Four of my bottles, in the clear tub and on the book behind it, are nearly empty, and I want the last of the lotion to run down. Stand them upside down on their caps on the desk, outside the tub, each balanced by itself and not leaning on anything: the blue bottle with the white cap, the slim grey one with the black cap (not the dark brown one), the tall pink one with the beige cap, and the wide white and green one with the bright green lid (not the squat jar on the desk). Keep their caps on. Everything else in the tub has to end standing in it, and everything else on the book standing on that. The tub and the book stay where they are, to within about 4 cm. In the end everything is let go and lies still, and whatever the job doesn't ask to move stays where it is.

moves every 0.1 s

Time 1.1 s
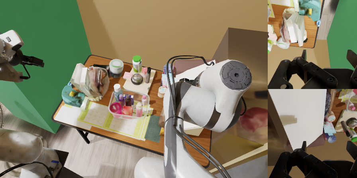C557 R564651352508587549403497522087e519608208 L387653386511588545402503518087e370608237

R491503504499500500482
R482506508497500500482
R469510514495500501485
R460512519494500501495
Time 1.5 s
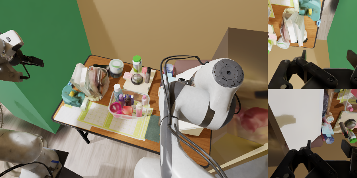C557 R559652353508588547402497522069e519607208 L387653386511588545402503518087e370608237

R456514522492500502500
R467511518494500502500
R468509520494501502500
R467507522494501502500
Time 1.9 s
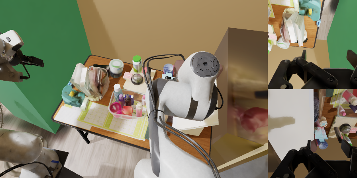C557 R550657357507590542402498521069e521604212 L387653386511588545402503518087e370608237

R461508525493501502500
R467506523494500502500
R465507524493500502500
R464507525493500502500
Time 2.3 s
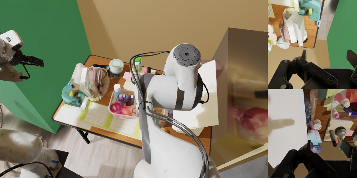C557 R539660362506593537402498521069e522598218 L387653386511588545402503518087e370608237

R458509526493501502500
R465507522494501502500
R464508523493501502500
R462508524493500502500
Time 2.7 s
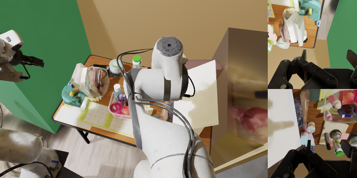C557 R529663367506595531402499521069e523592226 L387653386511588545402503518087e370608237

R457509526492500502500
R464507522493501502500
R463508522493501502500
R461509522492501503500
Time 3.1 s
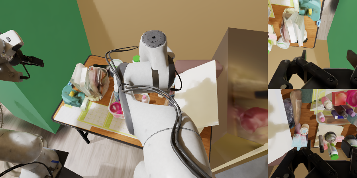C557 R518666372505596527402500520069e523588236 L387653386511588545402503518087e370608237

R456510524492501503500
R463508520492501502500
R462509520492501502500
R460510521491500502500
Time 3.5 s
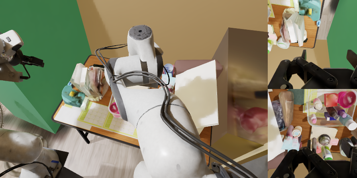C557 R508670377504598521402500520069e523584246 L387653386511588545402503518087e370608237

R456511523491500502500
R464509519492501502500
R464512520492501502500
R465515521492501501500
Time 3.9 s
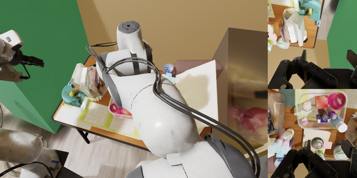C557 R497674381502599515402499519069e523582257 L387653386511588545402503518087e370608237

R461519522491501501500
R469515519493501500500
R470520519492500500500
R472524519492500500500
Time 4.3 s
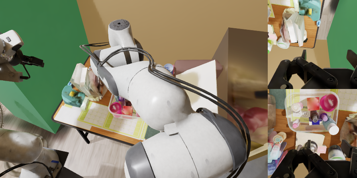C557 R489679385500599510402498519069e523582268 L387653386511588545402503518087e370608237

R469529519492500500500
R475524516493501500500
R478527515494501500500
R483528514496501499500
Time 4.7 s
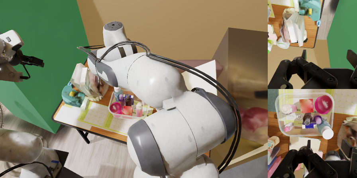C557 R482688388500600503402499519069e524583281 L387653386511588545402503518087e370608237

R485528513497501499500
R486526512
R487522512
R490514511499500500500
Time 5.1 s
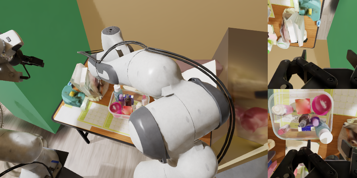C557 R479696389500600500402500519069e525584288 L387653386511588545402503518087e370608237

R492511509
R494509509
R495508508
R495509507
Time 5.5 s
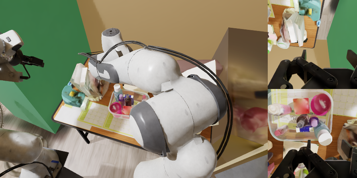C557 R478699390499600499402500519069e525585291 L387653386511588545402503518087e370608237

R496509507
R496509506
R496508506
R497506505
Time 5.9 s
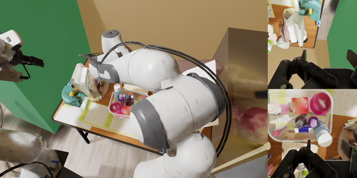C557 R477702390499600499402499519069e525586293 L387653386511588545402503518087e370608237

R497503505
R498501505
R498500505
R498500505
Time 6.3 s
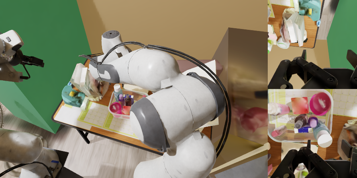C557 R477702391499600498402499519069e525586294 L387653386511588545402503518087e370608237

R498500505
R498500504
R498500503
R499500503
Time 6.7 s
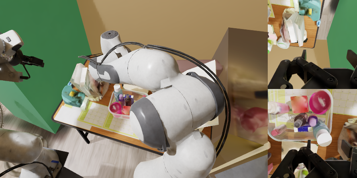C557 R477702391500600500402500519069e525586294 L387653386511588545402503518087e370608237

R499500502
hold
hold
hold
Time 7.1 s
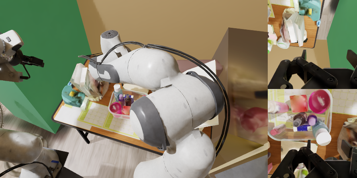C557 R477703392500600500402500519069e525586295 L387653386511588545402503518087e370608237

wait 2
R501502499
R501505498
R502513497
R502520497
R502526497
R502530497
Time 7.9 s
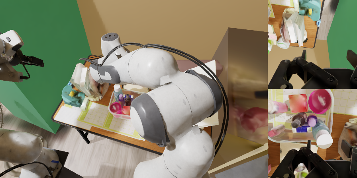C557 R477707392500600499402500519069e525587297 L387653386511588545402503518087e370608237

R502526497
R503520497
R503512497
R504506498
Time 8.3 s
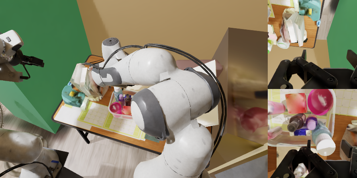C557 R476713392500600499402500519069e526589301 L387653386511588545402503518087e370608237

R504502498
R504501497
R504501497
R504501497
R504501497501501499460
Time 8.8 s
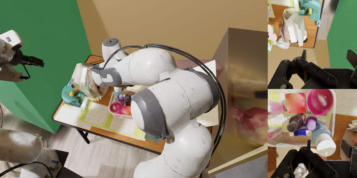C557 R476713392500600499402500519068e525589301 L387653386511588545402503518087e370608237

R504500497501500499460
R503498498501500499460
R502497498501500500460
R502496499501500500460
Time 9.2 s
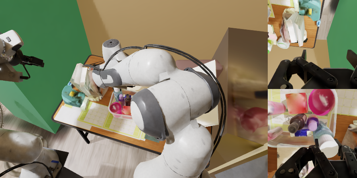C557 R477714391500600500402500519038e525589300 L387653386511588545402503518087e370608237

R501497499500500500462
R500497500500500500462
R500497500500500500462
R500497500
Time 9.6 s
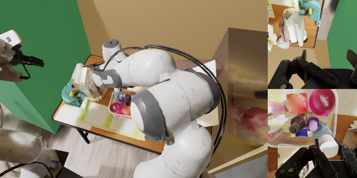C557 R477714391500600500402500519038e525588300 L387653386511588545402503518087e370608237

R500498500
hold
hold
R499493500 L503501500497499498500
R499486500 L507501500494497496500
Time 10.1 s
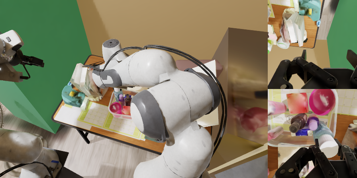C557 R477713391500600501402500519038e525588299 L387653386511589545402504518087e370607238

R499472500 L513502500489495493500
R499459500 L519501500485493490500
R498460500 L519498502486493491500
R497455500 L520497504486493491500
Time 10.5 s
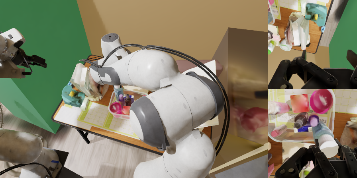C557 R478705391501600501402501521038e525586295 L390655385516591537401512512087e371604241

R497454500 L521497504485493491500
R496451500 L522497503484493490500
R496463500498498501490 L518495503488495493500
R496462500498498501490 L517495504488495492500
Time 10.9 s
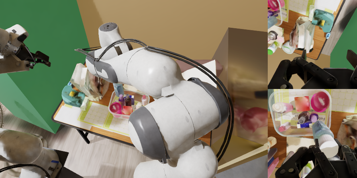C557 R478692391502600502402501521038e524584288 L394656385521594527402521504087e371598247

R497460500498498502490 L518495503487494492500
R496455500498498502490 L520496502486493490500
R497463501498498502490 L516495502488495492500
R499467501499498508490 L519496503486494490500
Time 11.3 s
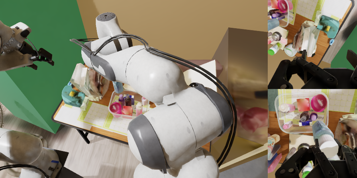C557 R477679391501600502402501522038e524583282 L399657385527595517404528495087e371594254

R500471500500497515490 L523496502483492488500
R502476500502497521490 L527496503479491486500
R506481499503498524490 L529497504478490485500
R507486498505498525490 L529497505477490485500
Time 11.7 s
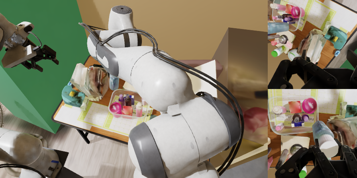C557 R477672390484599502404484521038e525582277 L405658384536593505409537483087e371590261

R507489497507498526490 L529497506477490485500
R507491497507499526490 L529496506477490485500
R507491497508499526490 L528496506477490485500
R507491497508500526490 L528495505477490485500
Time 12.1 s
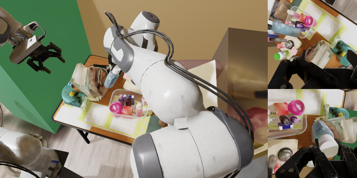C557 R479668389455589507413454519038e526581269 L413659384552585489419545463087e372585273

R507491497508500526490 L528495505477490486500
R507492496508500525490 L528495505477490486500
R506492495508500525490 L528495506477490486500
R506492494507499526490 L528495506477490486500
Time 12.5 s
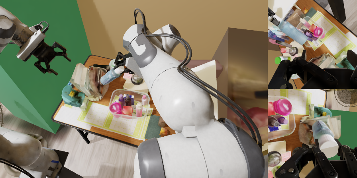C557 R481666387433573513428432516038e529581265 L421660384565573478430545445087e373583283

R505492492506499526490 L527496506477490485500
R506492493506499527490 L527496506477490485500
R507492493506499527490 L527496506477490486500
R507493493507499527490 L527495506478490486500
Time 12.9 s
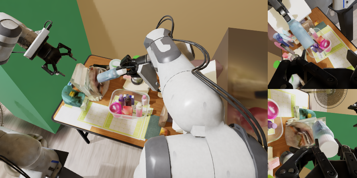C557 R483664385418555516446417512038e531581264 L428660385576558472442542430087e374582291

R507494494507500527490 L527495506478490486500
R507495496507500527490 L527495505478490486500
R508497498506500528490 L526497504478490485500
R510498499506500528490 L526498502478490485500
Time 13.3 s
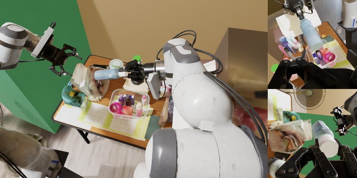C557 R485661380406528518473404506038e534581266 L437660386587538470457531415087e376581300

R511499501506500528490 L526499501478490485500
R511501503505501523490 L526499501478490485500
R510502505504501519490 L524498501479491486500
R508502507503501513490 L518497501484493489500
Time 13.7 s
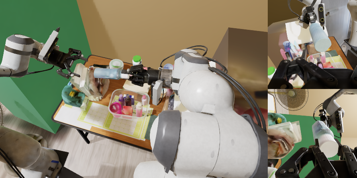C557 R487661378402506519494400502038e536581274 L444662387594520473469517406087e378582306

R506500507502501508490 L515497501486494491500
R505499508502501505490 L513495501488495492500
R504498508501501504490 L512494501489495492500
R504498508501501504490 L511494500490495492500
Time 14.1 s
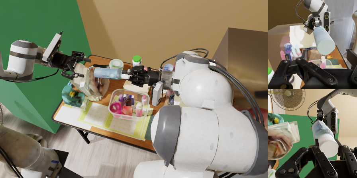C557 R487661378402503519497400501038e536582276 L448662387596511476475509404087e379582309

R504498507501501503490 L509495500492496493500
R504500507 L509495500492496493500
R503501506 L509495500492496493500
R501501505 L508495500493497494500
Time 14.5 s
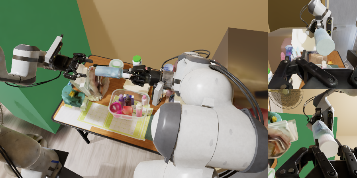C557 R489661380402501520500400500038e537582278 L450662387598504480480502402087e380582310

R499501503 L506495500495498496500
R498500501 L503495500497499497500
R498500500 L502494500
L502494500
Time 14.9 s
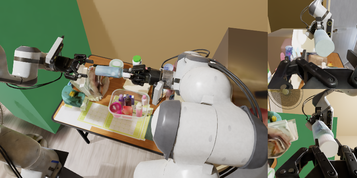C557 R488661380402500520500400500038e537582279 L451662387598502481481500402087e380582311

L502494500
L501495500
L501497500
hold
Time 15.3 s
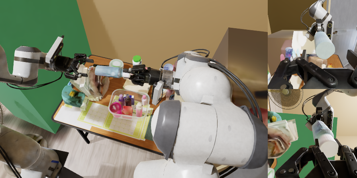C557 R488661380402500520500400500038e537582279 L452661388598500481481500402087e380582311

hold
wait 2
L503501499
L506502498
L516504496
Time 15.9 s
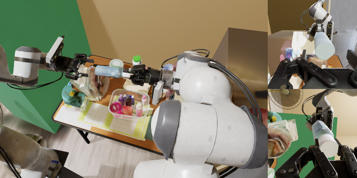C557 R488661380402500520500400500038e537582279 L452661387598499481481499402087e380582311

L523506495
L530507494
L533508494
L528507495502500502500
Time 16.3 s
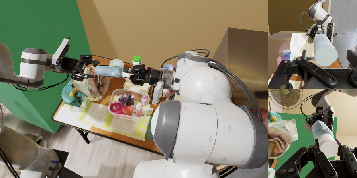C557 R488661380402500520500400500038e537582279 L460661385598497480480498402087e382582311

L522506497502500502500
L513505499502499502500
L507505501502499503500
L503505501502499503500
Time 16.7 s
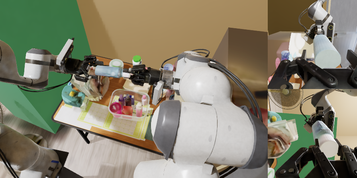C557 R488661380402500520500400500038e537582279 L464661384598498480480498402087e383582311

L502505501502499502500
L502505501502499502460
L502504501502499502460
L502504500502499502460
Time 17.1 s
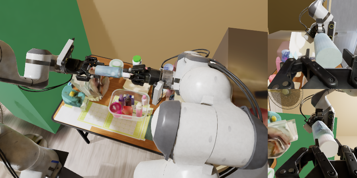C557 R488661380402500520500400500038e537582279 L464662385598499480480498402069e383582311

L501502500502499501460
L500500500502499500460
L498499500502500500460
L498499500502500500460
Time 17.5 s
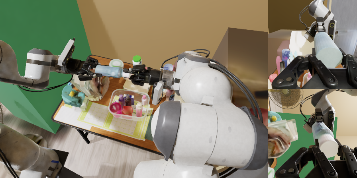C557 R488661380402500520499400500038e537582279 L465663385598500480480499402050e383582311

L498499500501500500460
L498499500501500500460
hold
hold
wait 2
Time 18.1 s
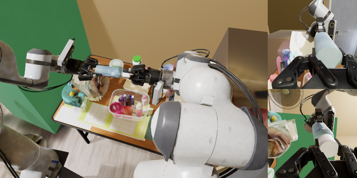C557 R488661380402501520499400500038e537582278 L465663384598500481481499402050e383582310

R500501500499500500532
R501501500499500500532
R501501500499500500532
R501501500500500500524
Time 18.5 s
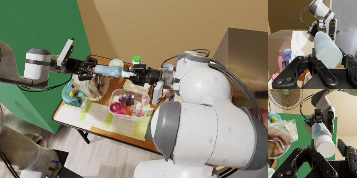C557 R488661380402501520500400501054e537582278 L464663385598501482482501402050e382582310

R510501498501500500516 L491498500
R520501496501500500507 L482498502
R532503499501498495500 L468498502500501504490
R541504501502496490500 L457497502500501508490
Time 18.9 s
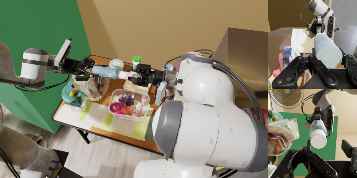C557 R493662380402503521497400501070e537582278 L459665385598504481481501402050e381582309

R538503503502496489500 L460494501500501509490
R531503513502494485486 L463493498501500514490
R523505520502493480486 L467495495501500520490
R518510528502492476489 L469496491502500524490
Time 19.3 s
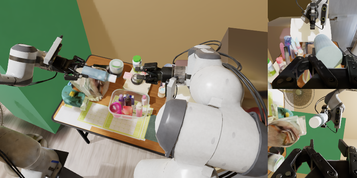C557 R503663382403517518483401499057e538582278 L446666385596521480480502402050e377582302

R516512534503492473500 L468495489502499525490
R514514537503491472500 L468496488502498526490
R513516539502491472500 L468498486502498526490
R513518541502491472500 L469500485503497526490
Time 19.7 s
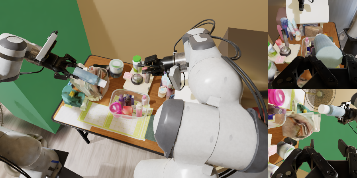C557 R508664390410541513458410494056e537582279 L435667382586547482478502402050e374582287

R514520542502491472500 L469501485503497526490
R514521542502491472500 L469502485503497527490
R515521542502492473500 L468502486503497527490
R515521542502492473500 L468502487503497527490
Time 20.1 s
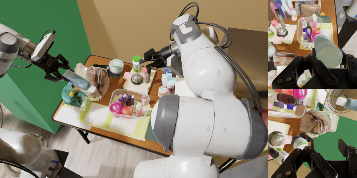C557 R512667398422562510438422490056e537583283 L426668379572567485478501402050e374584276

R515522542502492473500 L468503488504497526490
R515524542502491472500 L468505488504496526490
R514525542502491472500 L468507488504496527490
R513528541502492473500 L469511489504496527490
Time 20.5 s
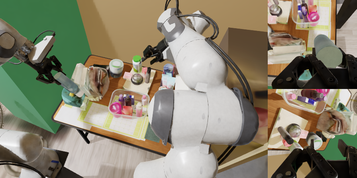C557 R517672408443582507418445483056e536584290 L414670375548587489478500402050e377588265

R512529540502492473500 L470513489505496527490
R512532537502492473500 L471518490505497527490
R511534535502492473500 L473521491505497527490
R510536532502492473500 L475528492505497527490
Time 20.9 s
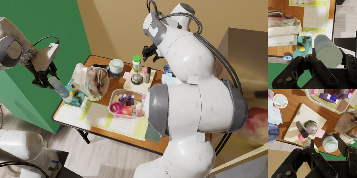C557 R521680415467594506408469477056e534586296 L405675372521598494478499402050e381591258

R508538530502492473500 L477532493506497526490
R506539526502492476500 L482539495505497519490
R504540523501493480500 L487544496503497512490
R504540520501494483500 L490548497502497507490
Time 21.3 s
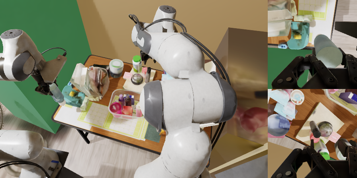C557 R524689420489599507405491472056e532588301 L399686370502600499478500402050e385592255

R503532517501495487500 L493537499501497504490
R502528514500496491500 L496538501500497502490
R501526511500497495500 L500539503
R502524510500497496500 L501541504
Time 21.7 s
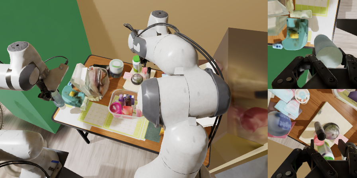C557 R524695422495600507405498470056e530590304 L397696370500600500479500402050e386592256

R502522509500497497500 L503536503
R502518507500497497500 L504533502
R501514506500497497500 L505527503
R501510506500497497500 L506524503
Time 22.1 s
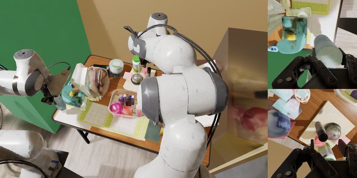C557 R524699423496600507405498470056e530591306 L396707370499600500479500402050e387588263

R501509505500497497500 L506521503
R501509505500497497500 L507515503
R501509505500497498500 L507513502
R500508505 L507512502500497499490
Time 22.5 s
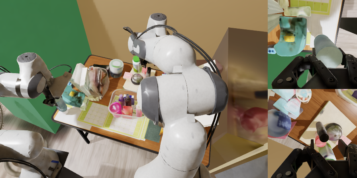C557 R524700423497600507405499469056e530591307 L396711370499600500478500402050e387586267

R500506504 L507511502500497499490
R500503504 L507512502499497499490
R500500503 L507512501499497499490
R501498503 L507511502499497499490
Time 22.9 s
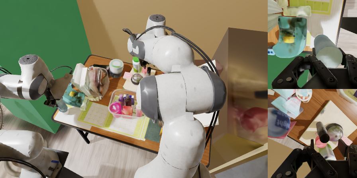C557 R524701424498600507405500468056e530592308 L396714370499600500478500402050e387586269

R501498502 L506508502499497499490
L506506502499497498490
L506504502499497498490
L506504502499497498490
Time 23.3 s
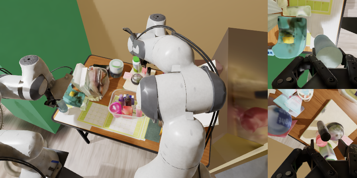C557 R525701424498600507405500468056e530592308 L396715370499600500478500402050e387585270

R499500498 L506504502499497498490
R499500498 L506504502499497498490
R499500498 L506504501499497499490
R499500498 L505504501
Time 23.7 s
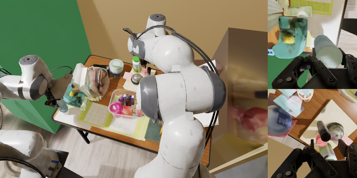C557 R525701424498600507405500467056e530592308 L397715370499600500480500402050e387585270

R499500498 L505504501
R499500498 L505504500
L504504500
L504504500
L504504500
L504504500
L504504500
L504504500
L504504500
L504504500
R499502499 L503503500
R500505498 L502502500
R500513497 L501501500
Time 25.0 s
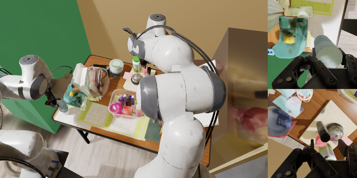C557 R524701424498600507405500468056e530592308 L397715370500600500481500402050e387585271

R500521496 L500500500
R500528498
R499531501
R499527502
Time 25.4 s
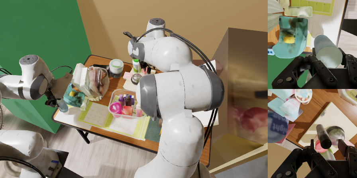C557 R525708423498600505405499468056e530594310 L397715370500600500481500402050e387585271

R499522503
R499513503
R499507502
R499503502
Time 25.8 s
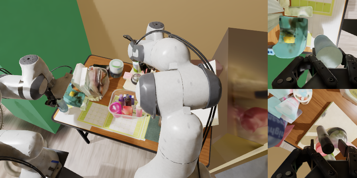C557 R525711423498600505405499468056e529595312 L397715370500600500481500402050e387585271

R499502502
R499502502
R499502502
R499503500502500500460 L501500498500500500538
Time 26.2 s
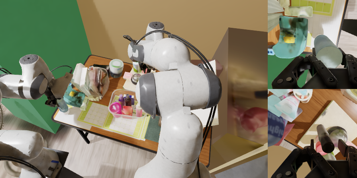C557 R524712424498600506405500468055e529595312 L397715371500600500481500402050e387585271

R500503499501500500460 L500500498500500500538
R500501498500500500460 L500500498500500500538
R501500499500500500460 L500500499500500500529
R501499500500500500465 L500499499500500500520
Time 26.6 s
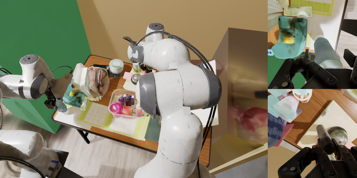C557 R524712424498600507405500468027e529595312 L397715370500600499481499402077e387585272

R501498500500500500473 L500499500500500500510
R501498500500500500473
R501498500500500500474
hold
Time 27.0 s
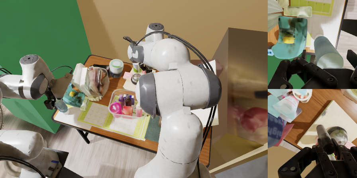C557 R524712424498600507405500468026e529595312 L397715370500600499481499402088e387585272

hold
hold
hold
hold
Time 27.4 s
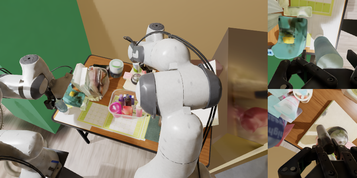C557 R525712424498600507405500468026e530595312 L397715370500600499481499402088e387585272

R500492497 L500491500
R501486495 L500484500
R502469494 L500468500
R502455492 L500454500
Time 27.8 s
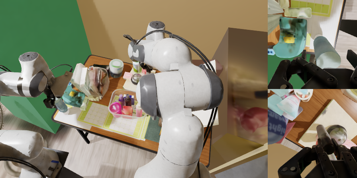C557 R525709424497600508405500468026e530594311 L398712370500600498481498402088e387586270

R501439491 L500441501501500496480
R501427493 L501434501501500493480
R500430494 L502445501500501488483
R500437495498501500490 L505459501499502485494
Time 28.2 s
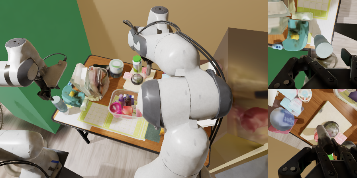C557 R524688422496600508405499467026e531589302 L398693371506600498483499401067e386590258

R500447495498501501490 L506472501498502483500
R500466497 L506485501498503487500
R496471495497503508490 L509484502498503484500
R492473492496504516490 L513481503497503481500
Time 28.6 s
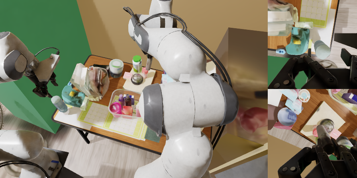C557 R523675421492599508405495469026e531587297 L400687370521598496483499401067e383591257

R488473487495505522490 L517477505496503477500
R488472484495505524490 L519475508496503475500
R485475481496505525490 L521477510496503474500
R481478478496505525490 L523479512495503474500
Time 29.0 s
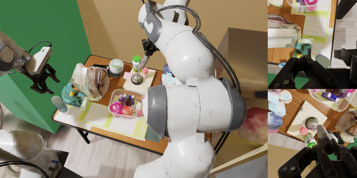C557 R520668417471596506407474474026e533586295 L405679371542591493483500401067e379590259

R479484475496505525490 L525482513495503475500e488485535
R478489471496506526490 L525484513495503475500
R478494469495506526490 L526487514495503475500
R479497467495506526490 L526490515496503475500
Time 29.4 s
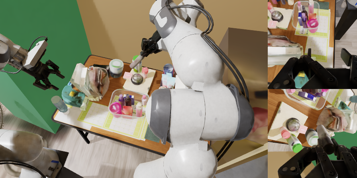C557 R512663411444583506418446481026e535584290 L415672373566574488483499402067e376587266

R479498466496505526490 L527492515496502475500
R479499466496506526490 L527494516496502475500
R478499466496506526490 L527496516496502475500
R478498466496506526490 L526497516496502475500
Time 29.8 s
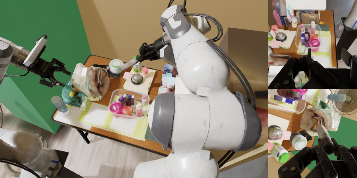C557 R506663403425566508434426487026e536583285 L424668375583553484482499402067e373584276

R478498466496506526490 L526498516496502475500
R479497466496506527490 L526499517496501476500
R479496466496506527490 L526500517497501476500
R479496467496506527490 L526500517497501476500
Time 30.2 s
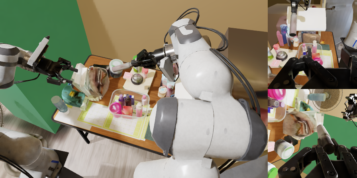C557 R500663396412547510452412492026e536583282 L432665377593531482481498402067e373582287

R480496467496506527490 L527501517497500476500
R480495468496506527490 L528502518497500476500
R483495471497505524490 L530503518498500483500
R487495476498504520490 L529505518499500489500
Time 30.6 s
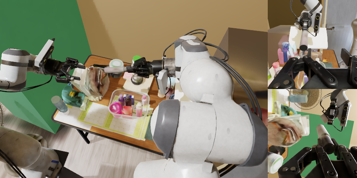C557 R492663387403521515479402497026e537582280 L443662381598504481481498402067e376582302

R491494481498503516490 L526504516500500495500
R493493485498503513490 L523503514501500497500
R495493488498502510490 L519503511
R497493491498502508490 L513505508
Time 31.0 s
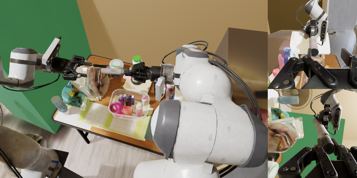C557 R490663383402510518489401499026e537582279 L449660384598499480480499402067e378582307

R498493492499501507490 L511507507
R498493493499501507490 L510508507
R498494493499501507490 L510508507
R498494493498501507490 L511509507
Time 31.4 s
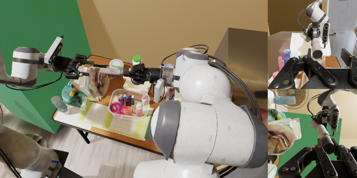C557 R489662382402506519493400499026e537582279 L452659385598498480480499402067e379582308

R498495493498501507490 L511510508
R498495494498501506490 L510511508
R499495495499500505490 L508512508
R500495496499500504490 L505513507500499503500
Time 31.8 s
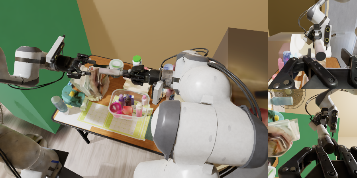C557 R488662381402503519497400499026e537582279 L454658385598498479479500402067e380582309

R501494497499500503490 L503513507500498503500
R501495498499500503490 L502513507500498503500
R501495498499500503490 L502512506500498503500
R500496498 L502512506501498503500
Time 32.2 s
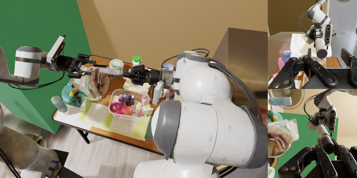C557 R488662380402502520498400499026e537582279 L454658386598498480480500402067e380582309

R499497498 L502511505
R498498499 L502508503
R498499500 L501505502
L501502501
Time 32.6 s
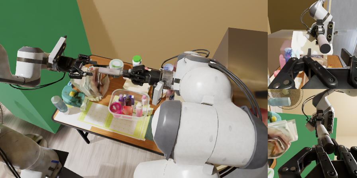C557 R488661380402500519500400499026e537582279 L455661387598500481481499402067e380582310

hold
hold
hold
hold
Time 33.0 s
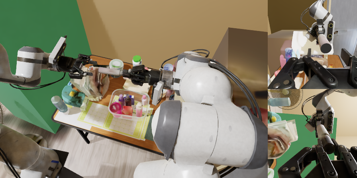C557 R488661380402500519500400500026e537582279 L455661387598500481481500402067e381582310

L503499498
L506499497
L515499495
L523499493
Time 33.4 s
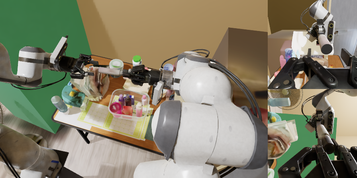C557 R488661380402500519500400500026e537582279 L458661387598500481481500402067e381582310

L528499491
L530500490
L523500490
L516500492
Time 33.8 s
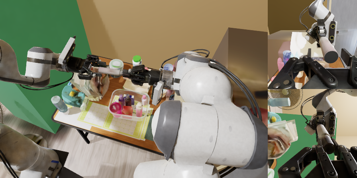C557 R488661380402500519500400500026e537582279 L466661386598500480480501402067e383582310

L506500493
L500500495
L498500495
L497500495
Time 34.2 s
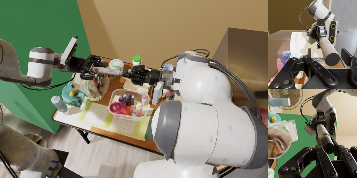C557 R488661380402500519500400500026e537582279 L468661385598501480480501402067e383582310

L497500495499499500460
L497500495499499500460
L497499495499499499460
L497498496499499499460
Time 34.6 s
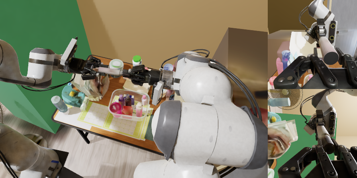C557 R488661380402500519500400500026e537582279 L468662384598500480480500402039e383582310

L498497498500500500460
L498497499500500500466
L498497500500500500470
L498498500500500500470
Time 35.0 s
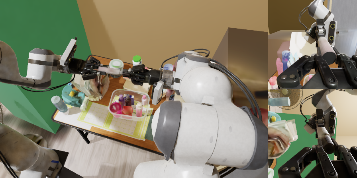C557 R488661380402500520500400500026e537582279 L468661384598500481481500402030e382582309

L498498500500500500470
R500502500 L499498500
R501502500 L499498500
R501502500 L499499500
R501502500 L499499500
R501502500500500500530
R501502500500500500530
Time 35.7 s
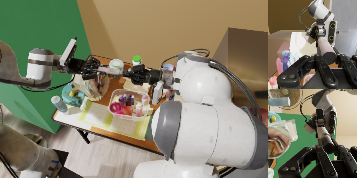C557 R488661380402500520500400500030e537582279 L468661384598500481481500402030e382582309

R501502500500500500530
R501501499500500500522
R511501497500500500513 L491502501
R520501495 L481502503
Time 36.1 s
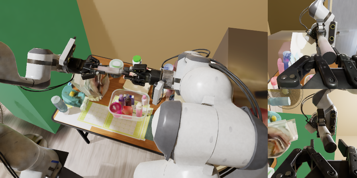C557 R489661380402501520499400500057e537582278 L467660384598500482482501402030e382582308

R530505491498499493500 L467504502500501505490
R535507488497499487500 L457505501500502510490
R527503489498499488500 L465502500500502510490
R520503489498499484500 L471501496501501515490
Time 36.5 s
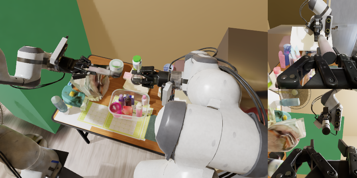C557 R499665378403511520489401503057e538582276 L455662385598508481481500402030e379582305

R514506488497499479500 L477503493503501520490
R509512486496499475500 L477506490504501524490
R507514485496499473500 L476506488504501526490
R504516484496499473500 L476507486504500527490
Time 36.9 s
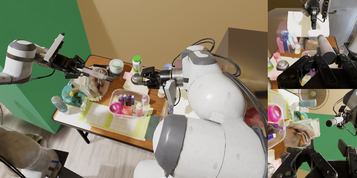C557 R503669377407532518469405508057e537581269 L448664383594528479479499402030e375581296

R503519482496499472500 L476509486504500528490
R502522481496500472500 L476510485505500528490
R502524480496500472500 L475510486505500527490
R503524481496500473500 L475511487505500527490
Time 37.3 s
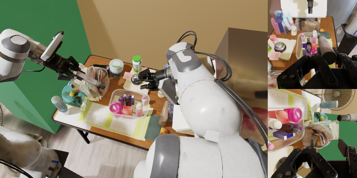C557 R504677373422560515441420513057e533581260 L439667378580556480478497403030e373583281

R504525482496500473500 L475511487505499527490
R504526484496500472500 L475512488505499528490
R505527485496500472500 L475513488505499528490
R504527487496500472500 L475515489505500528490
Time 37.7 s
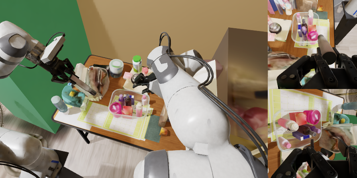C557 R505684371438578511424437516057e530582256 L432669374565574482478495402030e374585272

R505527488496500472500 L476516490505500528490
R506527489496500472500 L477519491505500528490
R506528490495500472500 L478520492505500527490
R506528491495500472500 L479522493505500527490
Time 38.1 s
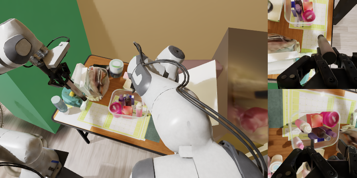C557 R506692369466594506408465519057e525582256 L424675370538591485479493402030e377588264

R506529492495500472500 L480524493506500527490
R506533494495499473500 L482526495506501528490
R506538496495499473500 L484528495506501528490
R505537498496499481500 L486535497505501523490
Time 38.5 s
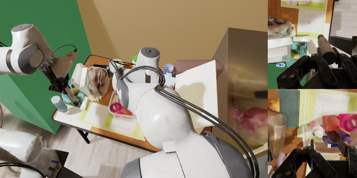C557 R507701366494600502402493520057e521582259 L418682367512599490480492402030e381589261

R503535500498499489500 L488541498504501517490
R502529501498499496500 L489542499503500512490
R504521501 L493546501502500508490
R503513500 L497548502501500505490
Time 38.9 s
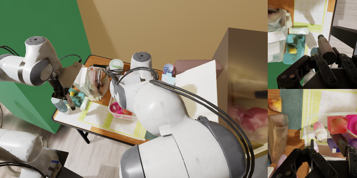C557 R508708367499600500402499520057e521582265 L414694366500600493482493402030e384589261

R502507499 L500551503
R501504499 L502539504
R501503499 L504537504
R501503499 L505532505
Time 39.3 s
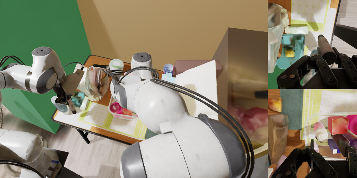C557 R508709367499600500402499520057e522582266 L413705366499600493482493402030e385587266

R501503499 L506531504
R501502499 L506529503
R501502499 L507523503
L507520503
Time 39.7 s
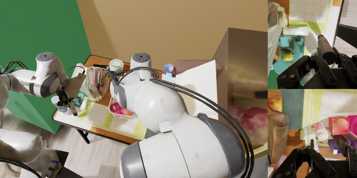C557 R508709367500600500402500519057e521582266 L413713366498600493482493402030e386585273

L507517503
L507515503
L507514503
L507514503
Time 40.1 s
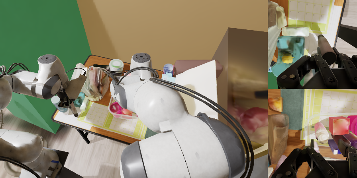C557 R508709367500600500402500519057e521582266 L413716366498600493482493402030e387584276

L507514502
L507513502
L507510502
L507507502
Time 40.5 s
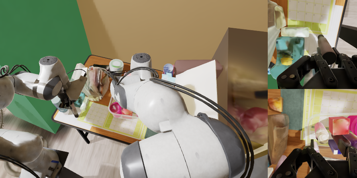C557 R508709367500600500402500519057e521582266 L413718366498600493482493402030e387583278

L507505502
L507505502
L506504502
L505503502
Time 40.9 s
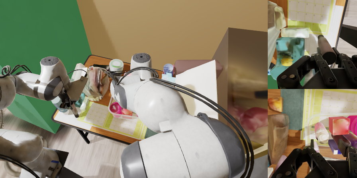C557 R508709367500600500402500519057e521582266 L414719366497600493481493402030e388583279

L505503502
L504503502
L504503502
L503503502
L503503502
L503503502
L503503501
L503503501
L503503501
L503503501
L503503501
L502503501
L502503501
R501503499 L502502501
R502507499 L501502501
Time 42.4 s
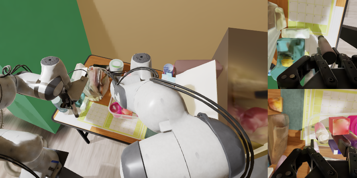C557 R508710367500600500402500519057e521582266 L414719366498600493481493402030e388583279

R502516498 L501501500
R502524498 L500500500
R501526499
R500524501
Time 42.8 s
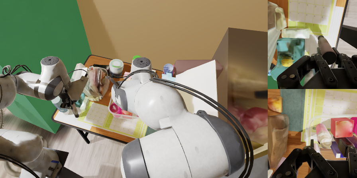C557 R509714365501600501402501519057e522582268 L414719366498600493481493402030e388583279

R500517502
R500511503
R500506503
R499504503
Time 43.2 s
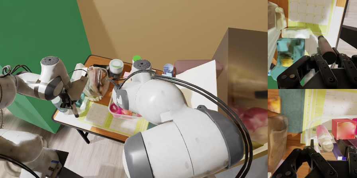C557 R509717365500600500402500519057e523582271 L414719366498600493482493402030e388583279

R499504503
R499504503
R499503503500501500460 L500500500499501499538
R499502503500501500460 L500500500499501499538
R499501503500500500460 L500500500499501499538
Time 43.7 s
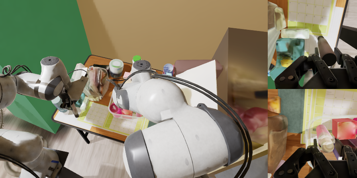C557 R509718366501600500402501519039e523582272 L414719366498600492482492402044e388583280

R499500502500500500460 L500499500500501500529
R499499502500500501465 L500497501500501500519
R499499501500500500473 L499496502501501500510
R500499501500500500474 L499496501
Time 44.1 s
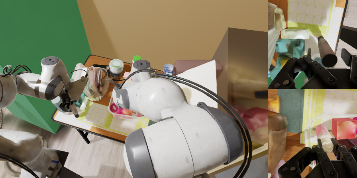C557 R509718366501600500402500519026e523582272 L414719366498600492481492402068e388583281

R500499500500500500474 L499497500
L499498499
L499498499
L499498499
L499499498
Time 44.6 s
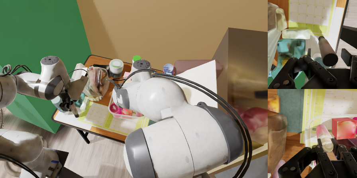C557 R509718366500600500402500519026e523582273 L414719367499600493481493402068e388583280

L499499498
R500492499 L499493497
R501485498 L499486497
R501468497 L499470498
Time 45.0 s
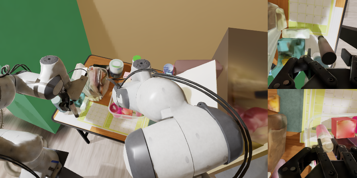C557 R509717367501600500402500519026e523582271 L414717366498600493481492402068e387583277

R501453495 L500456499
R501434494 L502443501500500496507
R499422494 L503437501499500492507
R498424493 L505448501499500488505
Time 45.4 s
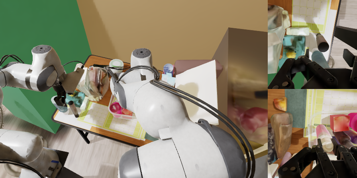C557 R510704367502600500402502521026e521582263 L414704367501600492481492402075e385586268

R496430492 L507462500498500485500
R495439491500498503490 L509475499497500484500
R495459491499498503490 L508487499497500488500
R493465494500497510490 L511486501496500485500
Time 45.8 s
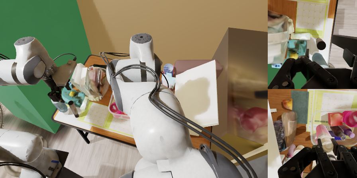C557 R510684367503600501402503522026e519584252 L415693367516598491480494402075e381589262

R490467496501497517490 L513482502496500481500
R489470497503497523490 L516477504495499477500
R489472498504497526490 L516475506495499475500
R487475497505497528490 L518475507495499474500
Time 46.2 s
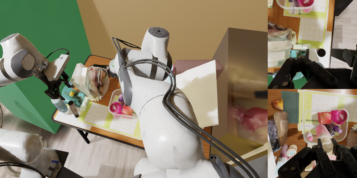C557 R509677368487599503403486522026e521584249 L417688367534593488480495402075e378589262

R486478497506497529490 L519476508495499474500
R484480497506497529490 L520478510495500475500e492491524
R483482497506497529490 L521480511494500475500e494489529
R482483497506497529490 L521482513494500476500
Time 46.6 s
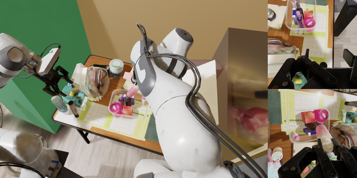C557 R507672370461592508411460521026e525584248 L422680368558580486480498402075e375588264

R481483499507497529490 L521484515494500476500
R480484501507497529490 L522486516493500476500
R480485502507497529490 L523487517493500475500
R479487504507497529490 L523489518493500476500
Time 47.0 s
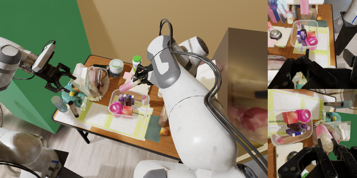C557 R503667372436575514427434517026e529583249 L429673371579559483480499402075e372585273

R479489506507497529490 L523491519494500476500
R479490508507498530490 L523493520494500476500
R479490509507498530490 L523495520494500476500
R480491509507498530490 L522496520493500476500
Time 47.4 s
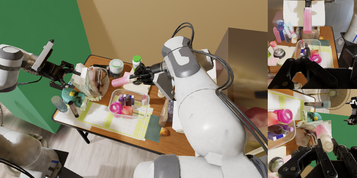C557 R498664374418554517447416513026e533582254 L436668374592535481480501402075e372583284

R480492510508498529490 L522498520493500477500
R481492511508499529490 L523498521494500477500
R481493511508499529490 L524499522494500477500
R483494510507500526490 L527499523495500483500
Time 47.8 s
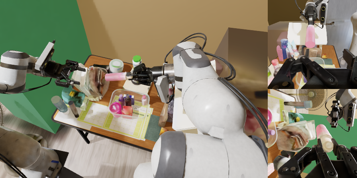C557 R494663376407533518468405508026e536581262 L442664377598512481481501402075e374582296

R486495509506500522490 L527501524496500490500
R489495508506500518490 L526501522497501495500
R491493506505500515490 L524500518497501497500
R493492506505500512490 L521501515498501499500
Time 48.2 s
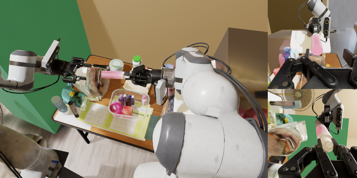C557 R490663378403514518487401505026e537581272 L449661382598500482482502402075e377582305

R495491506505501509490 L516504511
R496491506505501508490 L514506510
R496491506504501508490 L513506509497501501500
R495491505504501508490 L513507509497501501500
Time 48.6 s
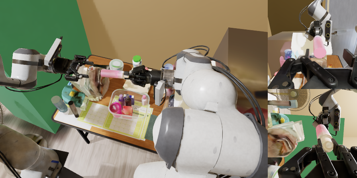C557 R490663379402510519491400504026e537582275 L452660384598499481481503402075e378582307

R495492505504501508490 L514507509497501502500
R495492505504501508490 L515507509497501502500
R496492505504500507490 L514507509496501502500
R497493505504500506490 L512508508496500502500
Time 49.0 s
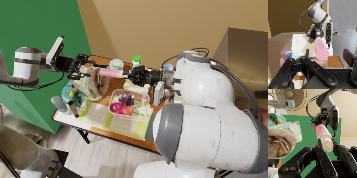C557 R489663379402505518496400504026e537582277 L454658385598498481481504402075e379582307

R498493505504501505490 L509510507496500503500
R498493505504501504490 L507511506496500503500
R498492504504501504490 L507511506496500503500
R498493503503501503490 L506511506496500503500
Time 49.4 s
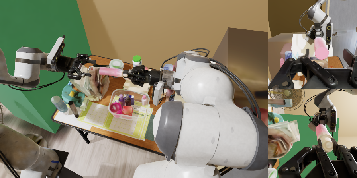C557 R489662380402502519498400502026e537582278 L455658385598498481481503402075e379582308

R499496502 L506510506496500503500
L505508505497500502500
L503504504
L501501502
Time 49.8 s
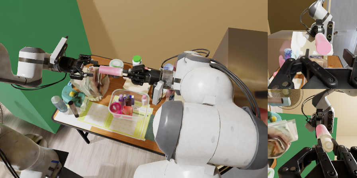C557 R488661380402500520500400500026e538582279 L457661386598500481481500402075e381582310

hold
L499498499
L499498499
L499499499
L499499499
L499499499
L499499499
L499499499
L499499499
L502499498
L506499498
L515499497
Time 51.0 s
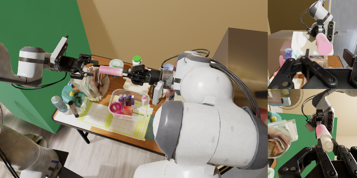C557 R488661380402500520500400500026e538582279 L457661387598500481481499402075e381582311

L524500495
L531500493
L533501491
L527501491
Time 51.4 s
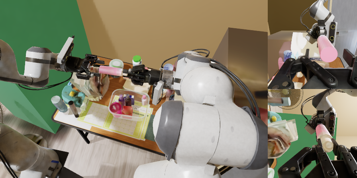C557 R488661380402500520500400500026e538582279 L465661386598500481481500402075e382582311

L519501492
L510501494
L504501496
L501501497
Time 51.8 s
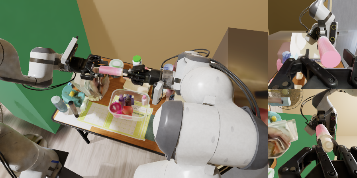C557 R488661380402500520500400500026e538582279 L469661385598500480480500402075e383582311

L500501496
L500501496500500500460
L500501496500500500460
L500501496500500500460
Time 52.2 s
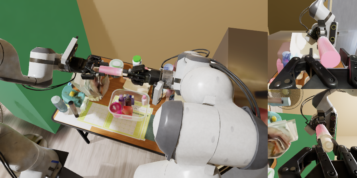C557 R488661380402500520500400500026e538582279 L469661385598500480480500402056e383582310

L501501497500500500460
L501501498500500500460
L501500499500500500460
L501500500500500500462
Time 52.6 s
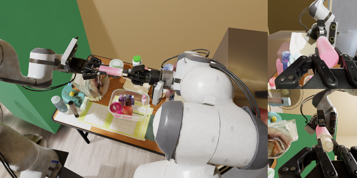C557 R488661380402500520500400500026e538582279 L469661385598500481481499402038e383582310

L501500500500500500462
L501500500500500500462
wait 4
R500500500500500500532
R500500500500500500532
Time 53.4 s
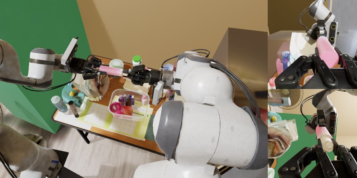C557 R488661380402500520500400500030e538582279 L469661385598500481481499402038e383582310

R500500500500500500532
R500500500500500500524
R509500498500500500515 L489499503
R519500496500500500506 L479499505
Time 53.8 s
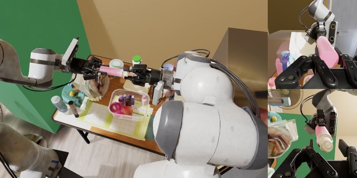C557 R489661380402500520500400500059e538582279 L470661384598500481481499402038e383582310

R531503503499499496500 L467501504501500505490
R541506510498499491500 L457503502502500510490
R538507514498499490500 L460501499502501511490
R527510527496498485526 L465501495503501515490
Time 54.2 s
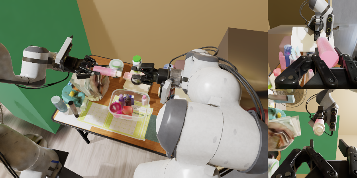C557 R497661381402505521495400500059e539582278 L462663386598507481481500402038e381582308

R515516537495498480526 L470504490503501520490
R507520546494498475524 L473508485504501524490
R503522551494498472514 L474508482505500526490
R501522553493498471505 L475509480505500526490
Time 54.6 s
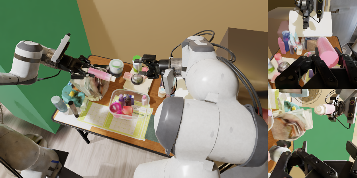C557 R501665393406528521473404505085e538583281 L454666383593532481480500402038e376581296

R502522554493498471500 L475509480505500526490
R503522555493498471500 L474511480505500527490
R505523556494499472500 L474512481505499527490
R506523557494499472500 L473513482505499528490
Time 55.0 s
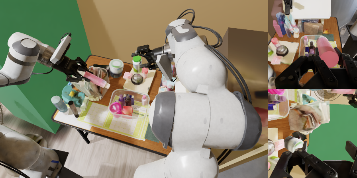C557 R501669406417553517448415511084e536584288 L449669378581556483480500402038e373583282

R506524557494499472500 L473514483505499528490
R506523558494499471500 L473516484505499528490
R506523559494500471500 L474517485505499528490
R506523560495500471500 L474520486505499528490
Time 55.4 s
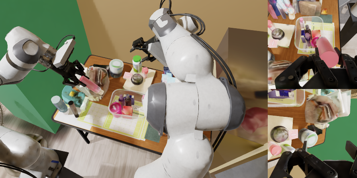C557 R502674419434575512427433515084e533587298 L443673374563576487479500402038e373585272

R506524560495500472500 L475521487505499528490
R506527560495500472500 L475523489505498528490
R507530559495500472500 L476524491505498529490
R507533558495500471500 L477525492505498529490
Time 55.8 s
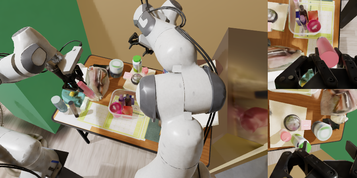C557 R503680432456590508412455518084e529594310 L439679370541591492480500402038e376587265

R507535556495500471500 L478525494505499529490
R507539551495500471500 L479526496505499529490
R508541547495500471500 L480526497505499529490
R507545540496500474500 L481533498504498524490
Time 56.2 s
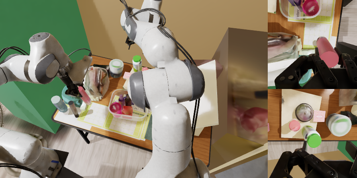C557 R504689442478597504405477519084e524603322 L436686367518598496479500402038e380588263

R507547535496499477500 L482540499503498519490
R507544530497499480500 L483541501502499514490
R507535523498499486500 L485546502500499510490
R506527518499499490500 L488548504500499507490
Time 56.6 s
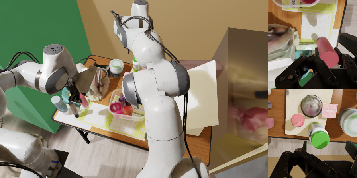C557 R504704449495600500402495520084e518615331 L433698366504600501480501402038e384587265

R506521513500500493500 L491551504499499505490
R506512510501500494500 L493540504498500504490
R505506508501499495500 L494537503498500503490
R504502508501499495500 L496533504498500503490
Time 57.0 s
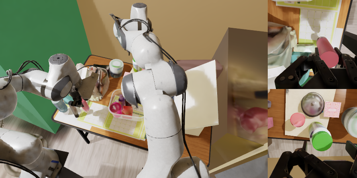C557 R505708450496600499402497520084e517618334 L432709366502600501481501402038e387585272

R504500508502499496500 L496531504
R504501508501499496500 L496529502498500502490
R504502507501499496500 L496523502
R503502506501499496500 L497520502
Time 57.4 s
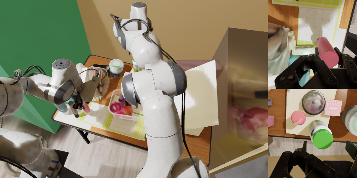C557 R506708451498600499402498520084e517619334 L432716366502600501481501402038e389583278

R501502504501499497500 L497517502
R500501502 L497516502
L497514502
L496514502498500503490
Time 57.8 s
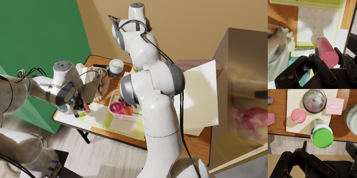C557 R506708452501600500402501519084e516620334 L432720366502600501481501402038e390583282

L496514502499500503490
L496513502
L496510501
L496508501
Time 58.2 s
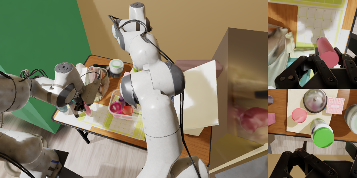C557 R506708452501600500402501519084e516620334 L432722366502600501481501402038e391582285

L496506501
L496505501
L496504501
L496504501
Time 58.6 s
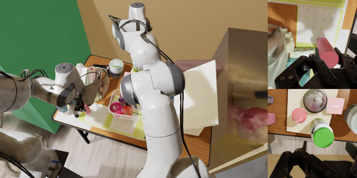C557 R506708452501600500402501519084e516620334 L432722366501600501481501402038e391582285

L496504501
L498503501
L499502501
L500502500
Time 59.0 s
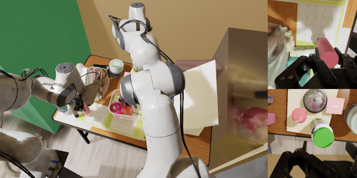C557 R506708452501600500402501519084e516620334 L431723367500600501481501402038e391582286

L500502500
L500502499
L500502498
L500502498
L500502498
L500502498
L500502498
R500503498 L500502498
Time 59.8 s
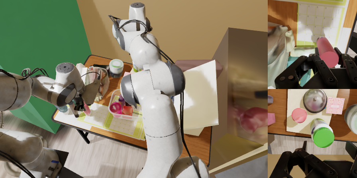C557 R506708452501600500402501519084e516620334 L431723367500600501481501402038e392582286

R501507498 L500501499
R502515497
R502522497 L500500499
R501522497 L500500499
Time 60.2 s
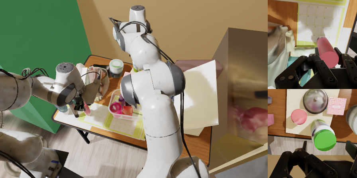C557 R506712452500600500402500520084e516620334 L431723367500600501481501402038e392582286

R501520499
R500513501
R501507502
R501504503
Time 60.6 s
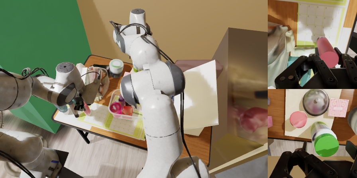C557 R506715451500600500402500520084e516620334 L431723368500600501481501402038e392582286

R501503503
R501503503
R500503503
R500503503500500500460 L500500498499500500537
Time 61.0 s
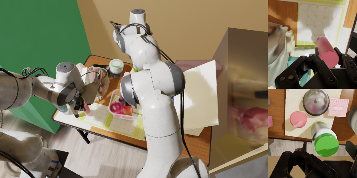C557 R506715451500600500402500520084e516620334 L431723368500600500481500402038e392582287

R500503503500500500460 L500500498499500500537
R500503503500500500460 L500501498499500500537
R500502503500500500460 L501499501500500499529
R500501503500500500460 L502497503501500499519
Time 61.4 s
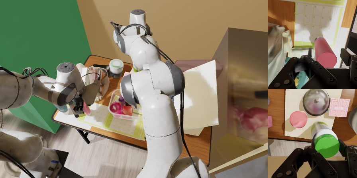C557 R507716451500600500402500520053e516620335 L431724366499600498481498402065e392582288

R500499503500500500460 L502496504501500499509
R500499503500500500460 L502496504
R500500502500500500460 L501497503
L500498501
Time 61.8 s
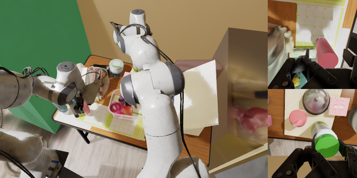C557 R507716452500600500402500520053e516621335 L431723367500600499481499402075e392582288

hold
hold
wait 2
R500492499 L500491499
R500484499 L500483499
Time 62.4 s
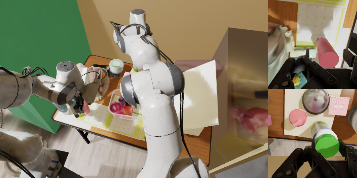C557 R506716452500600500402500520053e516621335 L431722368500600499481499402075e391582286

R500465499 L500465499
R500447499 L501450498
R501429497 L503441499500501494513
R501416496 L504439499499501489513
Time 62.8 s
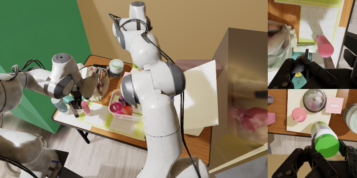C557 R506704453500600500402500519053e517620334 L431710368502600498481499402082e388584277

R502419493500500501490 L503453498498501485510
R502428491500500501490 L503467497497500484500
R503439490500500502490 L503479497497501484500
R502457491 L503489497497501488500
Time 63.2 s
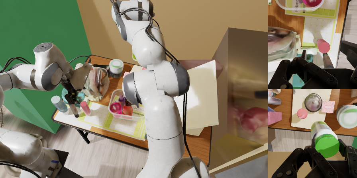C557 R506683452498600500402498519053e519615332 L432698369518598497481500402088e382586268

R499461486502500509490 L504490497496501485500
R496460480503500516490 L506488497496501482500
R496466479502500516490 L505490498496501484500
R496465469504500520490 L505487499496500482500
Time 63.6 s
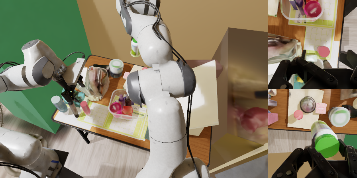C557 R505674450486599502403485519053e522610328 L434694369535594493481500402088e379586268

R492467461505500523490 L507485499496500480500e491499503
R488472450505500526490 L509481501495500476500e490498507
R487476440505501527490 L509480503495501475500
R486483434505501527490 L510479505495501474500
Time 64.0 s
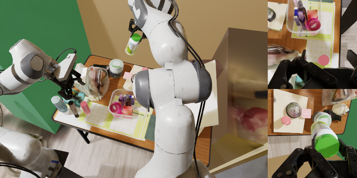C557 R503665443460592507410460517053e528600318 L436688369556582490481500402088e375586269

R485490430506501527490 L511479507494501474500
R485495428506501527490 L513481510494501475500
R486499427506501527490 L514483512494501475500
R487501427506502526490 L515485514493501475500
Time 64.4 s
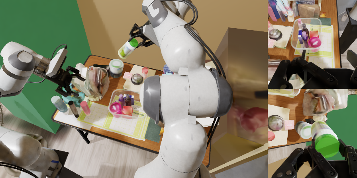C557 R499663430438578510424437514053e532591306 L439681370575565487482501402088e372585272

R487501428506502526490 L515487514493501475500
R487501429506503525490 L515488516493501476500
R486501429505502525490 L515490517493501476500
R486501428505502526490 L515491517494501476500
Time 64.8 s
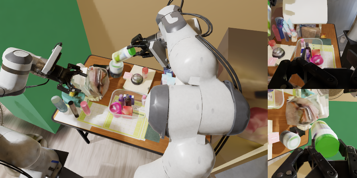C557 R495662414417553516448415510053e535585293 L444673373591538483482501402088e372583284

R486500427505501526490 L515493518494501476500
R488499428504501527490 L516495519494501476500
R488498429504501527490 L516496519493502476500
R491499444502501519490 L512502516495502484500
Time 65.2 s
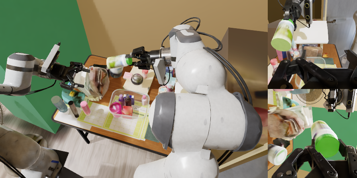C557 R492662399406528518473404504053e536583286 L448667376598511482482501402088e374582297

R492499451502501516490 L515502518496502490500
R491498457501501513490 L517499519497501494500
R491497459501501513490 L519495519497501495500
R492498461500501512490 L518495516498501497500
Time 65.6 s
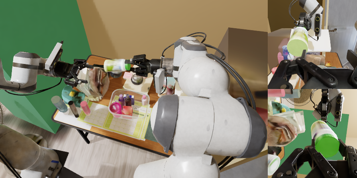C557 R490662392403514519486401501053e537583283 L452663381598501482482502402088e378582305

R494499465500500510490 L516498513497502498500
R495499468500500508490 L514501511497502500500
R495499472499500506490 L512503509497501501500
R495499474499500506490 L512504508497501501500
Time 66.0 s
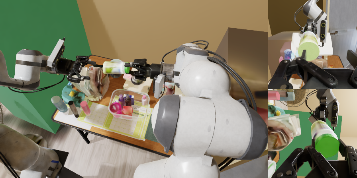C557 R490662388402507519493400499053e537583283 L455661383598499482482503402088e379582307

R495499474499500505490 L512504507496501502500
R495499474499500505490 L512504507496501502500
R495499475498500505490 L512504507496501503500
R495499476498500504490 L510506507496501503500
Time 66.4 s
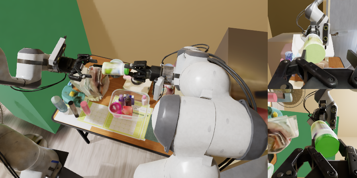C557 R489661386402503519497400498053e537583283 L457659385598498482482504402088e379582307

R496499478498500503490 L508508506496501503500
R496500480498500502490 L507510505496501503500
R496499481498500502490 L506511504496501503500
R496499482497500502490 L506511503495501503500
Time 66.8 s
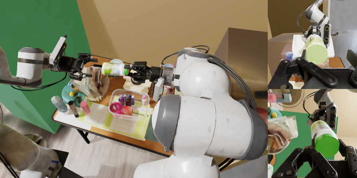C557 R489661385402501519499400498053e537583282 L458658385598498481481504402088e380582308

R496499482497500502490 L506511503496501503500
R497500483 L505510503496501503500
R498500487 L503508503498500502500
R499500492 L502505503
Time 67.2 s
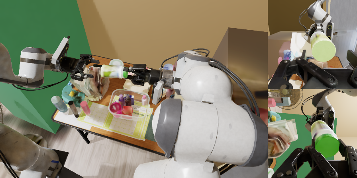C557 R488661380402500519500400499053e537582280 L459661386598499480480500402088e381582310

R500500498 L500502502
hold
R501501503
R500501503 L499498499
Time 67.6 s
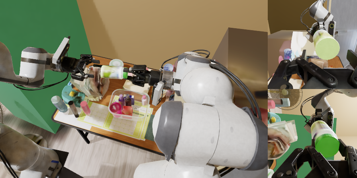C557 R488661379402500519501400500053e537582278 L459661386598500481481500402088e381582311

R500501503 L499498499
R500501503 L499498498
R500501503 L499498498
R500501503 L499498498
R500501503 L499498498
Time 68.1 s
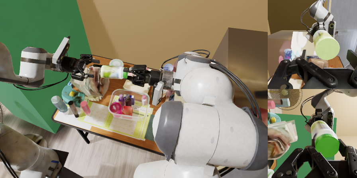C557 R488661379402500519501400501053e537582278 L459661386598500481481500402088e381582310

R500501503 L499499498
R500502503
R500502502 L500501498
R500503502 L500501498
R500503501 L500501498
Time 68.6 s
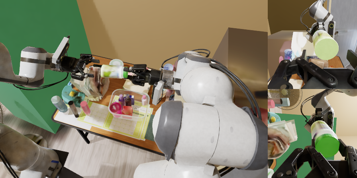C557 R488660380402500519500400500053e537582279 L459661386598500481481500402088e381582310

R500503501 L500501498
R499502500
hold
hold
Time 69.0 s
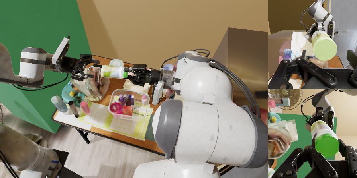C557 R488661380402500519500400501053e537582279 L459661386598500481481500402088e381582310

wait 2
L503500499
L507501498
L516501496
L524501494
L530501493
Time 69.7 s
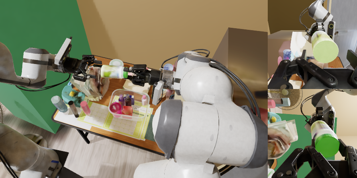C557 R488661380402500519500400501053e537582279 L463661385598500481481500402088e381582309

L532501492
L526500494
L520500496
L511500499
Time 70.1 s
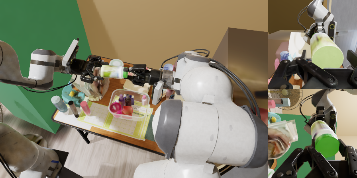C557 R488661380402500519500400501053e537582279 L471661383598500480480499402088e383582309

L505500500
L502500501
hold
L501500501500500500460
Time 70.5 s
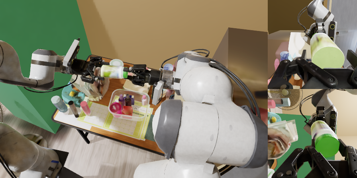C557 R488661380402500519500400501053e537582279 L472661383598500480480499402088e383582309

L501500501500500500460
L501500501500500500460
L501500501500500500460
L501500500500500500460
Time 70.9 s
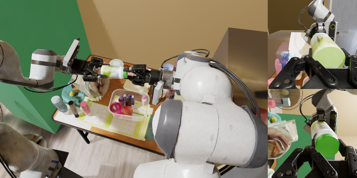C557 R488661380402500519500400501053e537582279 L472661383598500481481499402063e383582309

L501499500500500500460
L501499500500500500460
hold
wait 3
R500500500500500500532
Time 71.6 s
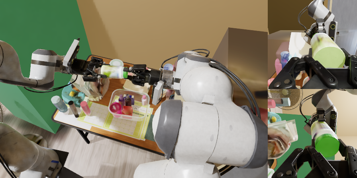C557 R488661380402500519500400501053e537582279 L472661383598500481481500402063e383582309

R501500500500500500532
R501500499500500500532
R501501499500500500525
R509501498500500500516 L489499503
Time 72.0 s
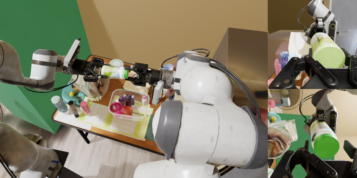C557 R488661380402500519500400500078e537582279 L472661383598500481481500402063e383582309

R517502496500500500507 L479499505
R531502494 L469502503501500504490
R544500491 L461505499502501509490
R545499491 L462504495502501511490
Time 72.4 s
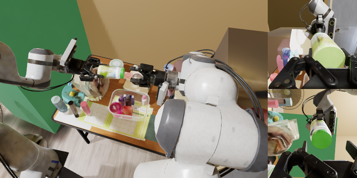C557 R494661379402501519499400500085e538582279 L468663384598504481481500402063e382582308

R540499492 L469505490503501516490
R533499493 L475507484504501520490
R521501495 L481509478504501523490
R513501497 L484510475505501525490
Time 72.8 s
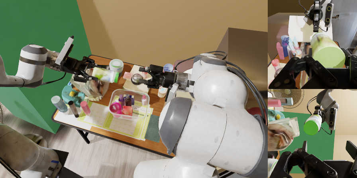C557 R504661377402501521499400500085e540582278 L460666382595525481481499402063e377581297

R507502499 L485511474505500526490
R505502499 L484512474506500527490
R505503500 L483513475506500527490
R505503500 L483514475506500527490
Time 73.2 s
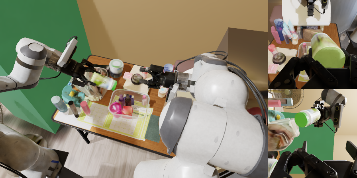C557 R505660377402501520499400500085e540582278 L458669375585550483480499402063e373583283

R505503500 L483516477505500527490
R504503501 L483517478505500527490
R502502501 L482519480505500527490
L482520481506499528490
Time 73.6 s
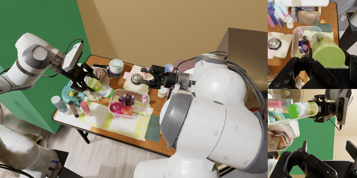C557 R506661377402500519500400500085e541583280 L456674369568572486480499402063e372585273

L482522483506499528490
L483522485506499528490
L483524487505500528490
L483524489505500528490
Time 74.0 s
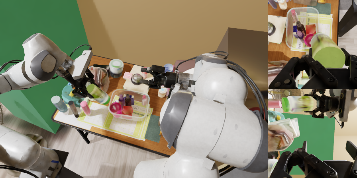C557 R506661377402500519500400500085e541583281 L454679363547588490480500402063e375588265

L484525492505500528490
L484526494506499529490
L485526496506499529490
L486525497505499529490
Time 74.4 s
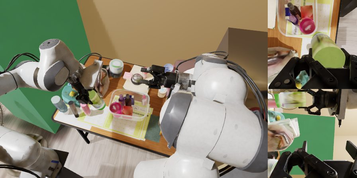C557 R506661377402500519500400500085e541583281 L451686360525597495481500402063e379588263

L488532498504500524490
L490539500502500519490
L492538502501500514490
L492544503500500509490
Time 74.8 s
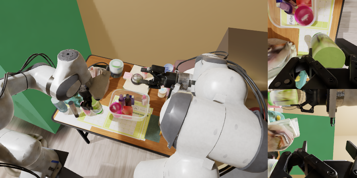C557 R506661377402500519500400500085e541583281 L450696358505600501481501402063e385588264

L492548504499500506490
L492551504498501504490
L493541503498501504490
L495538503498501503490
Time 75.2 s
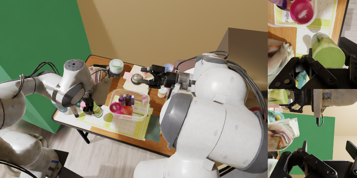C557 R506661377402500519500400500085e541583280 L449707358502600501481502402063e388585270

L496534503498501503490
L496532503498501503490
L496530502498501503490
L496525502498501503490
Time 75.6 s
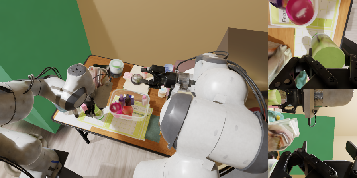C557 R506661377402500519500400500085e541583280 L449716358502600501482501402063e391583278

L496521502
L496518501
L496516501
L496515501
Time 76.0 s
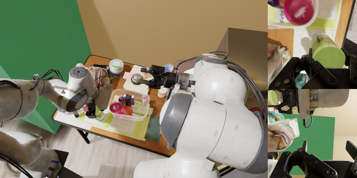C557 R506661377402500519500400500085e541583280 L449720358502600500482501402063e393583283

L496515501
L496515501
L496514501
L495511501
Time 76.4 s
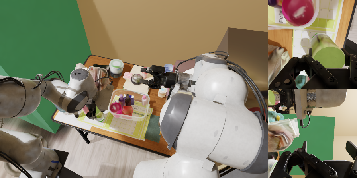C557 R506661377402500519500400500085e541583280 L449723358502600500482501402063e394582286

L495509501
L495506501
L496505501
L496505501
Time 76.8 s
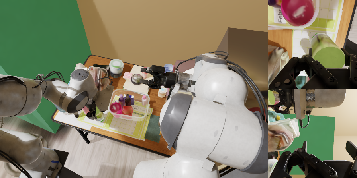C557 R506661377402500519500400500085e541583280 L449724358502600500482500402063e394582287

L496505501
L497504500
L498503500
hold
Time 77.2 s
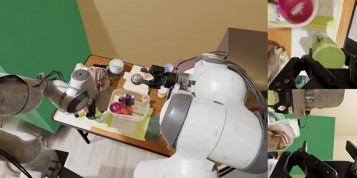C557 R506661377402500519500400500085e541583280 L448725358500600500481499402063e395582288

hold
L502499501
L502499501
L502499501
L502499501
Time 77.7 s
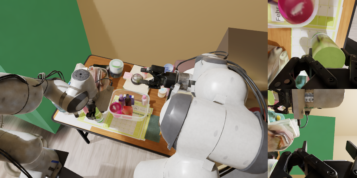C557 R506661377402500519500400500085e541583280 L448725358500600499481499402063e395582289

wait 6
L499500499
L499501499
L499502499
L499503500
L499503500500500500525
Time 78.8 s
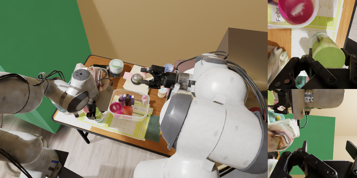C557 R506661377402500519500400500085e541583280 L448725358500600499481499402063e395582289

L500502500500500500525
L500501500501500499525
L501500500501500499517
L500494500501500499508
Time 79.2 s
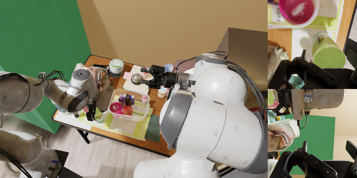C557 R506661377402500519500400500085e541583280 L448725359500600499481499402088e395582289

L499487499
L499469499
L498453498
L499436497
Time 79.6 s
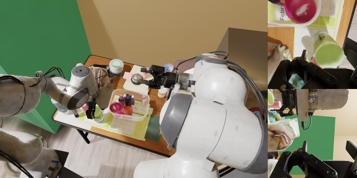C557 R506661377402500519500400500085e541583280 L448719360499600499482499402088e394583284

L499426495
L499434493
L499446491
L499467490499502498500
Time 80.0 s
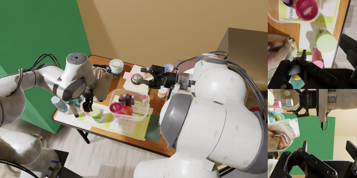C557 R506661377402500519500400500085e541583280 L448702361498600501483501401088e389586270

L499483490498502498500
L500493491497503498500
L501497491496503497500
L501498491496503497500
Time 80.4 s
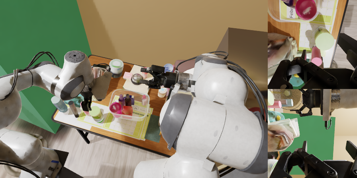C557 R506661377402500519500400500085e541583280 L448698360498600501482501402088e388587267

L501498493497502497500
L501498495
L500499497
hold
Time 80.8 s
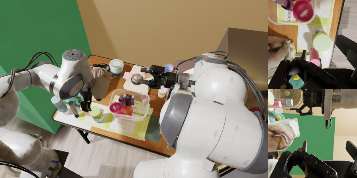C557 R506661377402500519500400500085e541583280 L448698359500600499481499402088e387587267

hold
hold
L498501500
L498502500
L498502500
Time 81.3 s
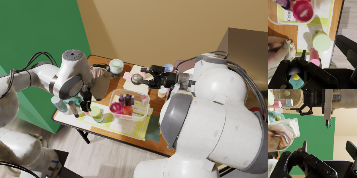C557 R506661377402500519500400500085e541583280 L448698358500600499481499402088e387587266

hold
hold
hold
hold
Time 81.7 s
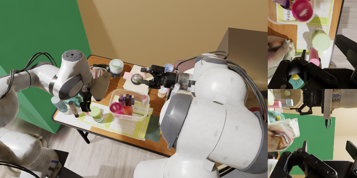C557 R506661377402500519500400500085e541583280 L448698358500600499481499402088e386587266

hold
hold
hold
hold
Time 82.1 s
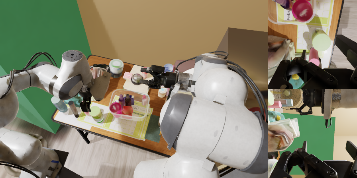C557 R506661377402500519500400500085e541583280 L448698358500600499481499402088e386587266

hold
hold
hold
hold
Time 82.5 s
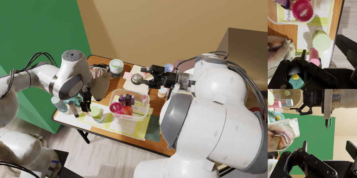C557 R506661377402500519500400500085e541583280 L448698358500600499481499402088e386587266

done
